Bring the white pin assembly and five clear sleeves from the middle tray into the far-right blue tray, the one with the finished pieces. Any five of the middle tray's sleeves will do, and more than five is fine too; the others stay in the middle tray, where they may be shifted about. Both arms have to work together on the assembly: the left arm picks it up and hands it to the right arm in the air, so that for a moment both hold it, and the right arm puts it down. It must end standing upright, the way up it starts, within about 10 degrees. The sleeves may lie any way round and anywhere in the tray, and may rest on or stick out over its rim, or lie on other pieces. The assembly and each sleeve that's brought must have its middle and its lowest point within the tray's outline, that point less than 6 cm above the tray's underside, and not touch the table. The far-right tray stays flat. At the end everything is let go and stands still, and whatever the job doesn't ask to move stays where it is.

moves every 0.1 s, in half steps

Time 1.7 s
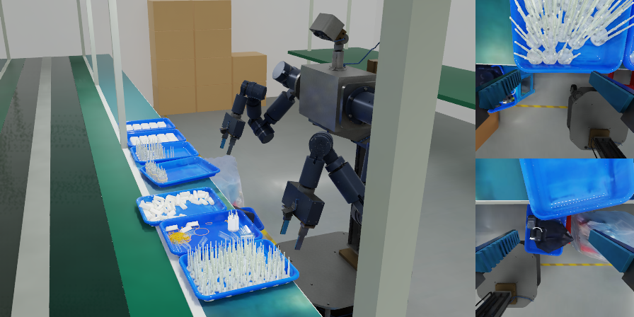C521 R482693787470595489465500594092e521673836 L538696580475596491464499593091e599675581

L488500509499504502500e496498501
L450496537502518507500e481492499
L410494572502534511500e463482497
L383492604503546514500e448474498
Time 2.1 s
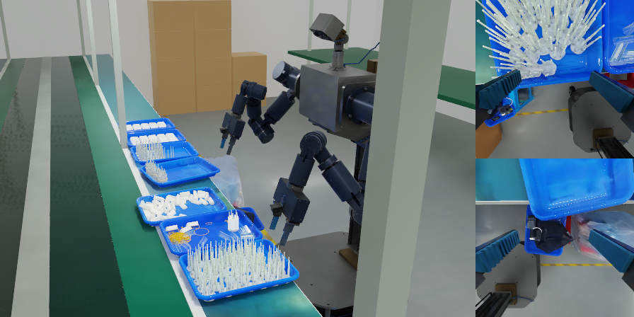C521 R482693787470595489466500594092e521673836 L525695590469595497481497598091e594672581

L375492633503556516500e437466498
L379492652502560518500e432458501
L393496659500558517500e431454503
L416500650499554515500e435452504
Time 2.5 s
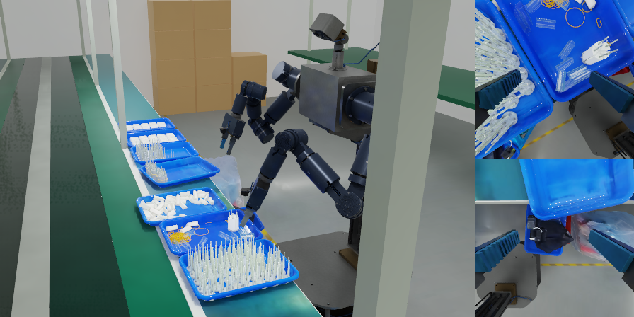C521 R482693787470595489465500594092e521673836 L501695620461591513524497597091e581663581

L435506638500550513500e440452506
L455508613498540510500e453458506
L472508583497528508500e464466506
L484506550499516504500e480478503
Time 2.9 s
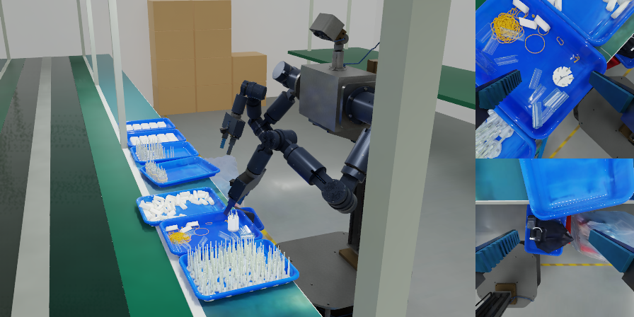C521 R482693787470595489465500594092e521673836 L492697641460589522548500588091e572655582

L494502521501508503500e493492502
L499498508
L502498507
L502498507
L501500504
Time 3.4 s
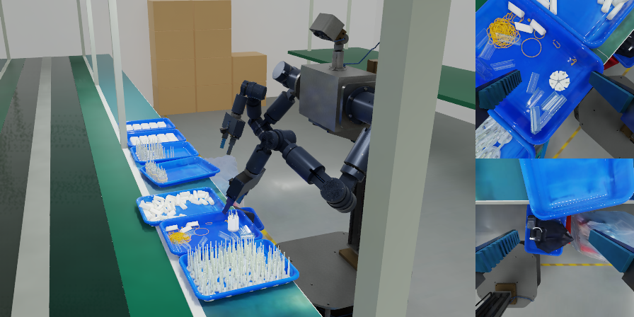C521 R482693787470595489465500594092e521673836 L491697642460588523550500587091e571655582

L501500503
hold
hold
hold
hold
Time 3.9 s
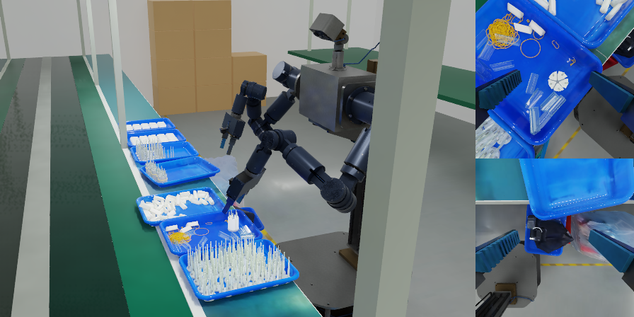C521 R482693787470595489465500594092e521673836 L492697643460588523550500587091e571655582

L499512502500500500466
L501524504500500500466
L503528503500500500483e514540531
L503528503e518546538
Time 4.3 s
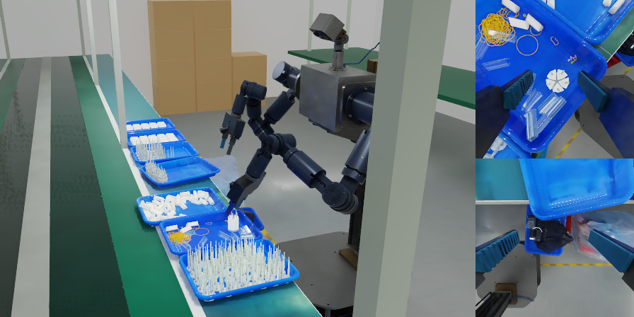C521 R482693787470595489465500594092e521673836 L492702643460588524551500586059e573659585

L501520503
L501520504
L501526504e512526526
L501528503e516532531
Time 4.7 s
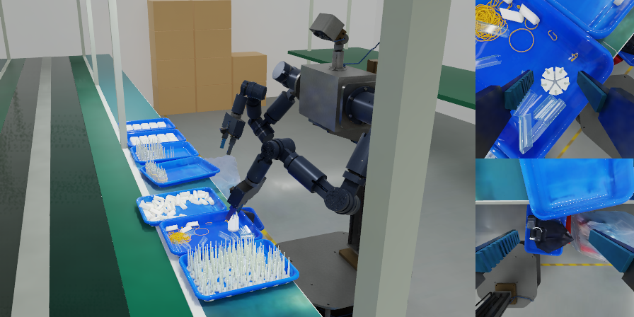C521 R482693787470595489465500594092e521673836 L492707644460588524551500586058e576665589

L503528503
L503520503
L499514502
L500514500e509516522
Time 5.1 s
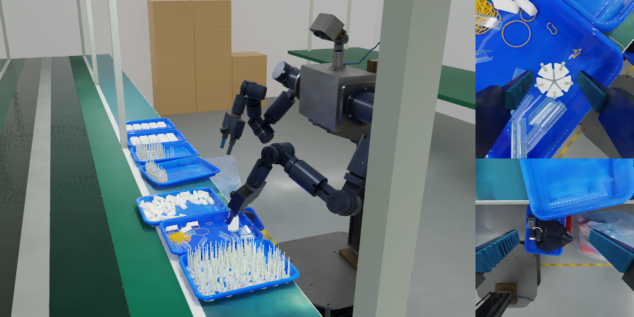C521 R482693787470595489465500594092e521673836 L492711645460588524550500586058e578668591

L500508500498500499464e508516520
L501502503500498500464
L500500500500500500481
L501500498500500500485
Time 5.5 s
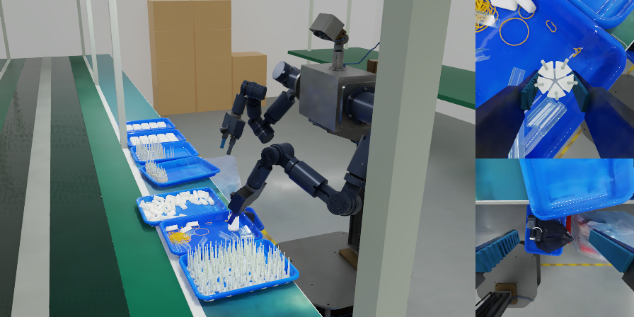C521 R482693787470595489465500594092e521673836 L493712645460589523550500587038e578669594

L500500500500500500485
L500500500500500500485
L499468504
L497436508
L469434533
L440438559
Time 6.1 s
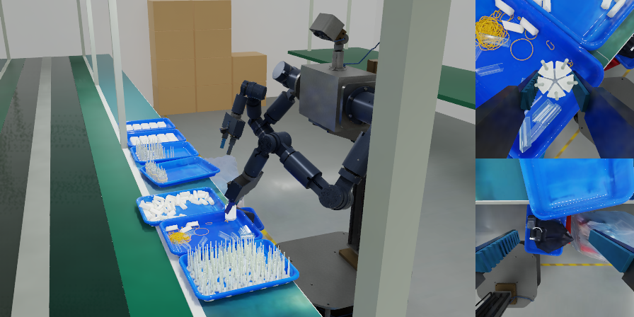C521 R482693787470595489465500594092e521673836 L488701649460589523550500587038e571664598

L435442568e434450572
L432438569e437444575
L439446563
L448450556
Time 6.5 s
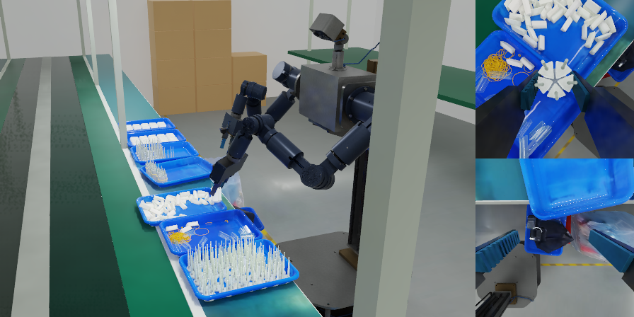C521 R482693787470595489465500594092e521673836 L475690663460589523550500587038e558652611

L458460544
L465468536
L482484519
L497496503
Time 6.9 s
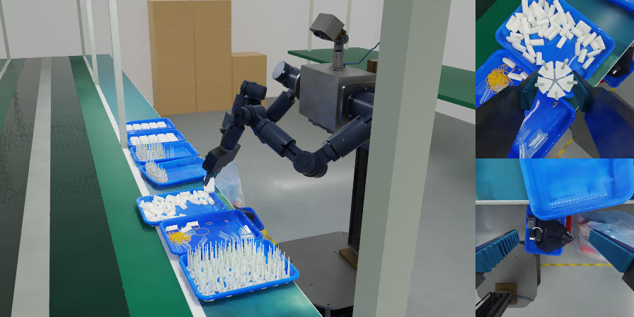C521 R482693787470595489465500594092e521673836 L469684669459588523550500587038e554645617

hold
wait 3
R498500495e499500497
R489502477497498503500e498502495
R478506454492498505500e498502489
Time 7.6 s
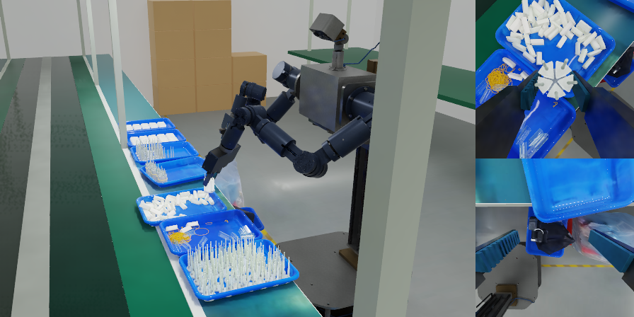C521 R480694784469594487465501594092e520673835 L469684669460589523550500587038e554645617

R470508431487496506500e495504483
R464508412486494510500e494504476
R459508396484492514500e491504471
R455506384482490515500e493504468
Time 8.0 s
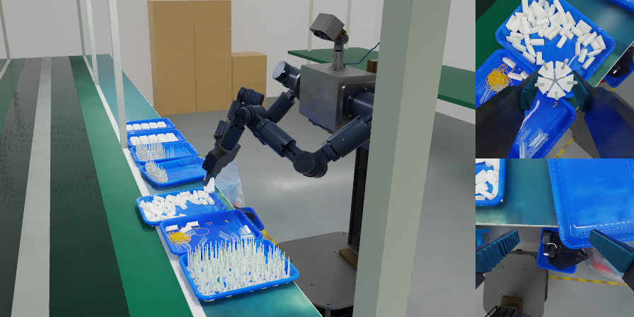C521 R472696764463589475460509591092e519674830 L469684669460589523550500587038e554645617

R455504373481488518500e491504465
R458500363481486523500e491504461
R465498357483484524500e490504458
R472492354482480525500e490502456
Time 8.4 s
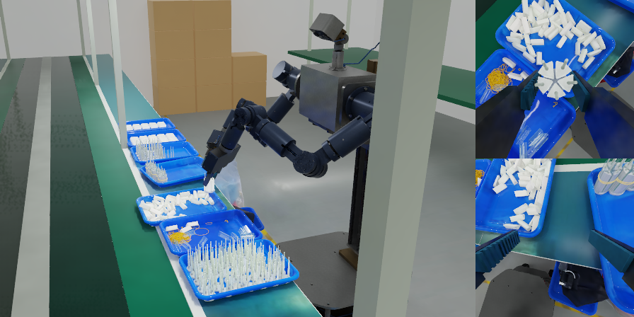C521 R464696734452578458448513584092e517675821 L469684669460589523550500587038e554645617

R482486355482476527500e493502459
R495484356483474528500e495502460
R509482359483474528500e495500460
R523480368483472528500e497500463
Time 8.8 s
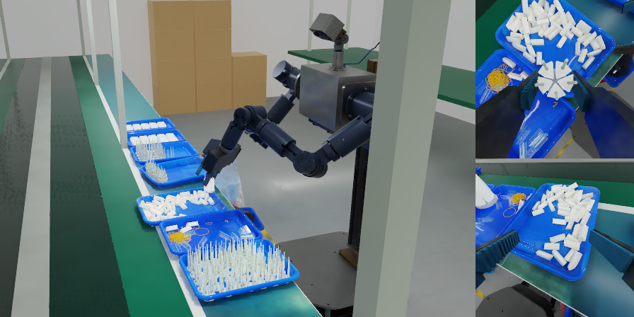C521 R464692704448560440430510571092e516675813 L469684669460589523550500587038e554645617

R534482378486470527500e498500465
R539484393489472524500e498498465
R542486409491476520500e498498470
R539488427494480517500e498498476
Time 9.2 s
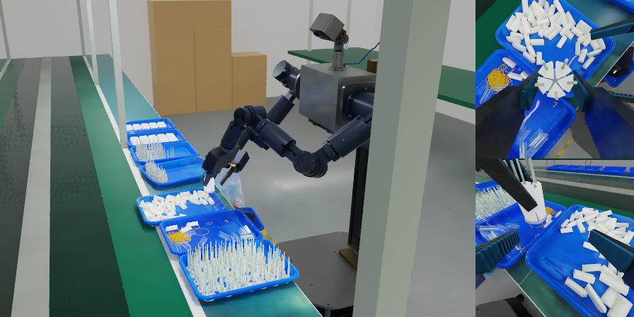C521 R472689682452547426417503555092e515675807 L469684669460589523550500587038e554645617

R532492448496484511500e500498483
R519496471497490508500e501500492
R508498490e501500498
hold
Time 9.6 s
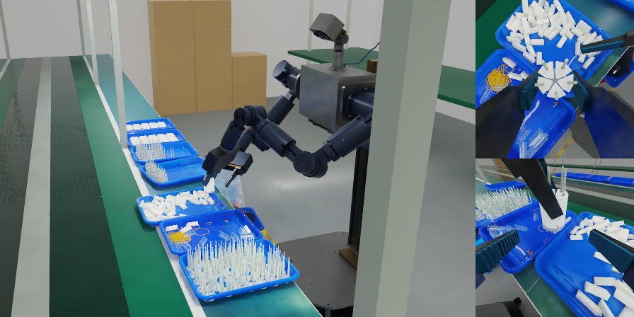C521 R475689677455544422413500550092e515674804 L469684669460589523550500587038e554645617

hold
hold
hold
R500500500500500500466 L507500511
R500500500500500500466 L511500521
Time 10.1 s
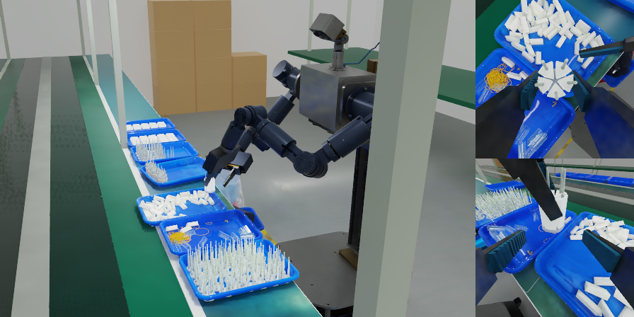C521 R475689677455544422413499550068e515674804 L470685670460589523550500587038e554645618

R500500500500500500484 L513500524
L514500526
L510500519
L509500516
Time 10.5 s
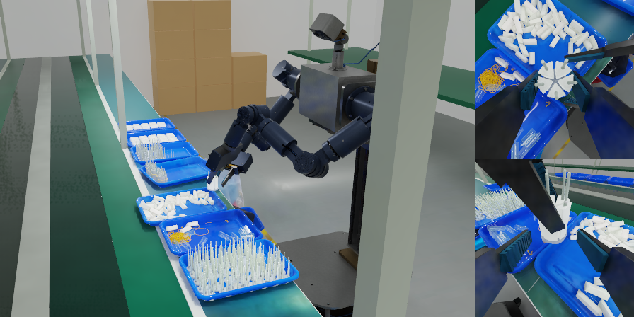C521 R475689677455544422413499550060e515674804 L473685674460589523550500587038e554646620

L511500521
L514500526
L515500524
L509500516
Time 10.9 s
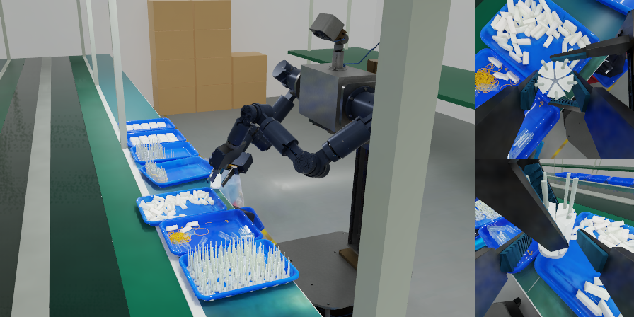C521 R475689677455544422413499550060e515674804 L475685679460589523550500587038e555647622

R500500500500500500463 L504500508
R500500500500500500463 L501500503
R500500500500500500481
R499500502500500500485
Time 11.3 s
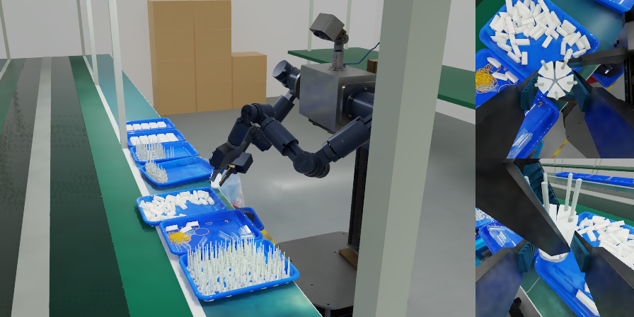C521 R475689677455544422413500550038e515674804 L475684680460589523550500587038e555647623

R500500500500500500485
R500500500500500500485
L500502500500500500515
L500502500500500500515
L500500500500500500506
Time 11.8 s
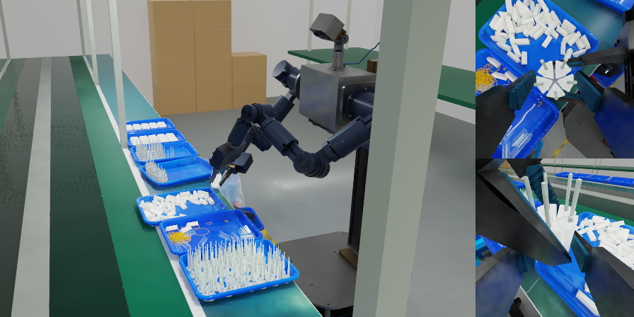C521 R475689677455544422413500550038e515674804 L476685680460589523550500587052e555647623

hold
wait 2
L504490495
L509478493
L511474493
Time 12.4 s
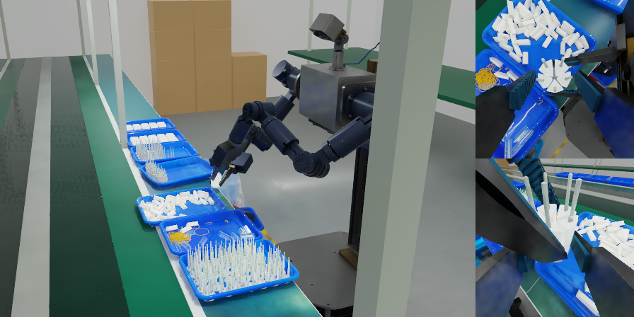C521 R475689677455544422413500550038e515674804 L477682679460589523550500586052e554647622

L511476493
L510476491
L510476491
L511476493
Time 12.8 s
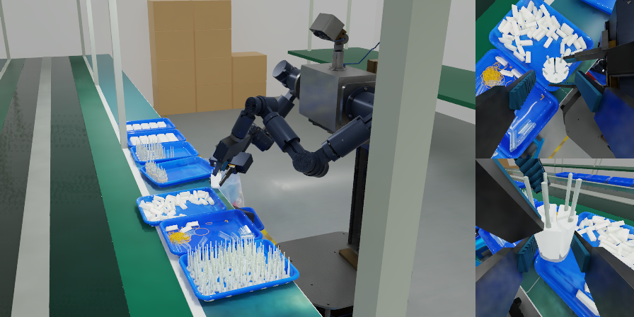C521 R475689677455544422413500550038e515674805 L479677678460589523550500586052e554645621

L511476493
L506484496
R471464515 L530458481500500500515e493486478
R444426531 L557424467500500500515e492480469
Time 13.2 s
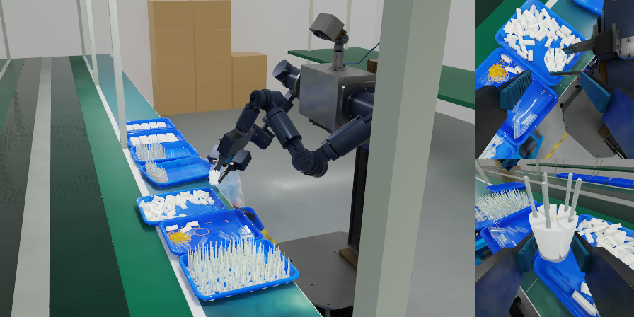C521 R472684679456544422413499549038e512672805 L485668675460588523550500587065e553644619

R460448524 L534452476
R489486507 L506488494
hold
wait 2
R477510522497508497490e507506515
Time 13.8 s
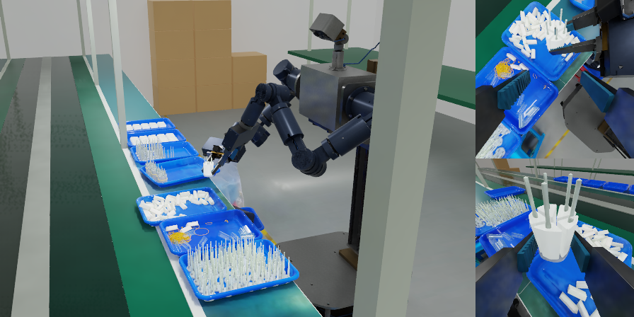C521 R468679682454543422414500551038e509670810 L487664673459588523550501586067e552642617

R419538588495528492490e524518556
R359572678492550487490e551528606
R332596763494564487490e573522644
R347596815499566496490e588504657
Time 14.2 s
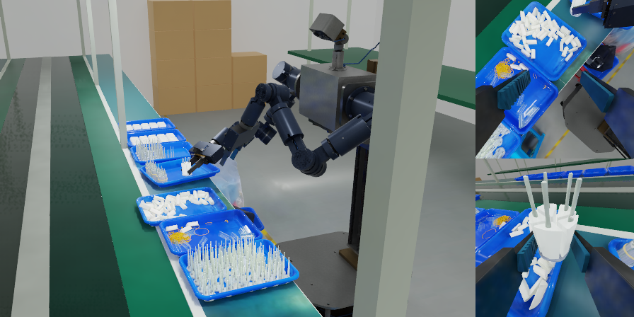C521 R439694724431544442439510579038e520673830 L487664673459588523550501586067e552642617

R419558698504538499490e555496594
R444544701509532503490e555482590
R437534768510540508490e572464618
R452524761514534507490e569454610
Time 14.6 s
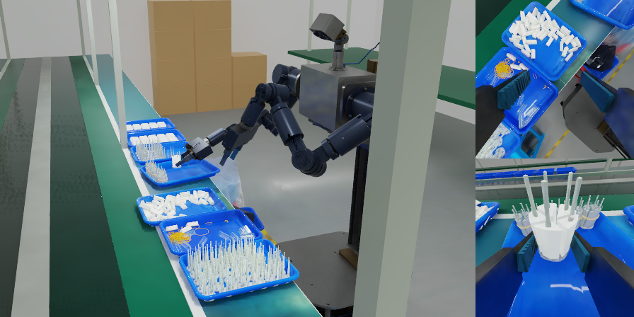C521 R424703775417544466464503593038e533669852 L487664673459588523550501586067e552642617

R479506652511518506490e539466563
R495502554506506502490e513486522
R501500509
hold
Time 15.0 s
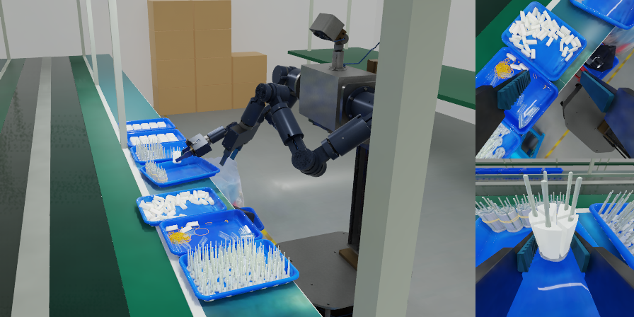C521 R423704788415544472469499595038e538665859 L487664673459588523550501586067e552642617

hold
hold
L496504494501494498500e501502503
L482518474505476493500e503506503
L467538450509454488500e506512506
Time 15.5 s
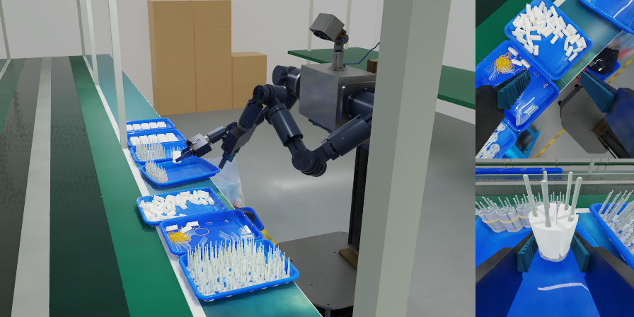C521 R423704788415544472469499595038e538665859 L484667669460590520538497592067e553643618

L461558426509436482500e509518510
L463578408508424477500e510520512
L477592400508420477500e512524513
L494602398504418476500e514526514
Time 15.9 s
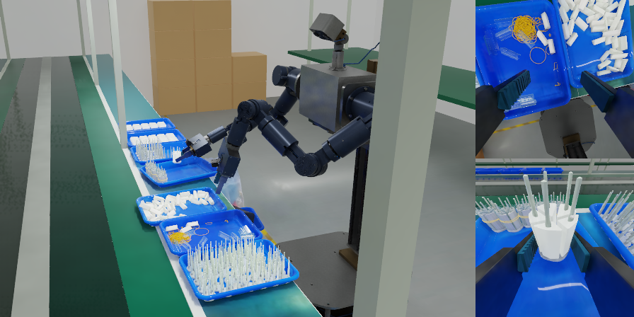C521 R423704788415544472469499595038e538665859 L478685648468595504479489597067e555648620

L512608402501420475500e514522516
L525600413497430478500e514520514
L534588429494442481500e512518513
L534568448495456485500e509514510
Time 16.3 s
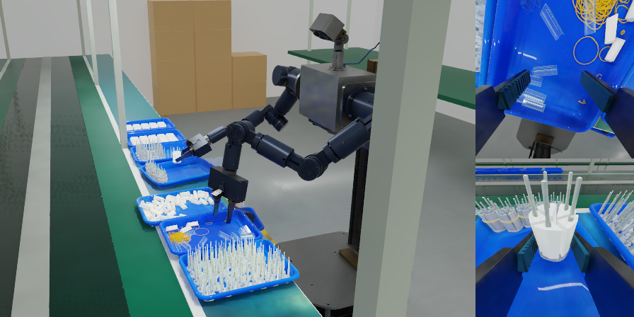C521 R423704788415544472469499595038e538665859 L484705631486598489434498575067e558652623

L521536471496476492500e507508505
L508514490499490497500e503504503
hold
hold
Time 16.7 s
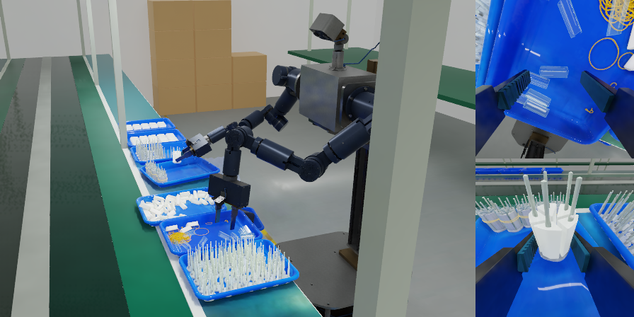C521 R423704788415544472469499595038e538665859 L486708629489599488428500570067e558653623

hold
hold
R500512500 L499510497500502500492
R500526500 L497520497500502500492
R500530500 L497524497
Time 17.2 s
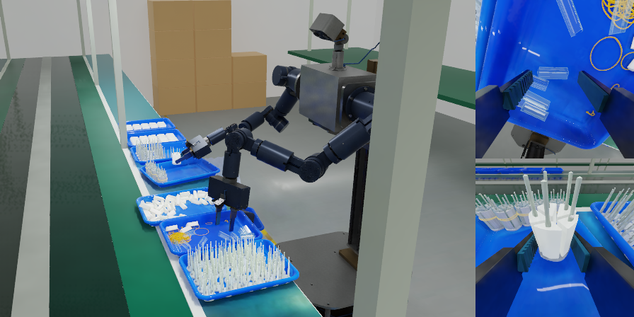C521 R422707788414544472469499595038e538667858 L485711629488599488429500570060e559653623

R500526500 L499524497500504500500
R501528498 L498524499e500502477
R501528498 L499524497e498500476
R501520498 L498516495
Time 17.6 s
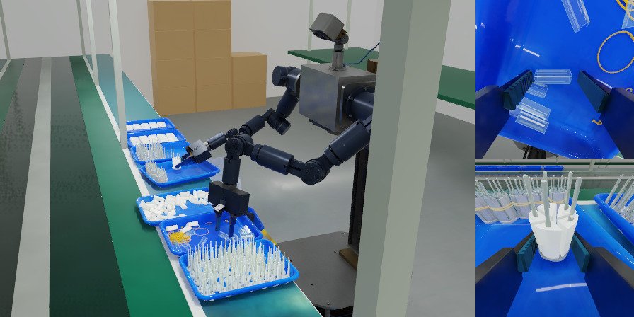C521 R422712787414544472469499595038e540670856 L485716628488599488430500571060e559654620

R500512500 L498512499
R500510500 L500512500
R500510500 L500512500
R500510500 L500512500
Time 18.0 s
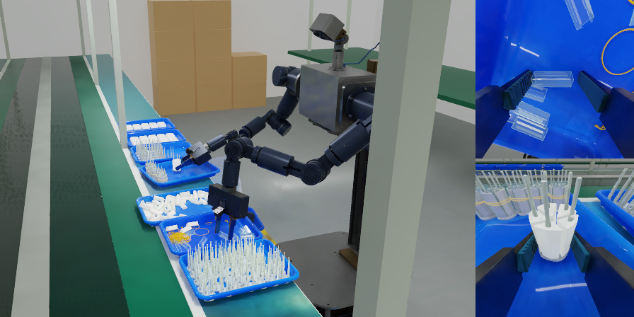C521 R422714787414544472469499595038e541671854 L485718628488599488430500571060e559655620

R500506500500500500521 L500506500500502500476e498498487
R501502498500500500521 L500502500500502500476e498498487
R500500500500500500510 L501500498500500500486
L500500500500500500486
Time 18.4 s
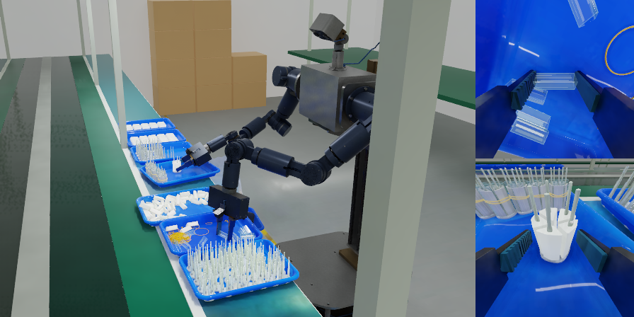C521 R422715787414544472469499595059e542671855 L485719628488599488430500572050e560655618

L500500500500500500486
hold
R540474512 L497472508499514508490
R580448525 L493444512500528517490
R578450496500500500488 L490446528500530517490
R564456459500500500488 L484454545500530517490
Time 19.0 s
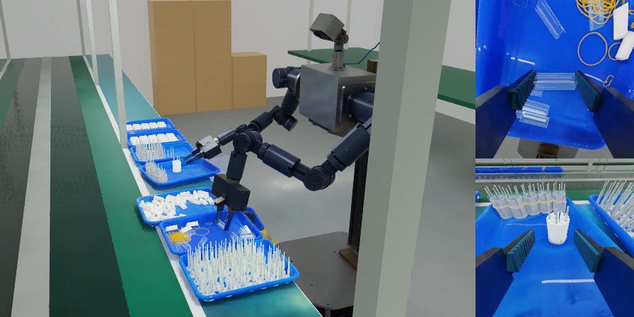C521 R434707790414544473469500595051e549667861 L483710631477597491443494582050e562658616

R544454433493492489495 L483452560499532519490
R525452424489486479500 L485452565499532519490
R520448420487484476500 L484452569501534520490e499500496
R520450420485482476500 L484452567501532520490e496496494
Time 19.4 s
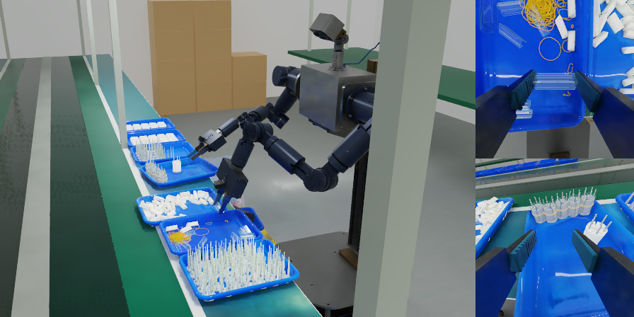C521 R442696771425553460460513591047e536662861 L479699646460592500469487594050e562659616

R520448422485482477500 L485452565500532517490
R521446418485482477500 L482450568499532519490
R521448418487484476500 L482450568501532520490
R521446418487484476500 L484450569501534520490
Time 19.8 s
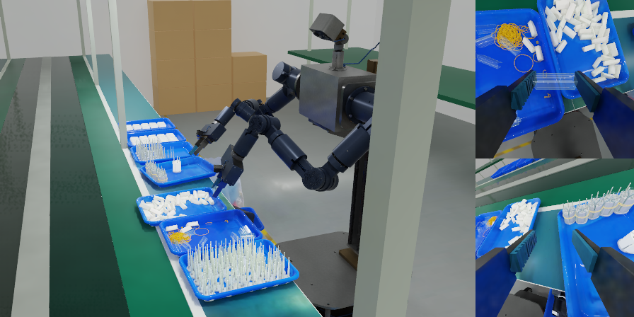C521 R447685754441560445453530583047e521657857 L475688661449585511495484599050e561658616

R522446416485482477500 L484450569499532519490
R522446416485482476500 L484448569499532519490e495496519
R522446416485482476500 L485448569501532520490e497496520
R522444416485482477500 L485450569501532520490
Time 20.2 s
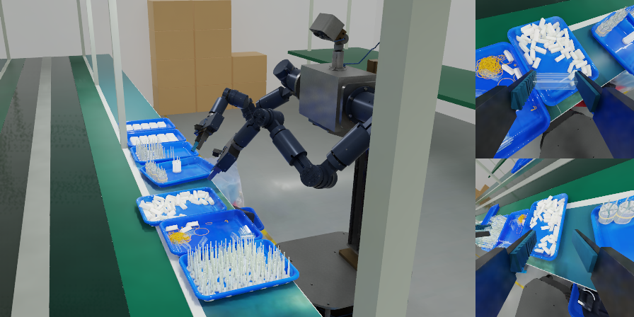C521 R452674736461562432449547572047e507653848 L471677675441577525522486596050e560656619

R522448421487482478500 L484450567500532517490
R524446417485482476500 L484448569502532518490
R524444415485482476500 L484448569501532520490
R526444416485482476500 L485450569501532520490
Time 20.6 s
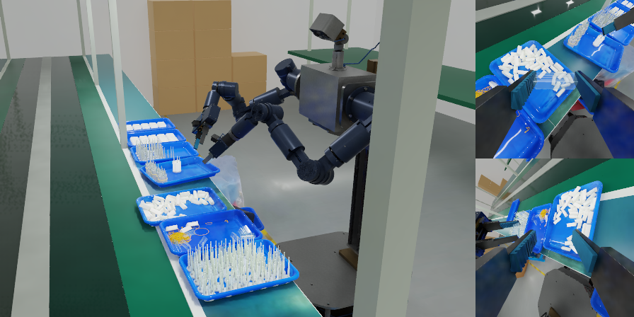C521 R457663719482560422451563560047e497649835 L468666690439568540547490588050e557652620

R523450425485482476500 L486454561501534520490
R521458437485482477500 L487460553499532519490
R517466449485482476500e486506440 L491466543499532519490e496490501
R515472459485482476500e490510439 L494474534501532520490e498494493
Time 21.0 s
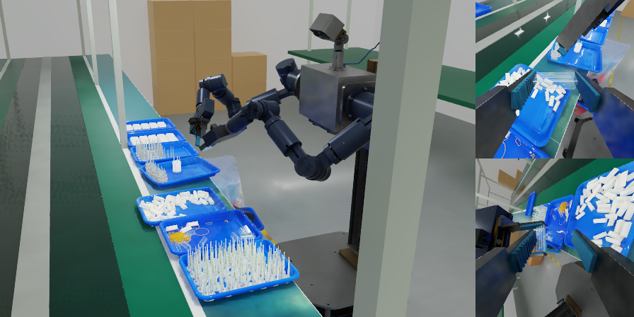C521 R460655707502553415456577547047e492648824 L466658701442560556569499573050e555649620

R511486474492490487500 L496486518503518510490
R503496492 L499496504
hold
hold
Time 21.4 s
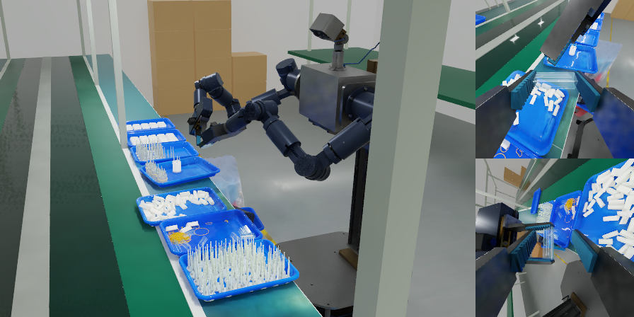C521 R461654705506551414458579544047e491648820 L465657703443558559572500569050e555648619

hold
L494494506
L486488514
L483484517
L483484517
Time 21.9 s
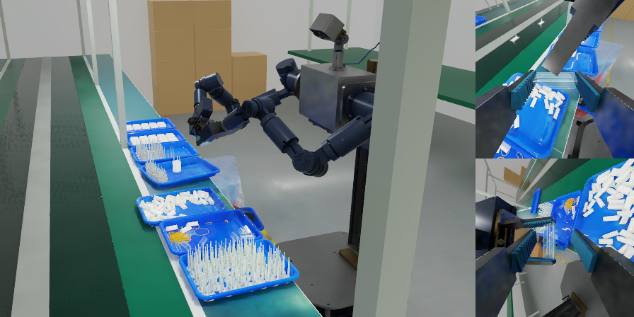C521 R461654705506551414458579544047e492648820 L462655705443558559572500569050e553645621

Re505514487 L486486514
R500500500500500500494e506516483 L489488513
R503502499501500498494 L489488513
R500500500500500500464 L495492509
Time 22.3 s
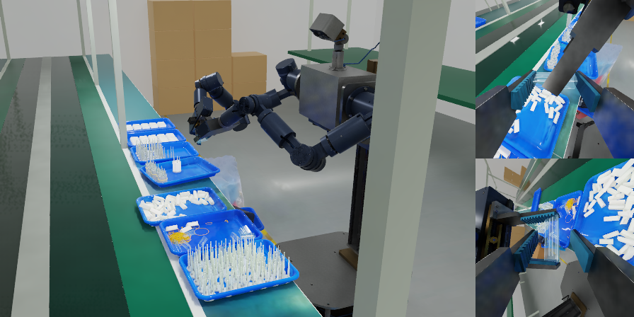C521 R461653705506551414458579544033e492650818 L460653708443558559572500569050e552641624

R500500500500500500465 L499496502e496490494
R500500500500500500483 Le497494490
R499500502500500500491
R499500502500500500491
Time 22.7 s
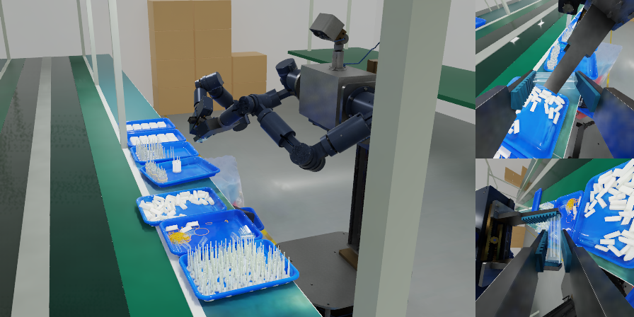C521 R461653704507550414458580543016e492650818 L460653708444558559572500569050e551640623

R499500502500500500491
L500500500500500500516
L500500500500500500516
L500500500500500500506
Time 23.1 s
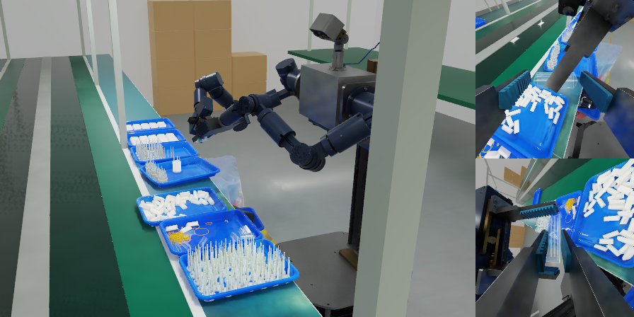C521 R461653705506551414458579544016e492650818 L460653708444558559572500569066e551640623

hold
hold
hold
R471472528 L527472472
R443444556 L555444443
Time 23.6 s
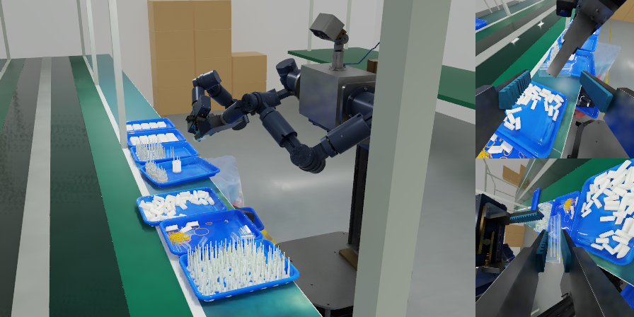C521 R457651709507551414458579544016e491648819 L464648704444558559572500569066e552641620

R463460538 L534466459
R492488510e498500493 L507494488
Re502508490
hold
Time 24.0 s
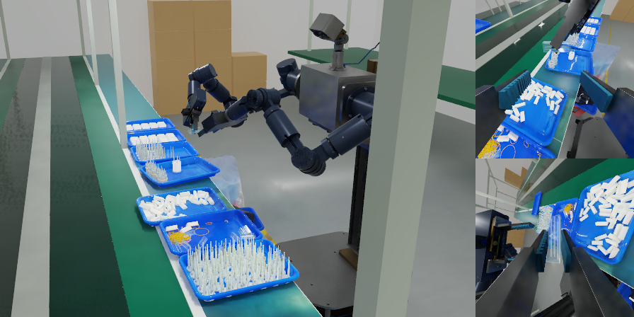C521 R454646712506551414457579544015e489645819 L467645701443557559572500569066e552641616

hold
hold
R494514506504502501490e503504503
R480548525512508509490e509512516
R464590551522514516490e519520535
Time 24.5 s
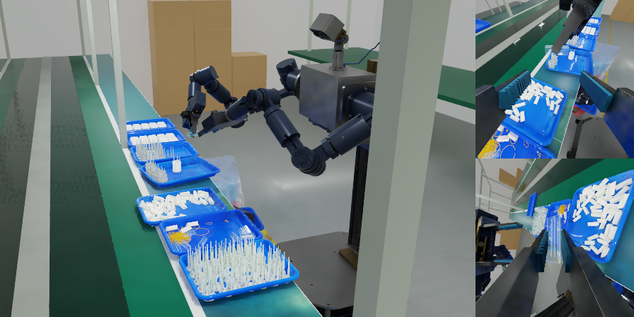C521 R451653716501556417456574550015e491647822 L467645701443557559572500569066e552641616

R452622578530516522490e527526548
R450640603539518527490e535528557
R456646622546516532490e542526566
R469638631548512532490e547522570
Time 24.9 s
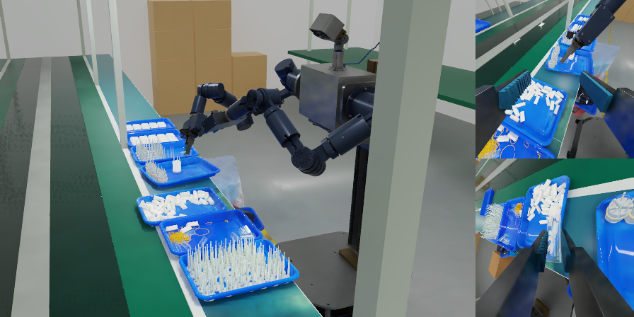C521 R442683738478576439450545574015e499653834 L467645701443557559572500569066e552641616

R482622632545506533490e551518572
R495602624542502532490e552514568
R506580606538498529490e546506559
R514558586532494522490e538500548
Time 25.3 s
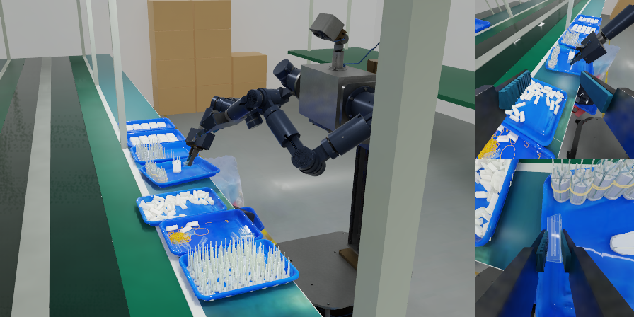C521 R441702762459583462444510582015e508655847 L467645701443557559572500569066e552641616

R514538560522494516490e529498536
R509522535514496509490e518498521
R503508514506498502490e506500506
hold
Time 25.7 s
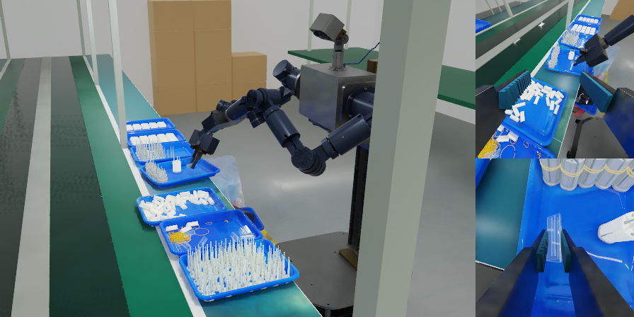C521 R443707768456584468441500581015e512655851 L467645701443557559572500569066e552641616

hold
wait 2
L498510489499494496500e502504501
L492542457497482484500e506514500
L489582413496468471500e512528496
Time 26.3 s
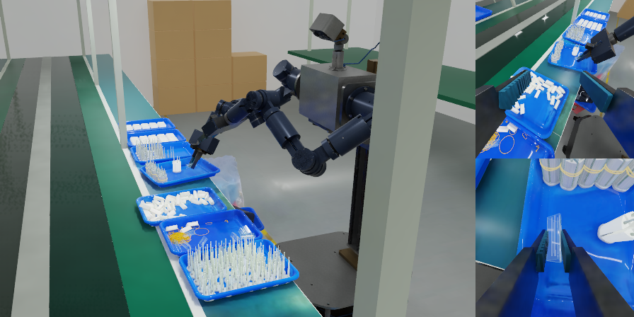C521 R443707768456584468441500581015e512655851 L466652694443563553565495576066e553643616

L494616375493452459500e519540494
L509642346492440452500e525546494
L533656327491432448500e530552494
L561656320490426445500e534552495
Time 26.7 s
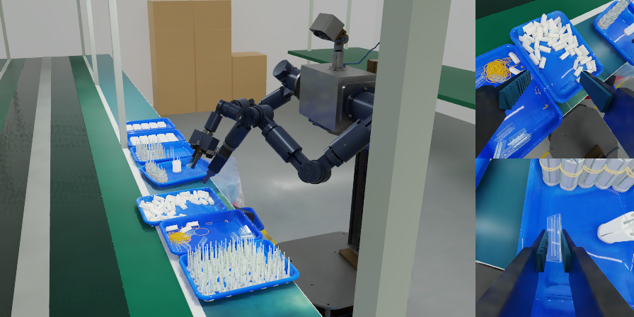C521 R443707768456584468441500581015e512655851 L470682661453585523519484597066e558653615

L586644327488426447500e533548497
L600622347485432452500e532542499
L600598372485440458500e528536499
L585568407488454468500e522526499
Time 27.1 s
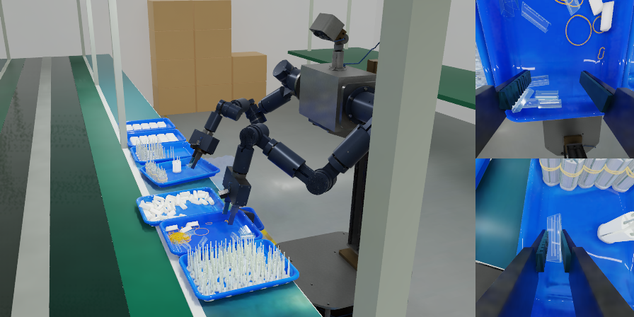C521 R443707768456584468441500581015e512655851 L490705630479598497468496595066e564661615

L553536449492474482500e513516500
L520514480496490494500e506506500
L503502497
hold
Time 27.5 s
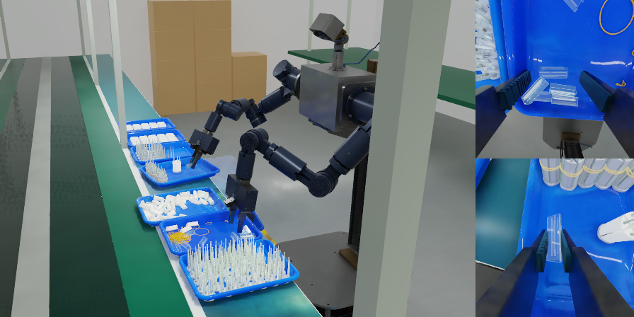C521 R443707768456584468441500581015e512655851 L495709626485599493460500592066e566663615

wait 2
R500512500 L498512499
R500522500 L499524497
R500526500 L501528498
R500526500 L499528497
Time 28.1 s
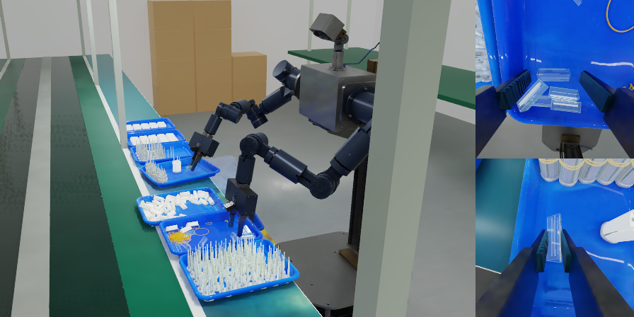C521 R443710768455584468442500581015e513656851 L495713625485599493459500591066e567664614

R500526500 L499528497500502500500
R500526500 L499528497
R501518498 L499518497
R501510498 L500510500
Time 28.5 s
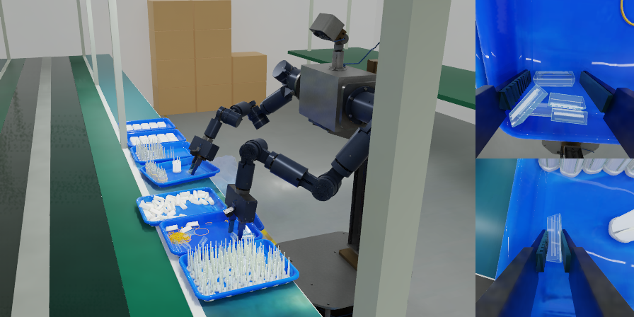C521 R443715768455584468442500581015e514658851 L494718625485599493460500592066e569666614

R500510500 L500510500
R500506500500500500518 L500506500500502500470
R500502500499500502518 L500502500500502500470
R500500500499500502507 L500500500500500500486
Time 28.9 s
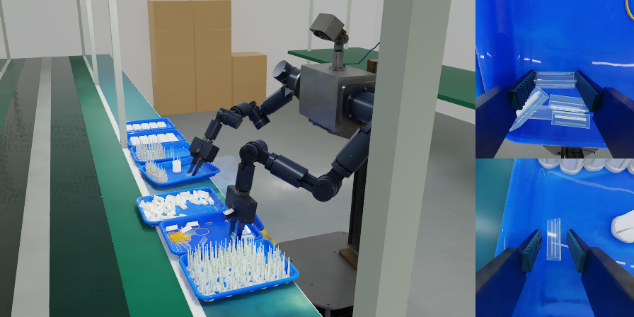C521 R442716768455583468441500581033e515658851 L494719625485599493460500592050e569666614

Re495492502 L500500500500500500487
Re493492502 L500500500500500500487
hold
R507454486489498490500 L498472506503512510490
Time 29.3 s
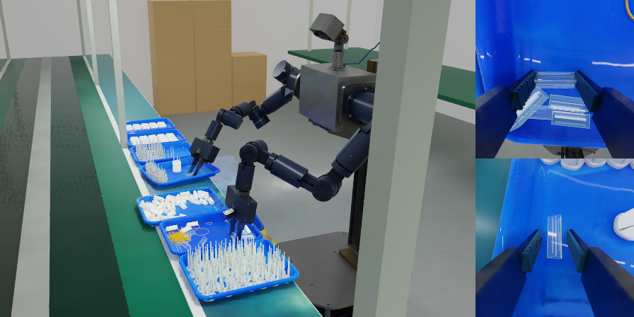C521 R444715768457584467441502581033e514657852 L494718625483598494462499593049e569666614

R512408472476496478500 L493444512504526518490
R515420448477496481514 L486446539503530520490
R520442427480496484514 L476450566503530520490
R523450419482496485500 L473450575505530521490
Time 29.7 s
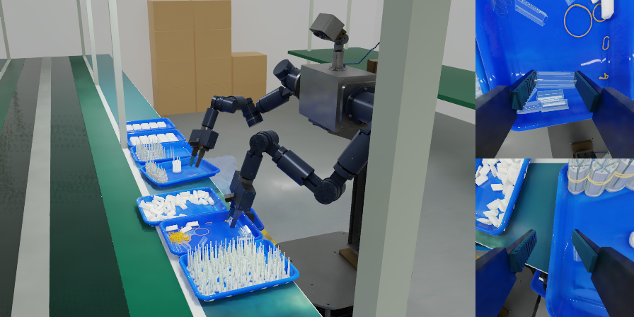C521 R447700755470582452440523577047e508653849 L490706634468595502484493598049e571668612

R522450421482498485500 L473448575505530521490
R523452419482498485500 L473450575505530521490
R522452421482496485500e468488465 L471450575505528521490
R522450421482496485500e471488464 L472448577505530521490
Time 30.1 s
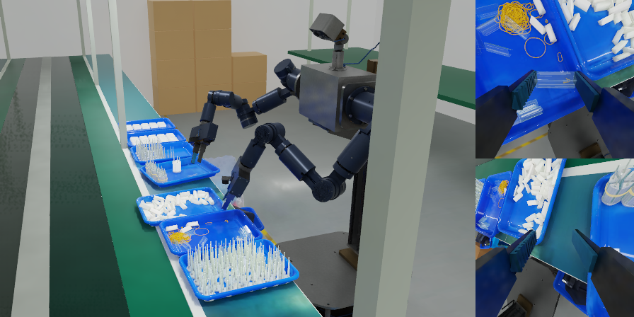C521 R452691741479579442442537572047e502652842 L485697648456589512505489599049e570667614

R522450421482498485500 L472448577504530523490
R523452419482496485500 L473448575504530523490
R522450421481496487500 L473448575505530521490
R524452423484498486500 L473448575505528521490
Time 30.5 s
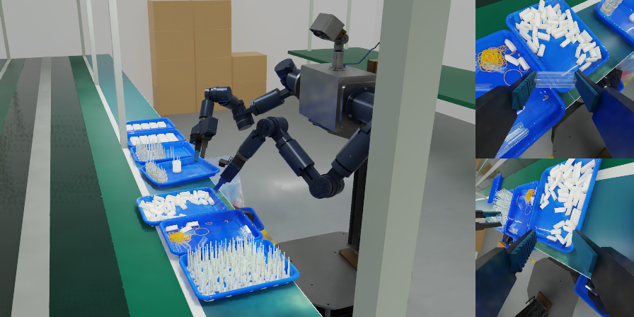C521 R457679722490571430446555564047e497652831 L478684667446579528532488594049e567665616

R522452421484496486500 L472448577504530523490
R523450419482496485500 L473448575505530521490
R522450421482498485500e491508442 L473448573505530521490
R522454429482496485500e497512444 L475452568505530521490
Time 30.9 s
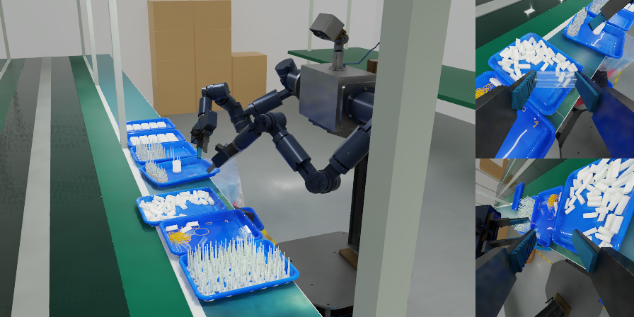C521 R462669705499561421451569554047e494653819 L472674683442568544555493583049e564661617

R521462437482496485500 L478458560505528521490
R516470450482498485500 L483466547505528521490
R512476462484498486500 L487474536505530521490
R506486479490498492500 L493486519502516511490
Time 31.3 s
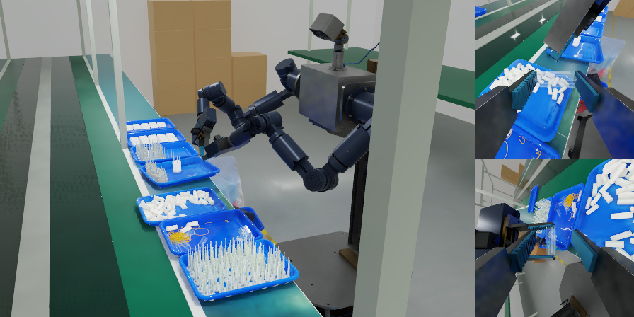C521 R465662696507551414457579544047e494654813 L469667693443558558572500570049e562659616

R500496494 L499496504
hold
hold
hold
L494492506
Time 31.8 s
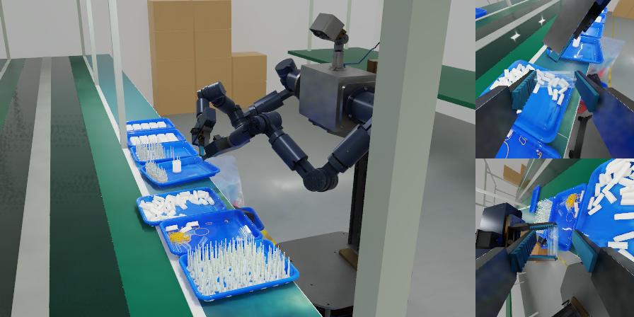C521 R465662695507550414457580543047e494654813 L469667693443558558572500570049e562659616

L488486515
L485480518
L485480518
L488482517
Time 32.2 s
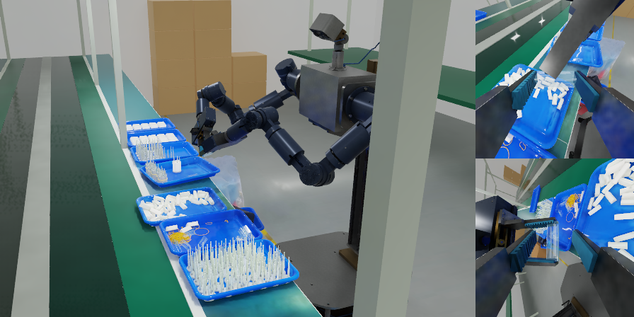C521 R464662695507550414457580543047e494654812 L466663697443558558572500570049e559655618

R500500500500500500493 L488484515
R500500500500500500493e506510489 L487484512e485476495
R500500500500500500464e506510489 L493492508e489482490
R503502499500500500466
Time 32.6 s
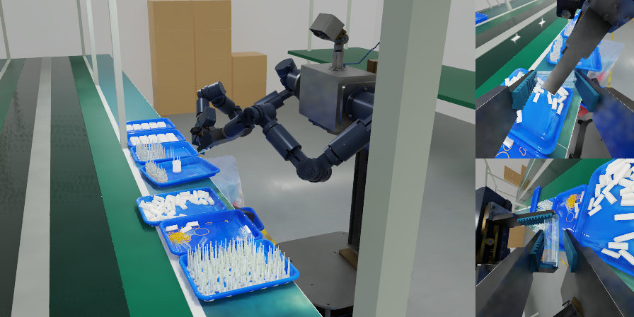C521 R465661695507550414458580543020e495655812 L464660699443558558572500570049e557651619

R500500500500500500484
R497500501502500501491
R499500502500500500491
R500500500500500500491
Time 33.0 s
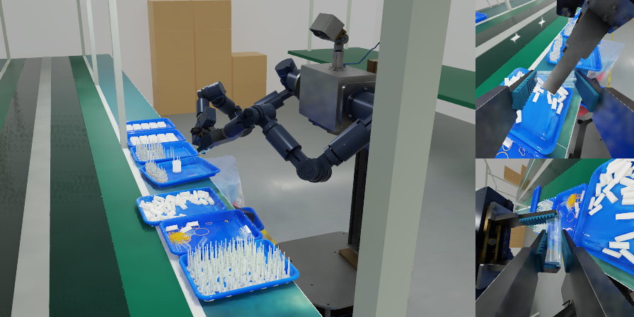C521 R465662695507550414458580543016e495655811 L464661699443558558572500570049e557651619

L501500498500500500518
L500498500500500500518
L500500500500500500508
hold
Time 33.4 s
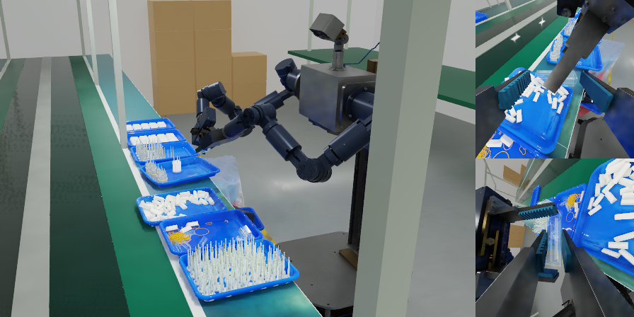C521 R465662695507551414457579543016e494655812 L464661699443558558572500570066e557651618

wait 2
R473472528 L527472472
R445444559 L555444443
R462460539 L534466459
R490488509 L509494488
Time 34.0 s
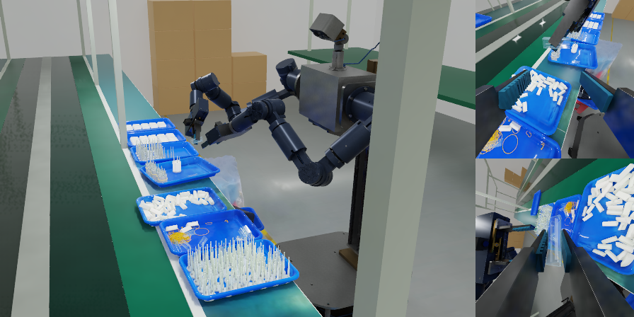C521 R457654703506550414458580543016e492650814 L470653691443558558571500570066e558652613

hold
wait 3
R492514510503502503490e504504508
R473548539512510509490e509510527
R449590577524516517490e519518552
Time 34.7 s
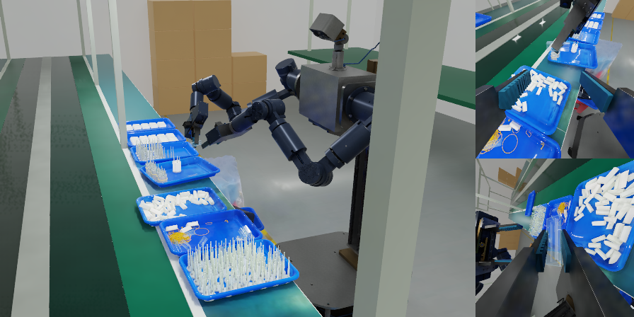C521 R453662708500556417456574550016e493652819 L470654691443558558572500570066e558652613

R434624617535520526490e530520570
R434634646542522530490e539520586
R439638674547520534490e546516596
R451626687551516536490e552508598
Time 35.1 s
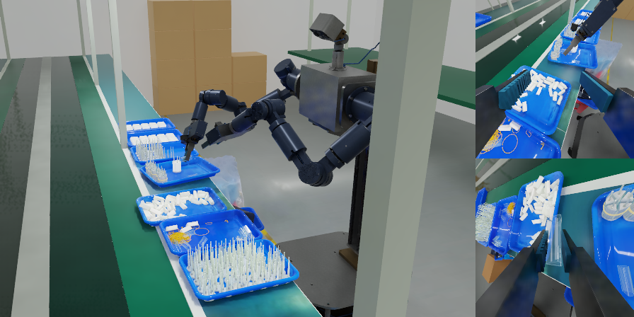C521 R440690741473576441451542576016e502655836 L470654691443558558572500570066e558652613

R465602683552510534490e554500592
R483578664547504530490e549492582
R494556638540502525490e545488570
R499536602530500517490e535488551
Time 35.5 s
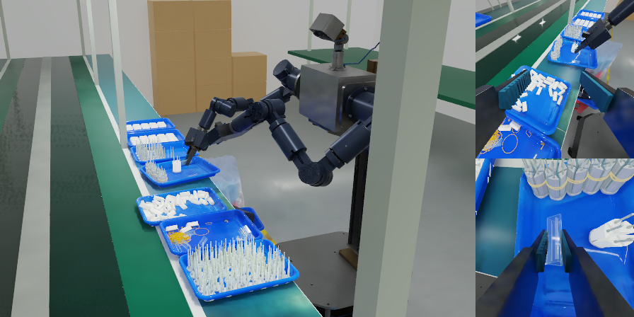C521 R437705772455583468449506586016e511654852 L470654691443558558572500570066e558652613

R502518560517498511490e521490531
R500506523507500505490e509496512
R501502504
hold
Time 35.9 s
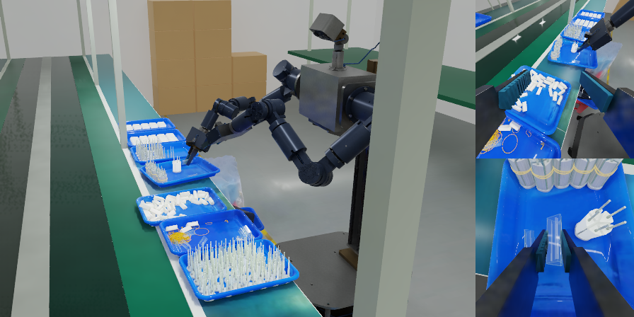C521 R437706777452583472448499586016e513653855 L470654691443558558572500570066e558652613

hold
hold
L499510491499496496500e501502498
L498542465497486484500e504508501
L499580432495472468500e509514503
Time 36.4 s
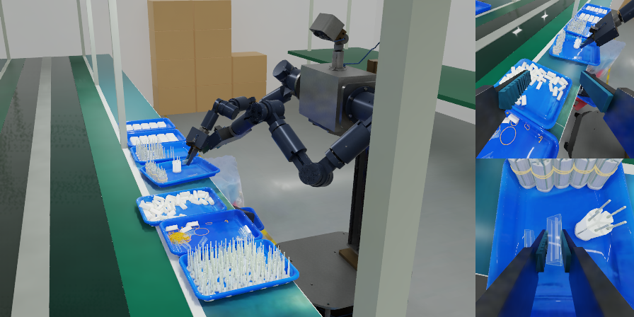C521 R437706777452583472448499586016e513653855 L471658689444561555568497573066e558652613

L510612402491458454500e512520507
L527630380488448447500e516524510
L548634368486442444500e518526509
L571632364484436443500e520528509
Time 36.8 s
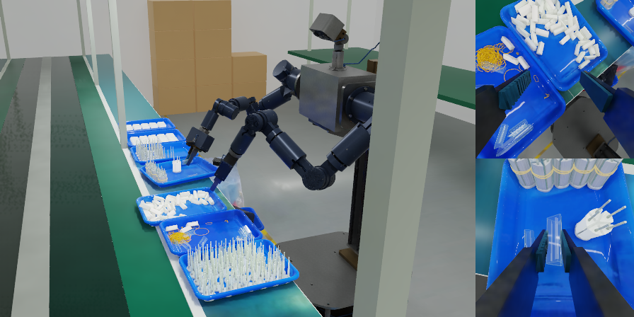C521 R437706777452583472448499586016e513653855 L478688660459588525525484596066e562658615

L588618368482434444500e519526511
L596596382481440448500e517522511
L592572404482448457500e514518507
L574548431486460469500e512516507
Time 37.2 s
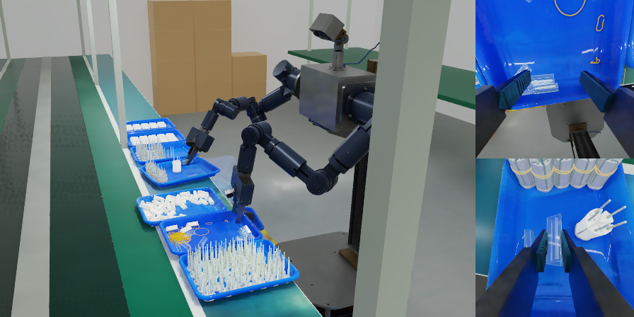C521 R437706777452583472448499586016e513653855 L498706636487599501478497597066e565662616

L549526460492478482500e509510503
L518510485498492493500e504504501
L503502497
hold
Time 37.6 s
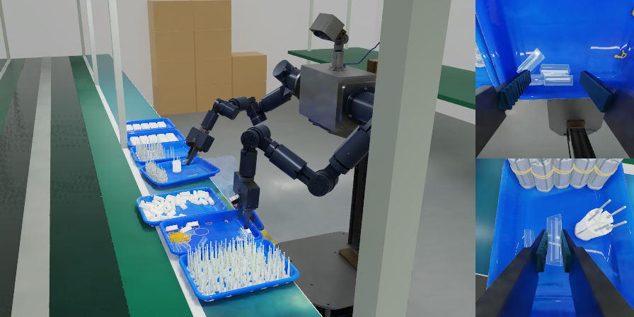C521 R437706777452583472448499586016e513653855 L502709633493600498471500596066e566663617

hold
hold
R500510500 L498512499499500502493
R500522500 L497524501500500500493
R500526500 L497528501
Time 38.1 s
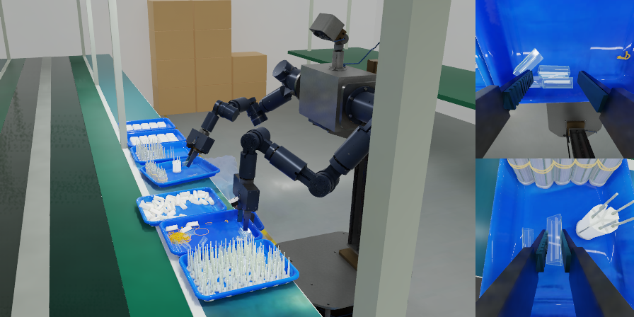C521 R437709777452583472448499585016e514654855 L501712633492600498471500596060e567664617

R500526500 L498528499500498500500
R501526498 L498528499
R501528498 L497528501
R500518500 L497518501
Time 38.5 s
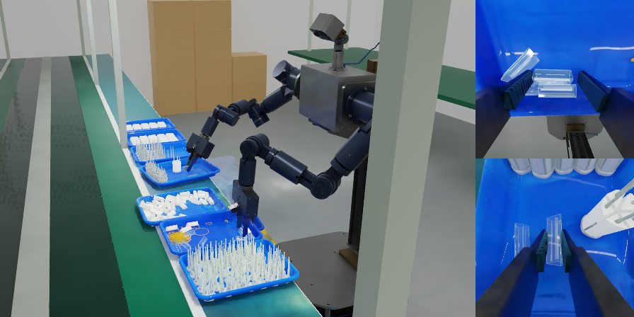C521 R437714777453583472448499585016e515655854 L501717633492600498470500595060e568666617

R500510500 L500510500
R500510500 L500510500
R500506500500498500518 L500508500500500500476e500500489
R500502500500498500517e496492505 L503504499500500500476e500498489
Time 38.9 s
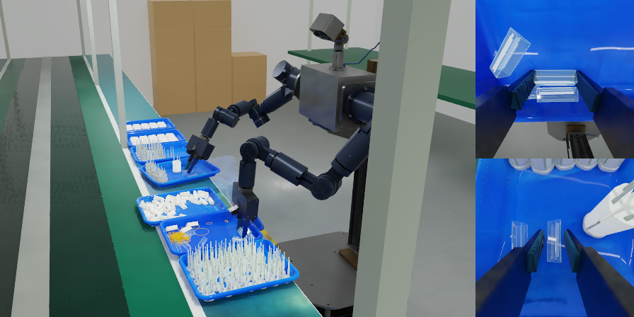C521 R437716777453584472448499585029e516656854 L501719633492600498470500595050e568666616

R500500500500500500506 L501500498500500500486
L500500500500500500486
L500500500500500500486
hold
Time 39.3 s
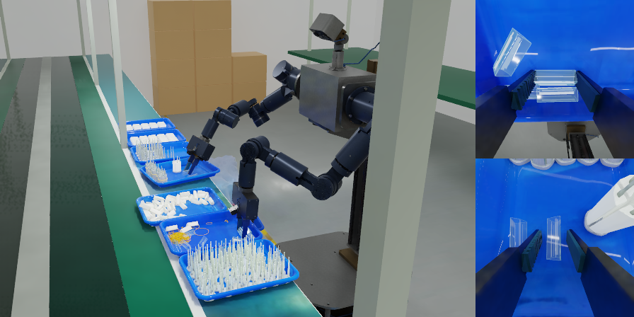C521 R437717777453584472448499585033e515655855 L501719633492600498470500595050e569666615

R507454488487496489500 L497472508503512510490
R512408472475494480500 L493444512503524520490
R515414446475496482514 L480442537504526523490
R523440425479494486514 L468448565506526524490
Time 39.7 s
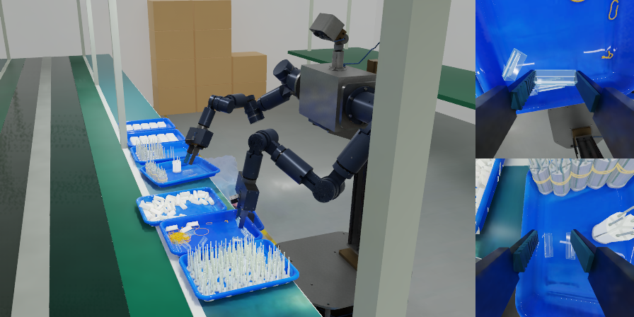C521 R440702769464583457446518582045e511650855 L498709639479598503485494599050e570667614

R528450417481494487500 L462446576506528524490
R526450418482496485500 L463446574506528524490
R526448416482494485500e465488468 L462446576506528524490
R526448418481494487500e467488469 L462448576506528524490
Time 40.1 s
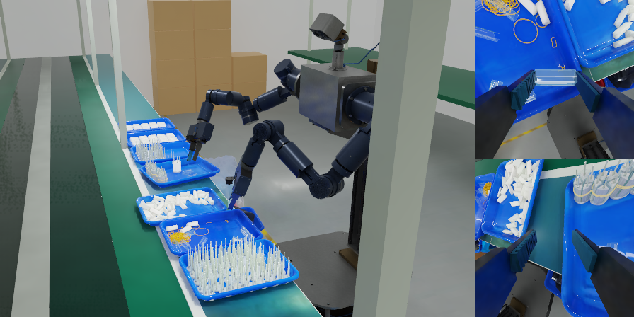C521 R446691751475580445445535576047e504650847 L489698655463592513508489599050e568665617

R527448418481494487500 L462446576506528524490
R528448417481494487500 L463446574506526524490
R526448418482494485500 L462446576506526524490
R526450418482494485500 L462446576506528524490
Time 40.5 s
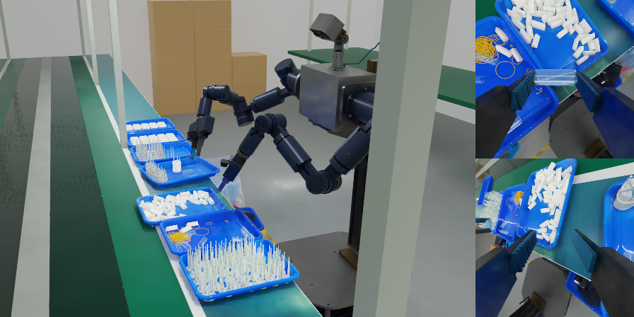C521 R452681734486574434447551568047e499649839 L481686671452583526530488594050e565662619

R528448417479494486500 L463444574506528524490
R527450418481496487500 L463446574506526524490
R527448418482496485500 L462446576506526524490
R527448418481494487500e486512438 L464444576506528524490
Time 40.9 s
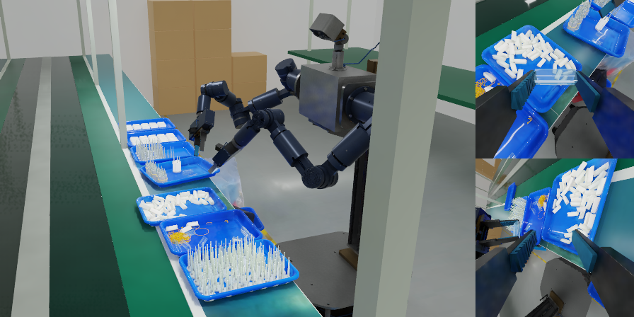C521 R457670717495565424451565558047e495649829 L473675687445573541551491585050e562659621

R525454426481494487500e494518440 L467450567506528524490
R524460434482494485500 L470456559506526524490
R518466449482494485500 L477464547506526524490
R515472459479494486500 L482470538506528524490e494492476
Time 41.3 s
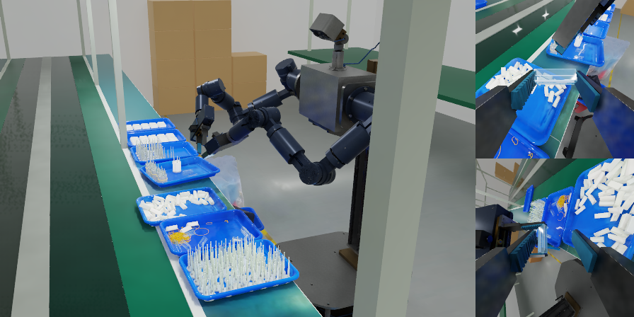C521 R462662704505554416456577546047e494652820 L467666699443560556569499572050e560656622

R508486477488498491500 L491486518504514512490e496494482
R503498492 L497496501
hold
hold
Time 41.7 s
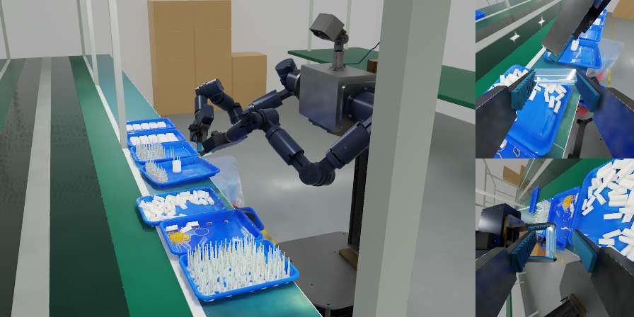C521 R462661702507551414458579544047e494653818 L466665700443558558572500570050e559655620

hold
L493492508
L488486515
L485480518
L486482516
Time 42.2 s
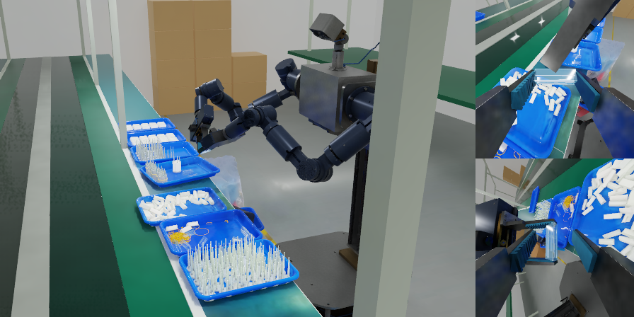C521 R462661702507551414458579544047e494653818 L464663703443558558572500570050e557652622

L486482516
R500500500500500500494 L486484514e485472501
R500500500500500500494e504510489 L489484513e484472496
R500500500500500500464e504510489 L494490506
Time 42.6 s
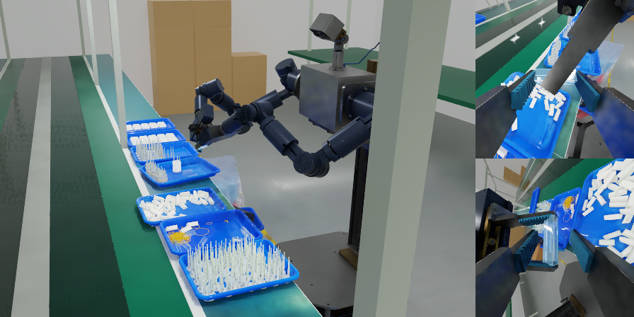C521 R462660702506550414457579543033e494653817 L461659705443558558572500570050e555647622

R502500501500500500465
R499500502500500500483
R497500501500500500490
R500500500500500500490
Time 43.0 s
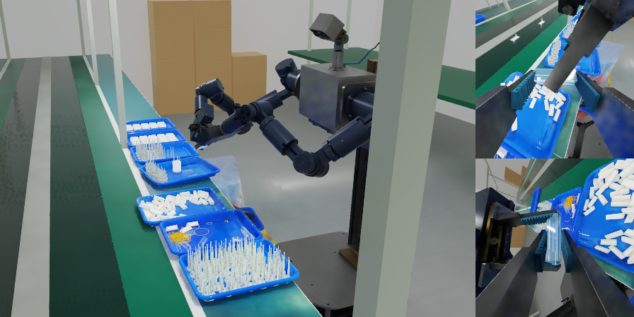C521 R462660702507550414458580543017e494654817 L461659705443558558572500570050e554647622

R500502500500500500491
L499500502500500500516
L500500500500500500516
L500500500500500500507
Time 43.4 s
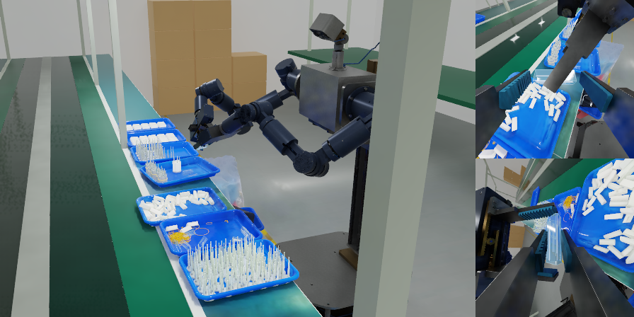C521 R462660702507550414458580543017e494653817 L461659706443558559572500570065e554647622

hold
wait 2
R473472528 L529472472
R445444559 L557444444
R460458539 L534468459
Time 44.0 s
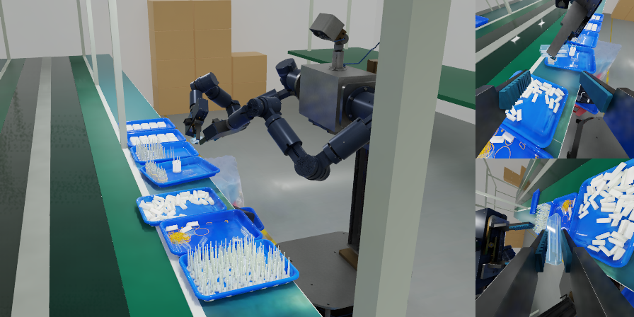C521 R455654709506550414458580543016e492650819 L468652699443558558572500570066e555648617

R490488509 L507494488
hold
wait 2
R495510507504502501490e501500504
R485538529509506505490e508508518
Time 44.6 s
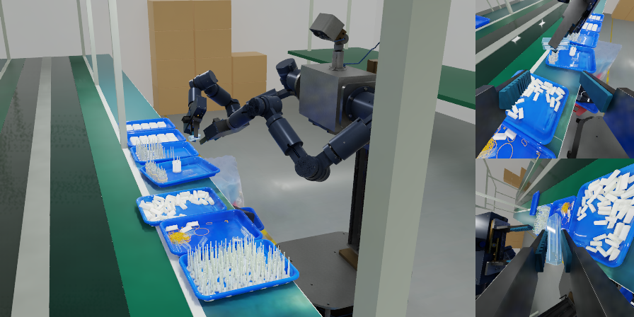C521 R454655711505552415458578545016e492649821 L468652699443558558572500570066e555648616

R471574557517512511490e521520537
R462604586527518514490e531526556
R462622612534522519490e541528570
R466630634539522523490e552528580
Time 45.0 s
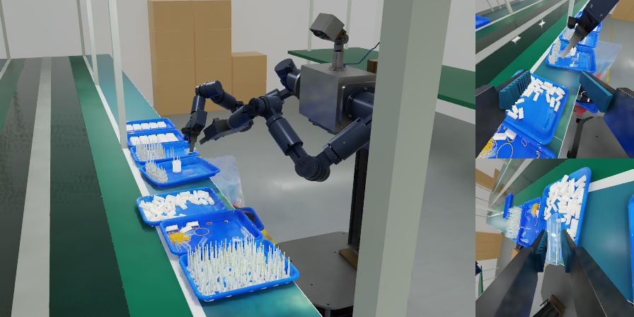C521 R447678731487568428456561566016e499654833 L468652699443558558572500570066e555648616

R475626651542520526490e558522585
R488614657544516526490e563512589
R499594655544512526490e565502585
R509572646540506525490e564492581
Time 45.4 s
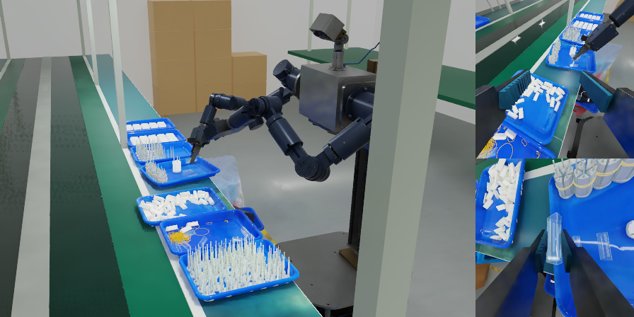C521 R444699763465582454455528585016e512656850 L468652699443558558572500570066e555648616

R521554625534502523490e559486572
R523534602530500522490e550480561
R523520583526498516490e540478549
R519508554517496511490e528482534
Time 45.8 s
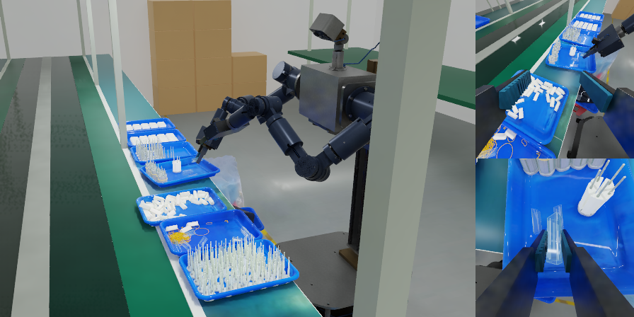C521 R449706783453584471452504588016e522653862 L468652699443558558572500570066e555648616

R512506532510498508490e518488521
R506502513e508496507
hold
hold
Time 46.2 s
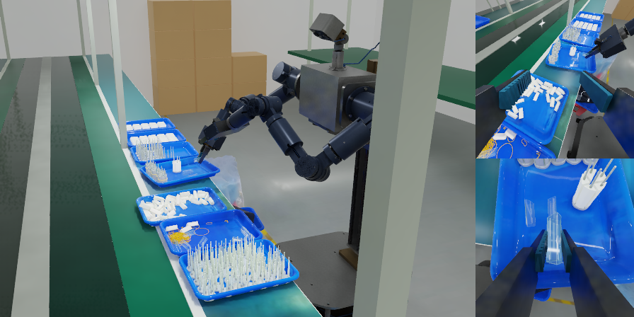C521 R450707785452584473452500587016e524652865 L468652699443558558572500570066e555648615

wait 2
L505538470493496491500e502502484
L519630388476486466500e507504445
L551714284456472439500e518504404
L538636350470482459500e512502438
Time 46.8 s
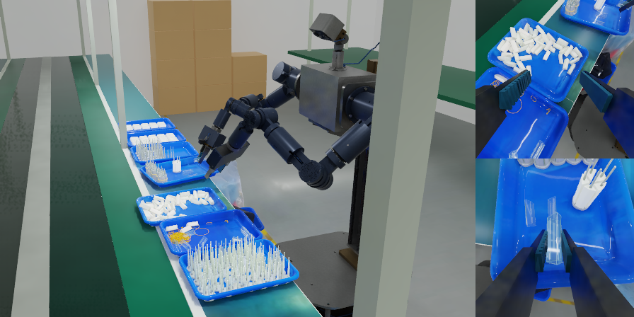C521 R450707785452584473451500587016e524652865 L474680672456581539562496578066e558649603

L567632316468476454500e520498427
L624664228454462432500e533492393
L586598316469474457500e523494430
L577554360476480468500e521492448
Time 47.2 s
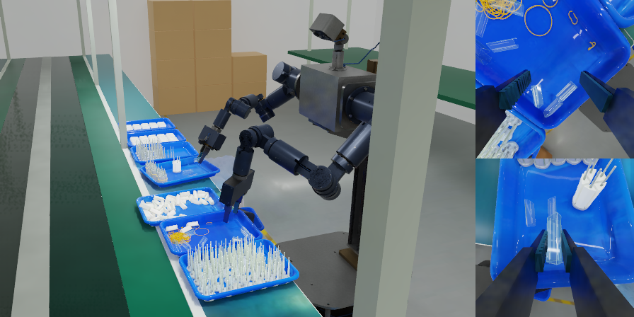C521 R450707785452584473451500587016e524652865 L493704631484598511544498590066e562648589

L580546367477480468500e520490450
L542520432489490483500e511494474
L509504488
hold
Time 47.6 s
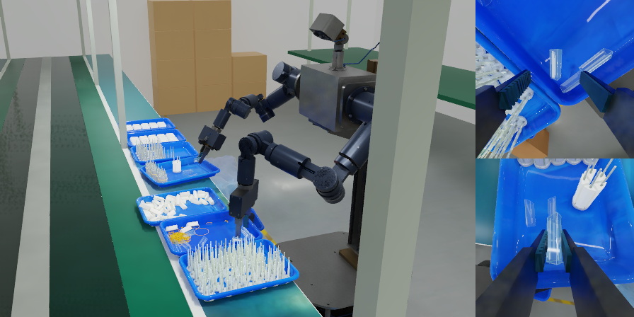C521 R450707785452584473451500587016e524652865 L501708618494600502537500593066e564647584

hold
hold
R500510500 L499512502500500500464
R500520500 L499524502500500500464
R500524500 L499528502500500500481
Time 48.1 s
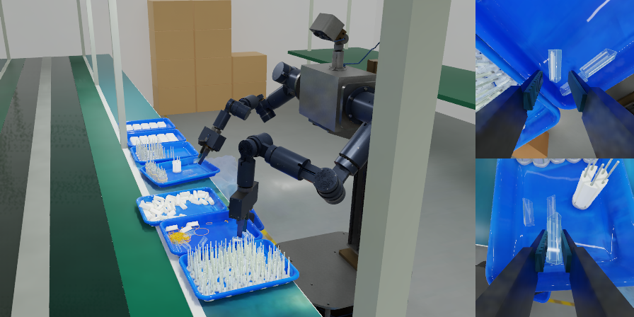C521 R450709786451583473452500588016e525652864 L501711618494600503537500593033e565648584

R500524500 L499528504e509534522
R501524498 L499528504e509538527
R500524500 L501530504
R500522500 L499526502
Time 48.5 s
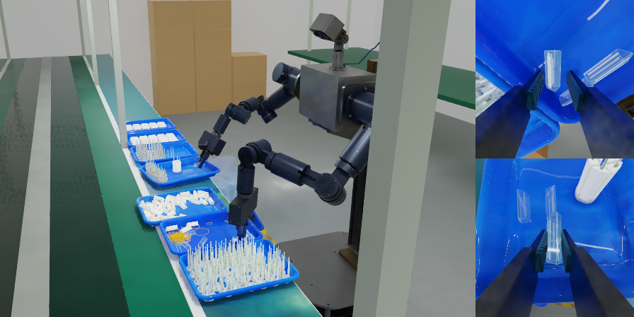C521 R450714785451583473452500587016e526654864 L500717619494600503538500593030e566653588

R500518500 L500520500
R500512500 L500514500e506518513
R500506500500500500517 L500506500500500500477e506516513
R500502500500500500517 L502504501500498500477
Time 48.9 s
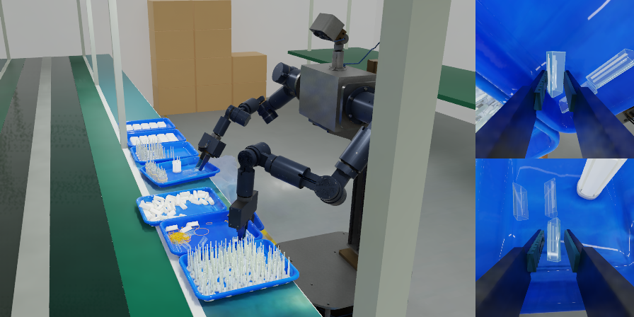C521 R450716785451583473451500587030e526654864 L500720619494600503538500593021e567655590

R501500498500500500506 L500500500500500500487
L500500500500500500487
L500500500500500500487
hold
R505454487489496490500 L497472508511490504490
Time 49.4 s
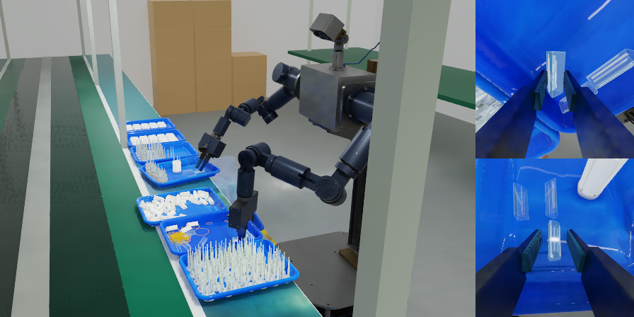C521 R451715785454584472451502587033e526654864 L500719620493600504536499593021e567656590

R512408472475492480500 L495444513524480509490
R510414442476492485513 L484440545524480509490
R512436415479494486513 L471444575521482506490
R514444403481494487500 L467444592519486505490
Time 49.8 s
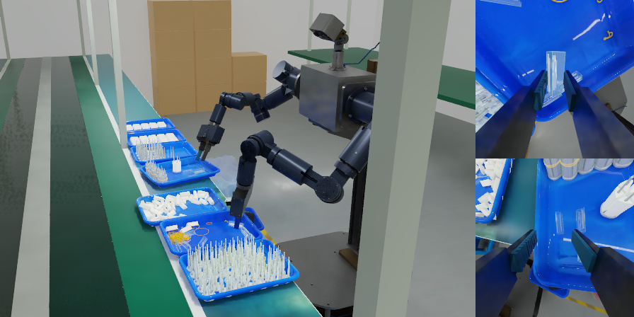C521 R453698771465583456448522582046e518651861 L496707631486597519523484596021e566656592

R511442404481494487500 L465440590519486507490
R511442404481492487500 L465440590521484508490
R512442402479492486500 L466440588521484508490
R514442403479494486500 L465440590521484508490
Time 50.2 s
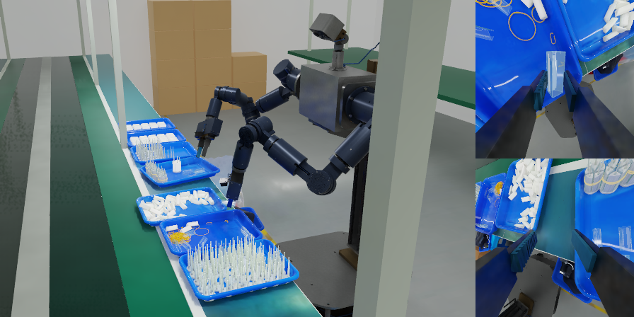C521 R456687751476578443447539575046e508653849 L489694650479593531512471595021e562654601

R513442405481494487500 L465442590521484508490
R513444407481492487500 L467444586519486507490
R513442405481492487500 L466442588519486507490
R515442406481494487500 L466440588519484507490
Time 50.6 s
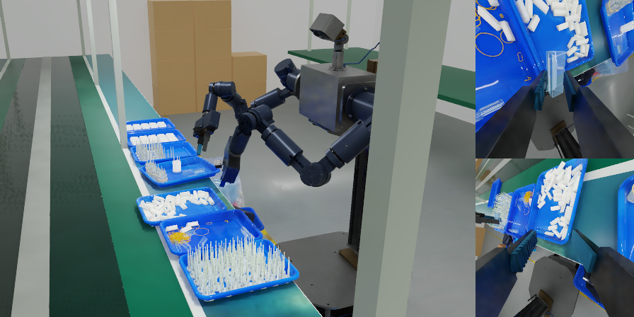C521 R459675731487572431449554566046e499652836 L481682669470586541502457590021e558651611

R516442404481494487500 L468440588521484508490
R513444405481494487500 L469442586521484508490
R514442403481492487500 L465440590519484507490e485476535
R514448414481492487500 L469446580519486507490e488478521
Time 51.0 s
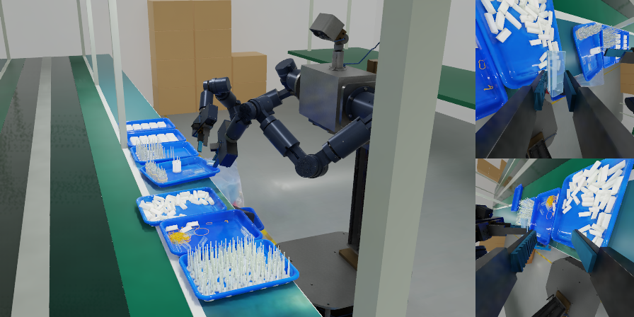C521 R462664711498563422452568556046e494651823 L474670687460577549493444583021e556648620

R513452424480494484500e492508435 L473452569518486509490
R509462440480494484500e500514447 L480464555518484509490
R511472453481492487500 L484470545521484508490
R504486476490496492500 L492486523511492504490e501504492
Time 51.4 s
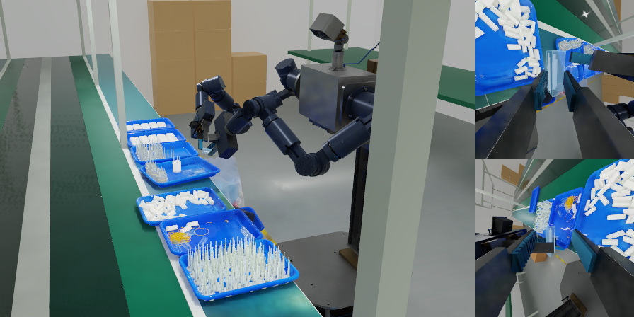C521 R463657700507552415458579544046e493652814 L470663698450568554487433573021e556649625

R502496494 L501498504e495494479
hold
hold
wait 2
L496494511
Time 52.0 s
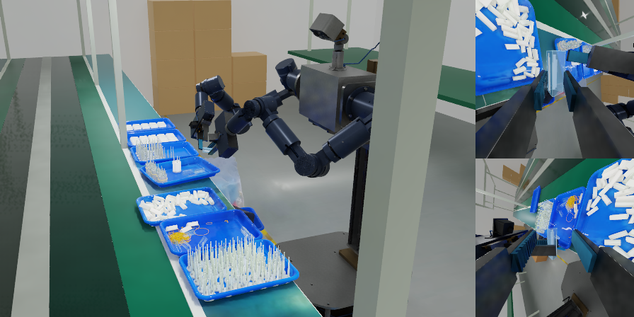C521 R463656699507551414458579544046e493652813 L469662698450568554488433573021e555648623

L492488521
L494484523
L494486523e485472495
L494488521e485472488
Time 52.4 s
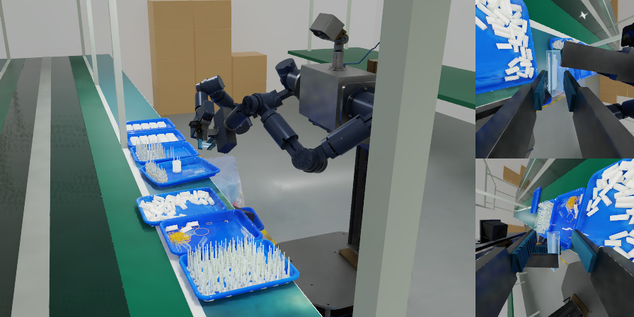C521 R463656699507551414458580544046e493652813 L468659703450568554488433573021e553644625

R500500500500500500494e507512488 L495488515
R500500500500500500494e507512486 L496488518
R501502498500500500464 L498492510
R500500500500500500466
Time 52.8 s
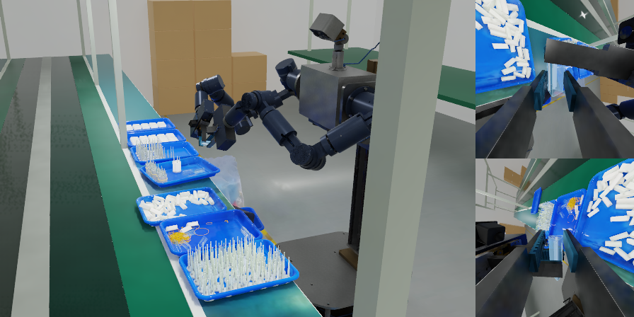C521 R463655699507551414458580544021e493653811 L468658706450568554488433573021e552641626

R500500500500500500483
R500500500500500500490
R500500500500500500490
R500500500500500500490
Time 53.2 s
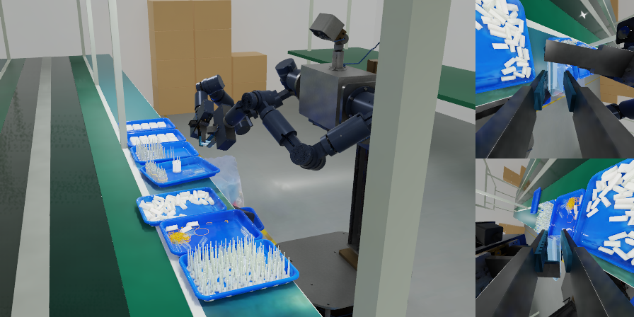C521 R462655699506551414458579544017e493653811 L468658706450568554488433573021e552641626

L499500502500500500520
L500500500500500500520
L500500500500500500509
hold
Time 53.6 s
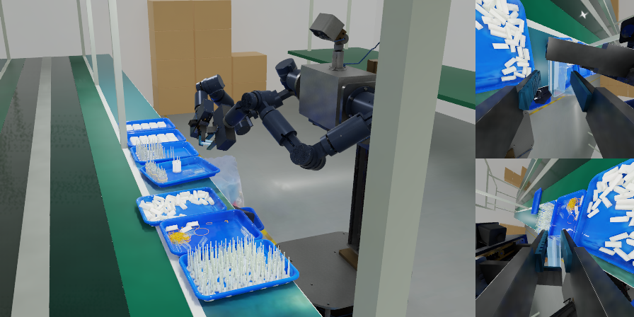C521 R462655699506550414458580543017e493653811 L468658706450568554488433573040e552641625

hold
hold
R473472528 L527472472500500500526
R445444559 L555444443500500500526
R460458541 L537466458500500500509e499498457
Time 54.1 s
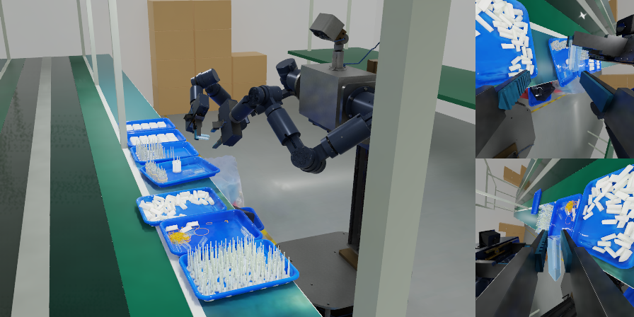C521 R457649706507551414458579544017e491649813 L474651700449567554488433573066e552642621

R490488509 L509494488e497494478
hold
hold
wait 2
R495522515507502505490e502502511
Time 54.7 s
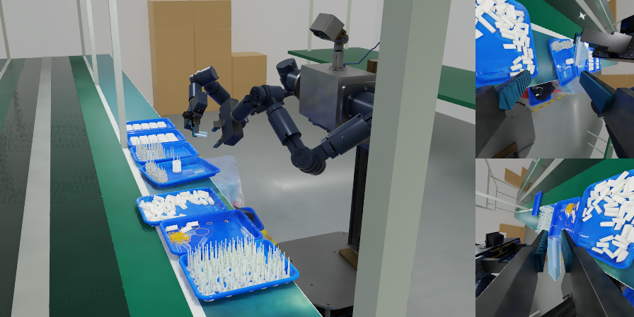C521 R456649707506551414457579544017e491648815 L474650699449567554488433573066e552641618

R481578557525506513490e509508539
R469640614549512524490e519510571
R468682669567512533490e531510596
R480690708575508534490e539504610
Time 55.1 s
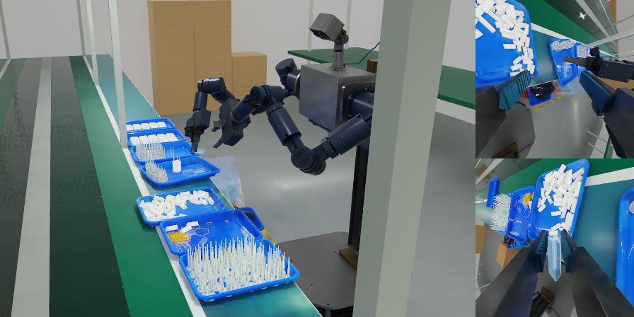C521 R451679734488579440449547572017e495650829 L474650699450567554488433573066e552641618

R498670723576504530490e546498608
R513630705566500524490e545490593
R520592667553498517490e539488574
R515548599531498509490e523490542
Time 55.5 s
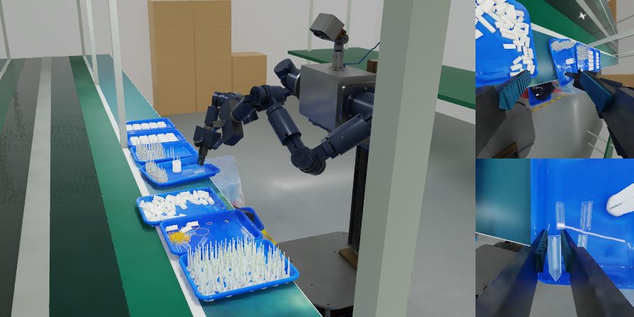C521 R454706772475595480444503583017e503649847 L474650699450567554488433573066e552641618

R508518537512498502490e509496516
R501502509
hold
hold
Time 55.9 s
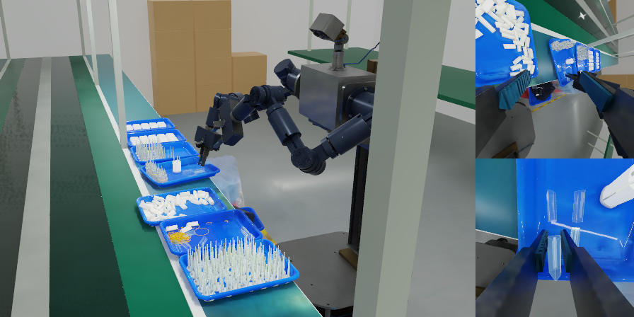C521 R454707775474595483444499583017e504648849 L474650699449567554488433573066e552641618

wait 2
L497504497e500500500
L491516490493502502500e499500496
L484532479485508507500e500498489
L477546468479512510500e500500483
L471560456473514509500e501500481
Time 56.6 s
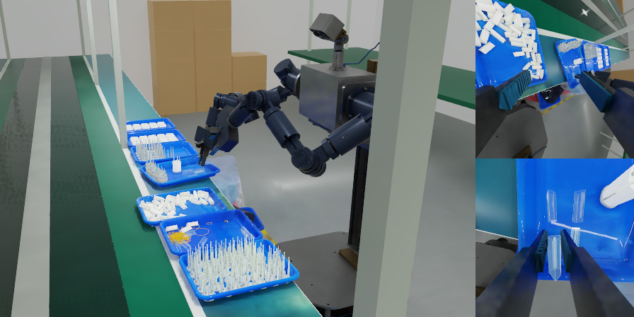C521 R454707775474595483444499583017e504648849 L471657694449570550495440580066e552641616

L467570445468516512500e502498477
L464576434466520511500e501498473
L462582422464522510500e502498471
L464584412462522512500e503498469
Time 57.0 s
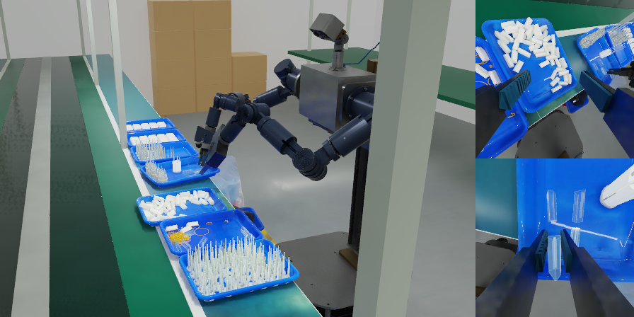C521 R454707775474595483444499583017e504648849 L463675678450578537515466593066e552641610

L465586402458524510500e503498469
L469584397459524508500e503496469
L474578397462524505500e505496470
L478574390462524505500e504496472
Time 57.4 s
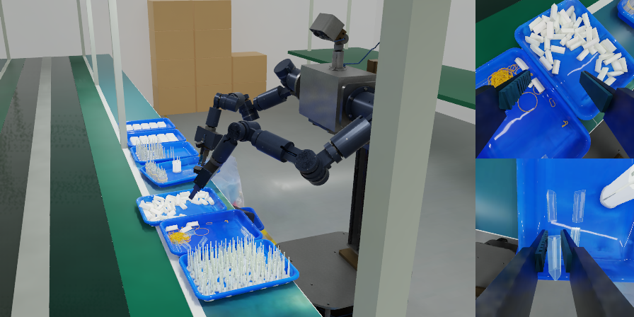C521 R454707775474595483444499583017e504648849 L457693656451584521535496594066e553640604

L483564396465522502500e506496472
L487558402468520501500e504496478
L490546411474518501500e504496478
L494536428478514501500e504498482
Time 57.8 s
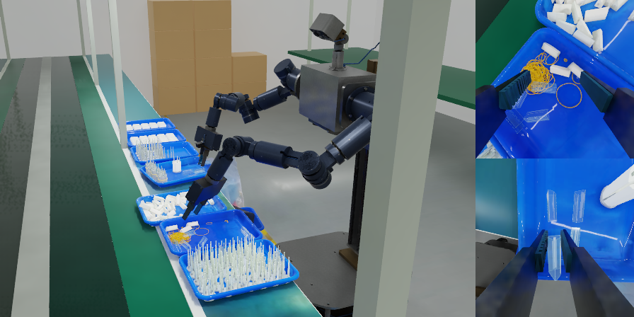C521 R454707775474595483444499583017e504648849 L454704636452587510548517586066e554639599

L498524448483510500500e502498488
L499514468492506499500e500498494
L498506487e501498498
hold
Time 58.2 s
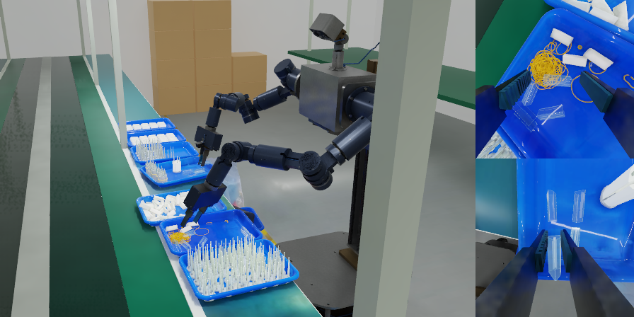C521 R454707775474595483444499583017e504648849 L454707630453588506552522583066e554639597

hold
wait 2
R500514500 L500510500
R500524500 L498522499500504500500
R500528500 L498528499
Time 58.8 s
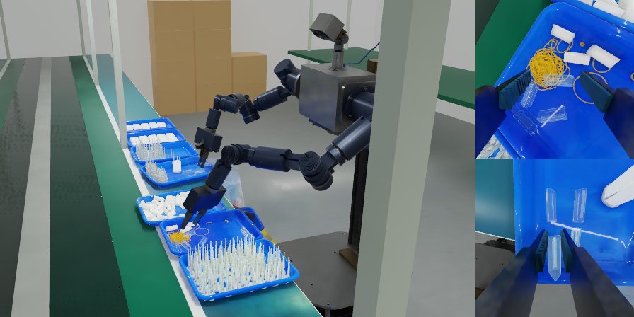C521 R454709775474595483444499583017e505649849 L453710630452588507553522582066e555640598

R500528500 L498526499500504500500e509534522
R500528500 L498526499e511538528
R500526500 L502526501501502498500
R500518500 L500518500
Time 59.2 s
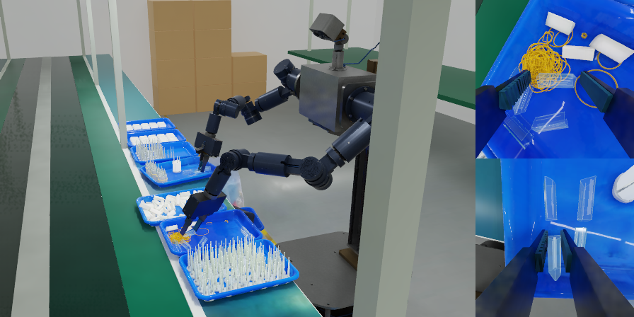C521 R454714775474595483444499583017e506650849 L453715629453588508555522580066e556645602

R500512500 L500514500
R500506500500500500517 L500506500499500502470e507516511
R500502500500500500517 L500502500500500500470e505514508
R500500500500500500506 L502502501500500500486
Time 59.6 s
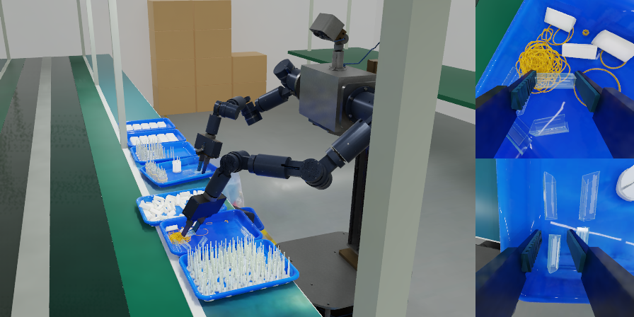C521 R454716775474595483444499583033e507651849 L453717630453588508555523580050e556647603

L501500503500500500486
L500500500500500500487
hold
R505454485485500495500 L497472508512506507490
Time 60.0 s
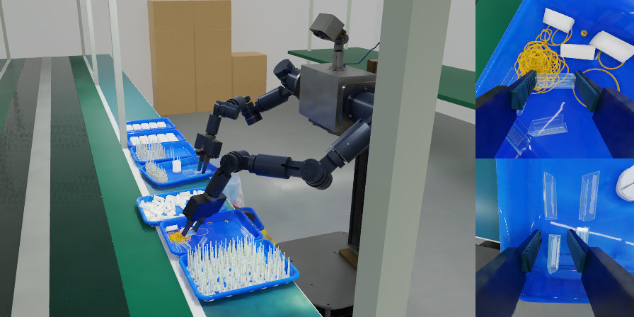C521 R455714775475595481444502583033e506650849 L453715631452587510556521580050e557647602

R510408472471500487500 L496444516528514512490
R508414443469500487513 L506440543524512511490
R509438418474498489513 L516446574514506507490
R510446408476498489500 L519448588512506507490
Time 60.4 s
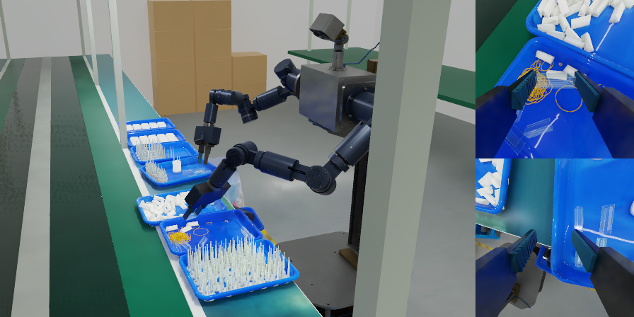C521 R457699761484591462444524580046e503648848 L455703642447581526560514579049e560650598

R509446410474500489500 L518448585513506505490
R510446408474498489500 L519448588513508505490
R510446408476498489500 L519446588512508507490
R509446410476498489500 L518448585511506506490
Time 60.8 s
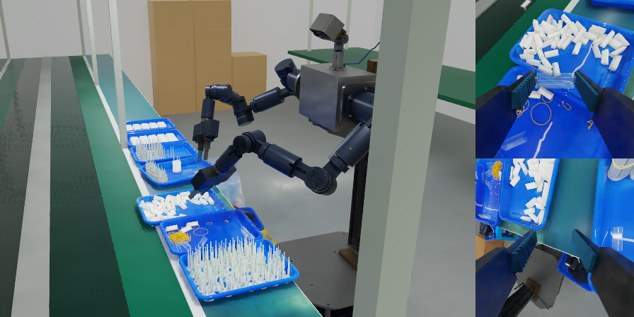C521 R459688742492584446446542573046e498649839 L458691660445575536564509577049e560652602

R508444407474498489500 L519448588511506506490e498514540
R508444407474500489500 L518446590512506507490e501516545
R510444408474498489500 L518446590514506507490
R512446409476498489500e490516441 L518446585512508507490
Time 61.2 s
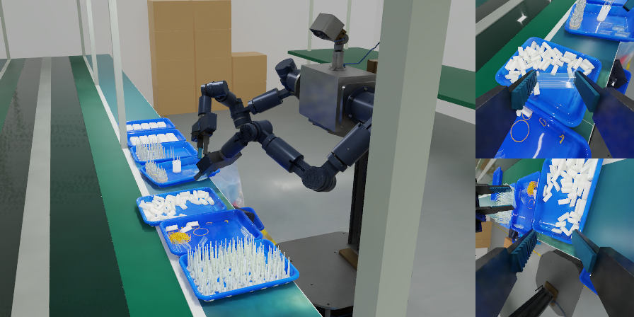C521 R460676723499572431450559563046e495650829 L462680679444569546567505574049e560655610

R511444406476498489500e492518435 L519446588512508507490
R509450416474498489500 L517450581512506507490
R509458429474498489500 L515458569513506505490
R507466445476500489500 L511466553513506505490
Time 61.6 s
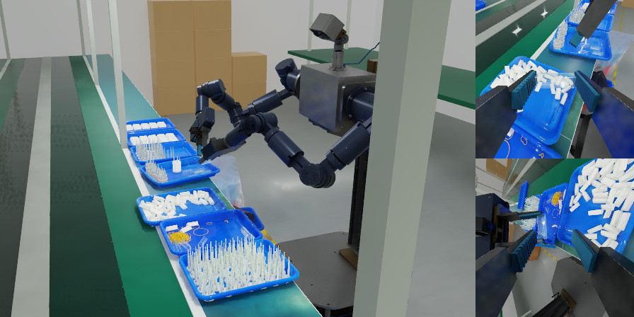C521 R462666706504558419455574550046e494653819 L466670695443562554570501571049e559655616

R506472453476500489500 L510472544512506507490e509514522
R504488478487498495500 L504486523507504505490e507512515
R502496494 L502498507
hold
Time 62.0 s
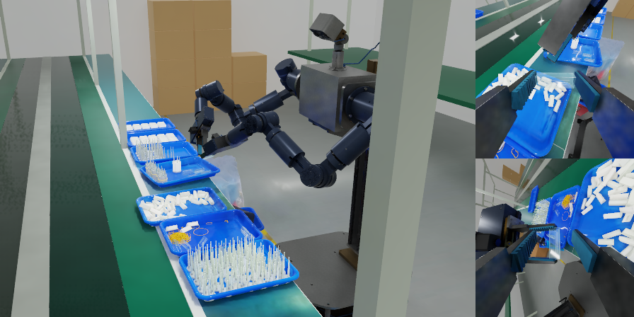C521 R462663702507551414457579544046e495655817 L467668700443558559572500569049e560656619

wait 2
L494492506
L485484512
L484480515
L484480515
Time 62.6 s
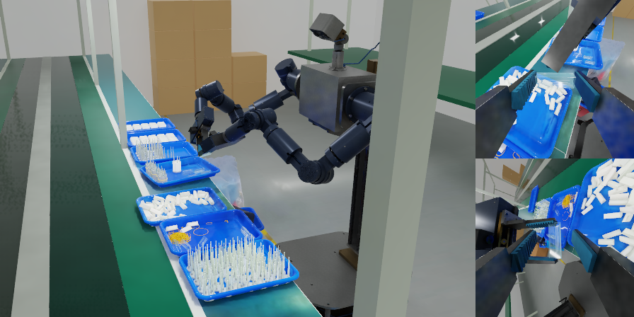C521 R462663702507551414457579544046e495655817 L464665702443558558572500570049e558653621

L484482514
R500500500501500498494 L488486510
R500500500500500500494 L490486511
R500500500500500500464e505510493 L494492506e491482497
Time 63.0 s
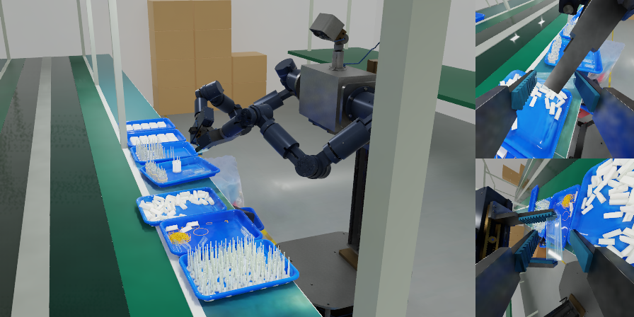C521 R462663702507551414457579544033e495655816 L461662704443558559572500570049e556649623

R500500500500500500465e505508491 L497496503e493488491
R500500500500500500483
R500502500500502500491
R500500500500502500491
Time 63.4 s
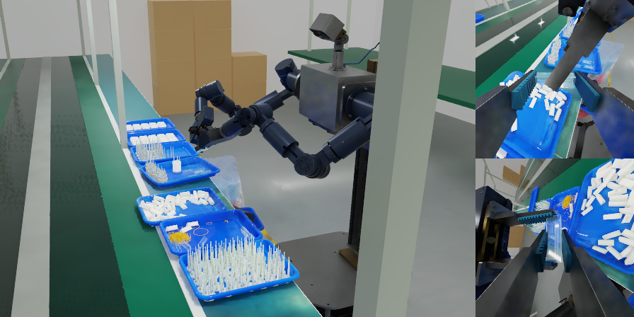C521 R462663702506551414457579544016e495655816 L461662705443558559572500569049e555648622

R500500500501500498491
L500500500500500500517
L502500501500500500517
L500500500500500500507
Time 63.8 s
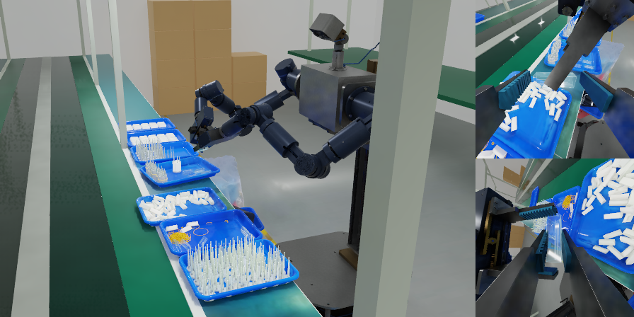C521 R462662702507551414458580544016e495655816 L461662705443558559572500569066e555648621

hold
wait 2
R472472530 L527472472
R445444559 L557444442
R463462538 L537464462
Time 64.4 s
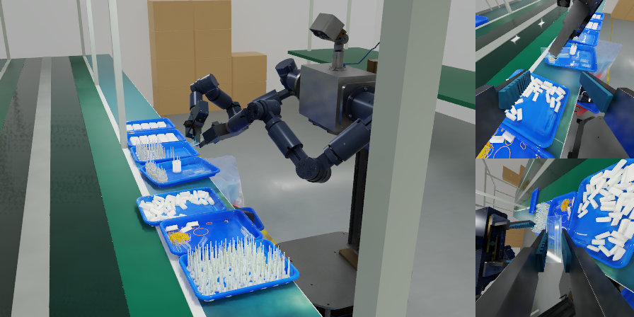C521 R456656708507551414458579544016e493651817 L468655698443557559572501570066e556650616

R491490507 L506496489
hold
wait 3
R494512511501502503490e504504508
R477548541511510506490e515514529
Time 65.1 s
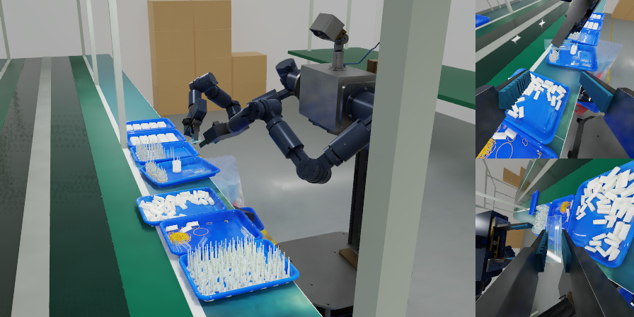C521 R454658711504552415458578546016e493651820 L468655697443558558572500570066e556650615

R455592584524520511490e527522554
R442626624534528519490e542528579
R445642659541530523490e556526597
R456642686546528525490e565518607
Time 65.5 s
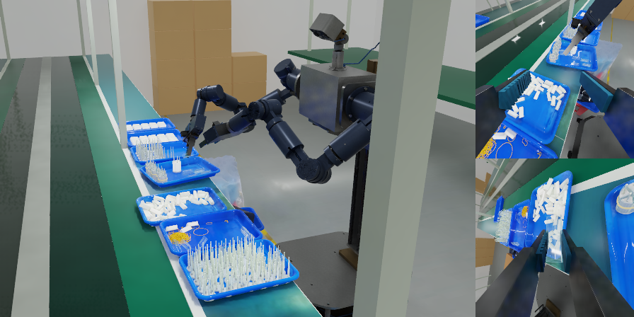C521 R443684739480571433459556572016e503656837 L468655697443558558572500570066e556650615

R472626700550524527490e573504610
R488604702551518529490e576490608
R505576687549510529490e575478599
R515548657544504525490e565470583
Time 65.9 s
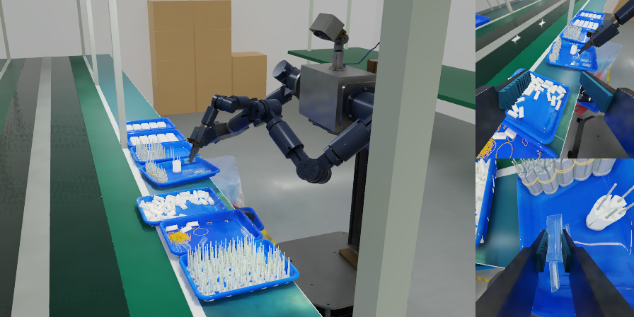C521 R441703779458583464460518590016e517654858 L468655697443558558572500570066e556650615

R520528620536500519490e551466565
R519514588526498516490e541470551
R512506549516498510490e524480528
R506502519506500502490e509492510
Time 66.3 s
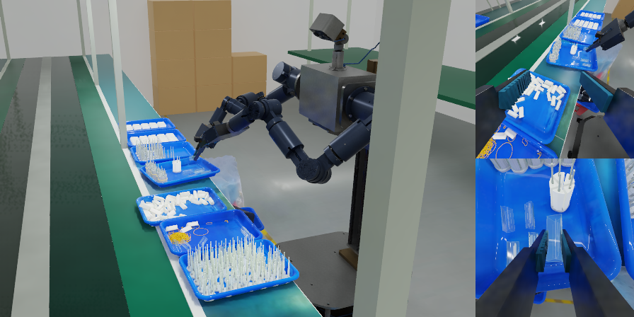C521 R444706794450583477458500591016e525649867 L468655697443558558572500570066e556650615

R501500504
hold
hold
hold
R500512500
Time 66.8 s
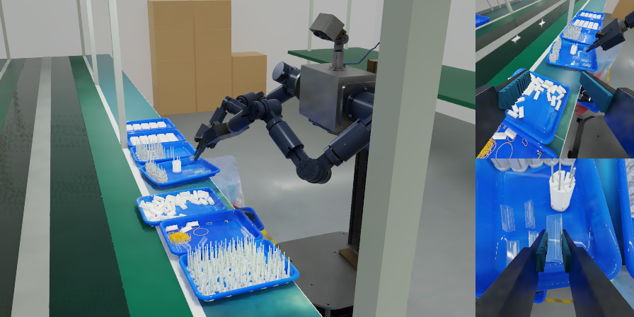C521 R444707794450584477459500591016e525649867 L468655697443558558572500570066e556650615

R500524500
R502528501
R502528501
R500528500
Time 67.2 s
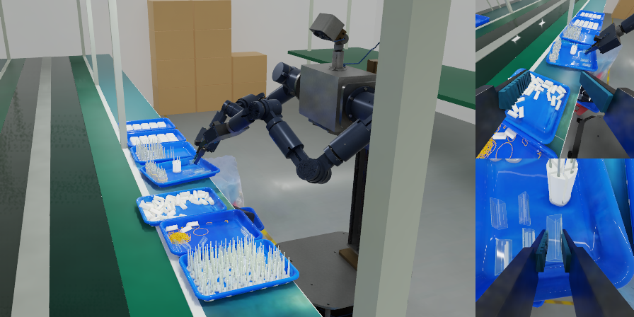C521 R444712794450583477459500591016e526650867 L468655697443558558572500570066e556650615

R500526500
R500518500
R500512500
R500506500500500500517
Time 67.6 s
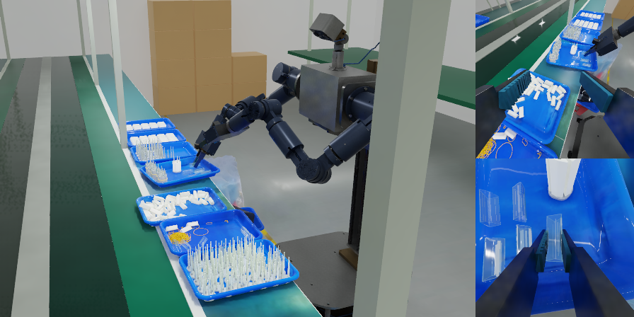C521 R444716794450584477459500591020e527652866 L468655697443558558572500570066e556650615

R500502500500500500517
R500500500500500500507
hold
hold
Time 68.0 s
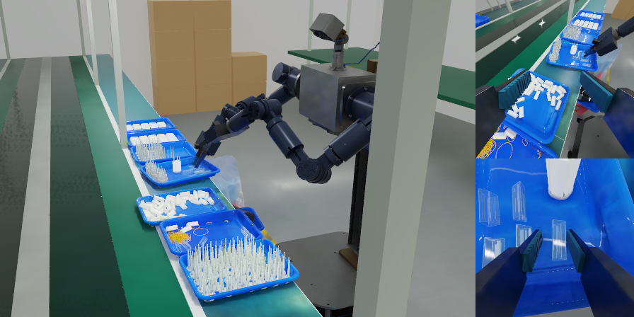C521 R444716794450584477459500591032e527651866 L468655697443558558572500570066e556650615

hold
R500456500500500500514
R500410500500500500514
R516394508
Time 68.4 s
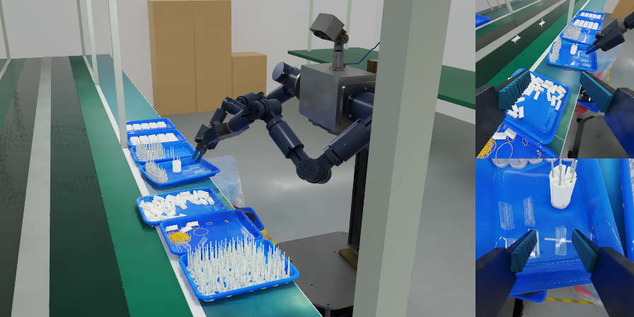C521 R446705794451584477458500591047e525648867 L468655697443558558572500570066e556650615

R536398513
R523442508
R505486504
hold
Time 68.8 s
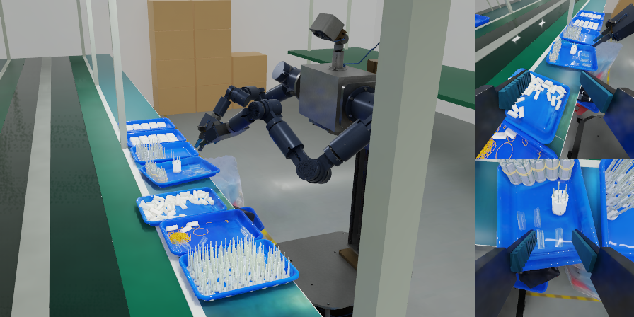C521 R449694796450583477458500591047e525644870 L468655697443558558572500570066e556650615

hold
hold
hold
hold
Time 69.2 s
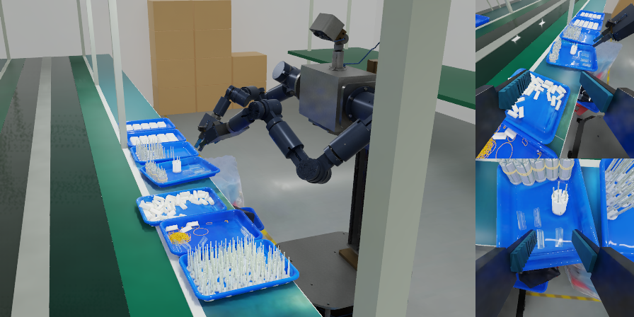C521 R449694796450583477458500591047e525644870 L468655697443558558572500570066e556650615

hold
hold
hold
hold
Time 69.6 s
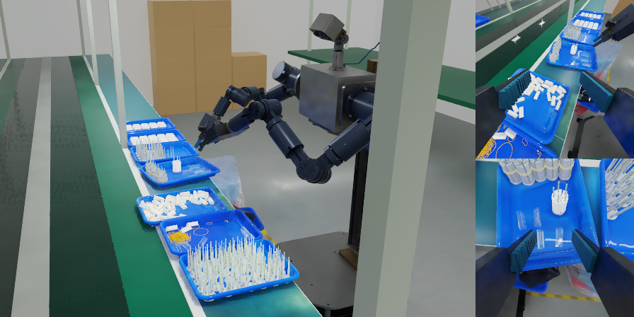C521 R449694796450583477458500591047e525644870 L468655697443558558572500570066e556650615

hold
hold
hold
hold
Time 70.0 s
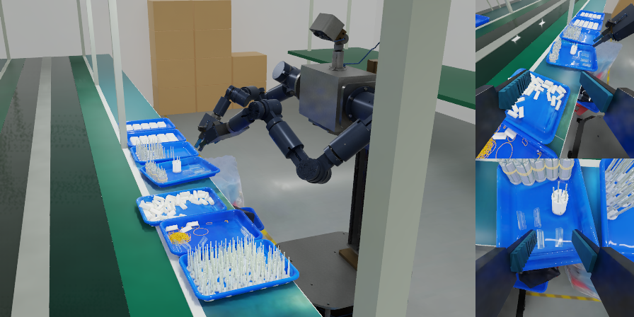C521 R449694796450583477458500591047e525644870 L468655697443558558572500570066e556650615

done
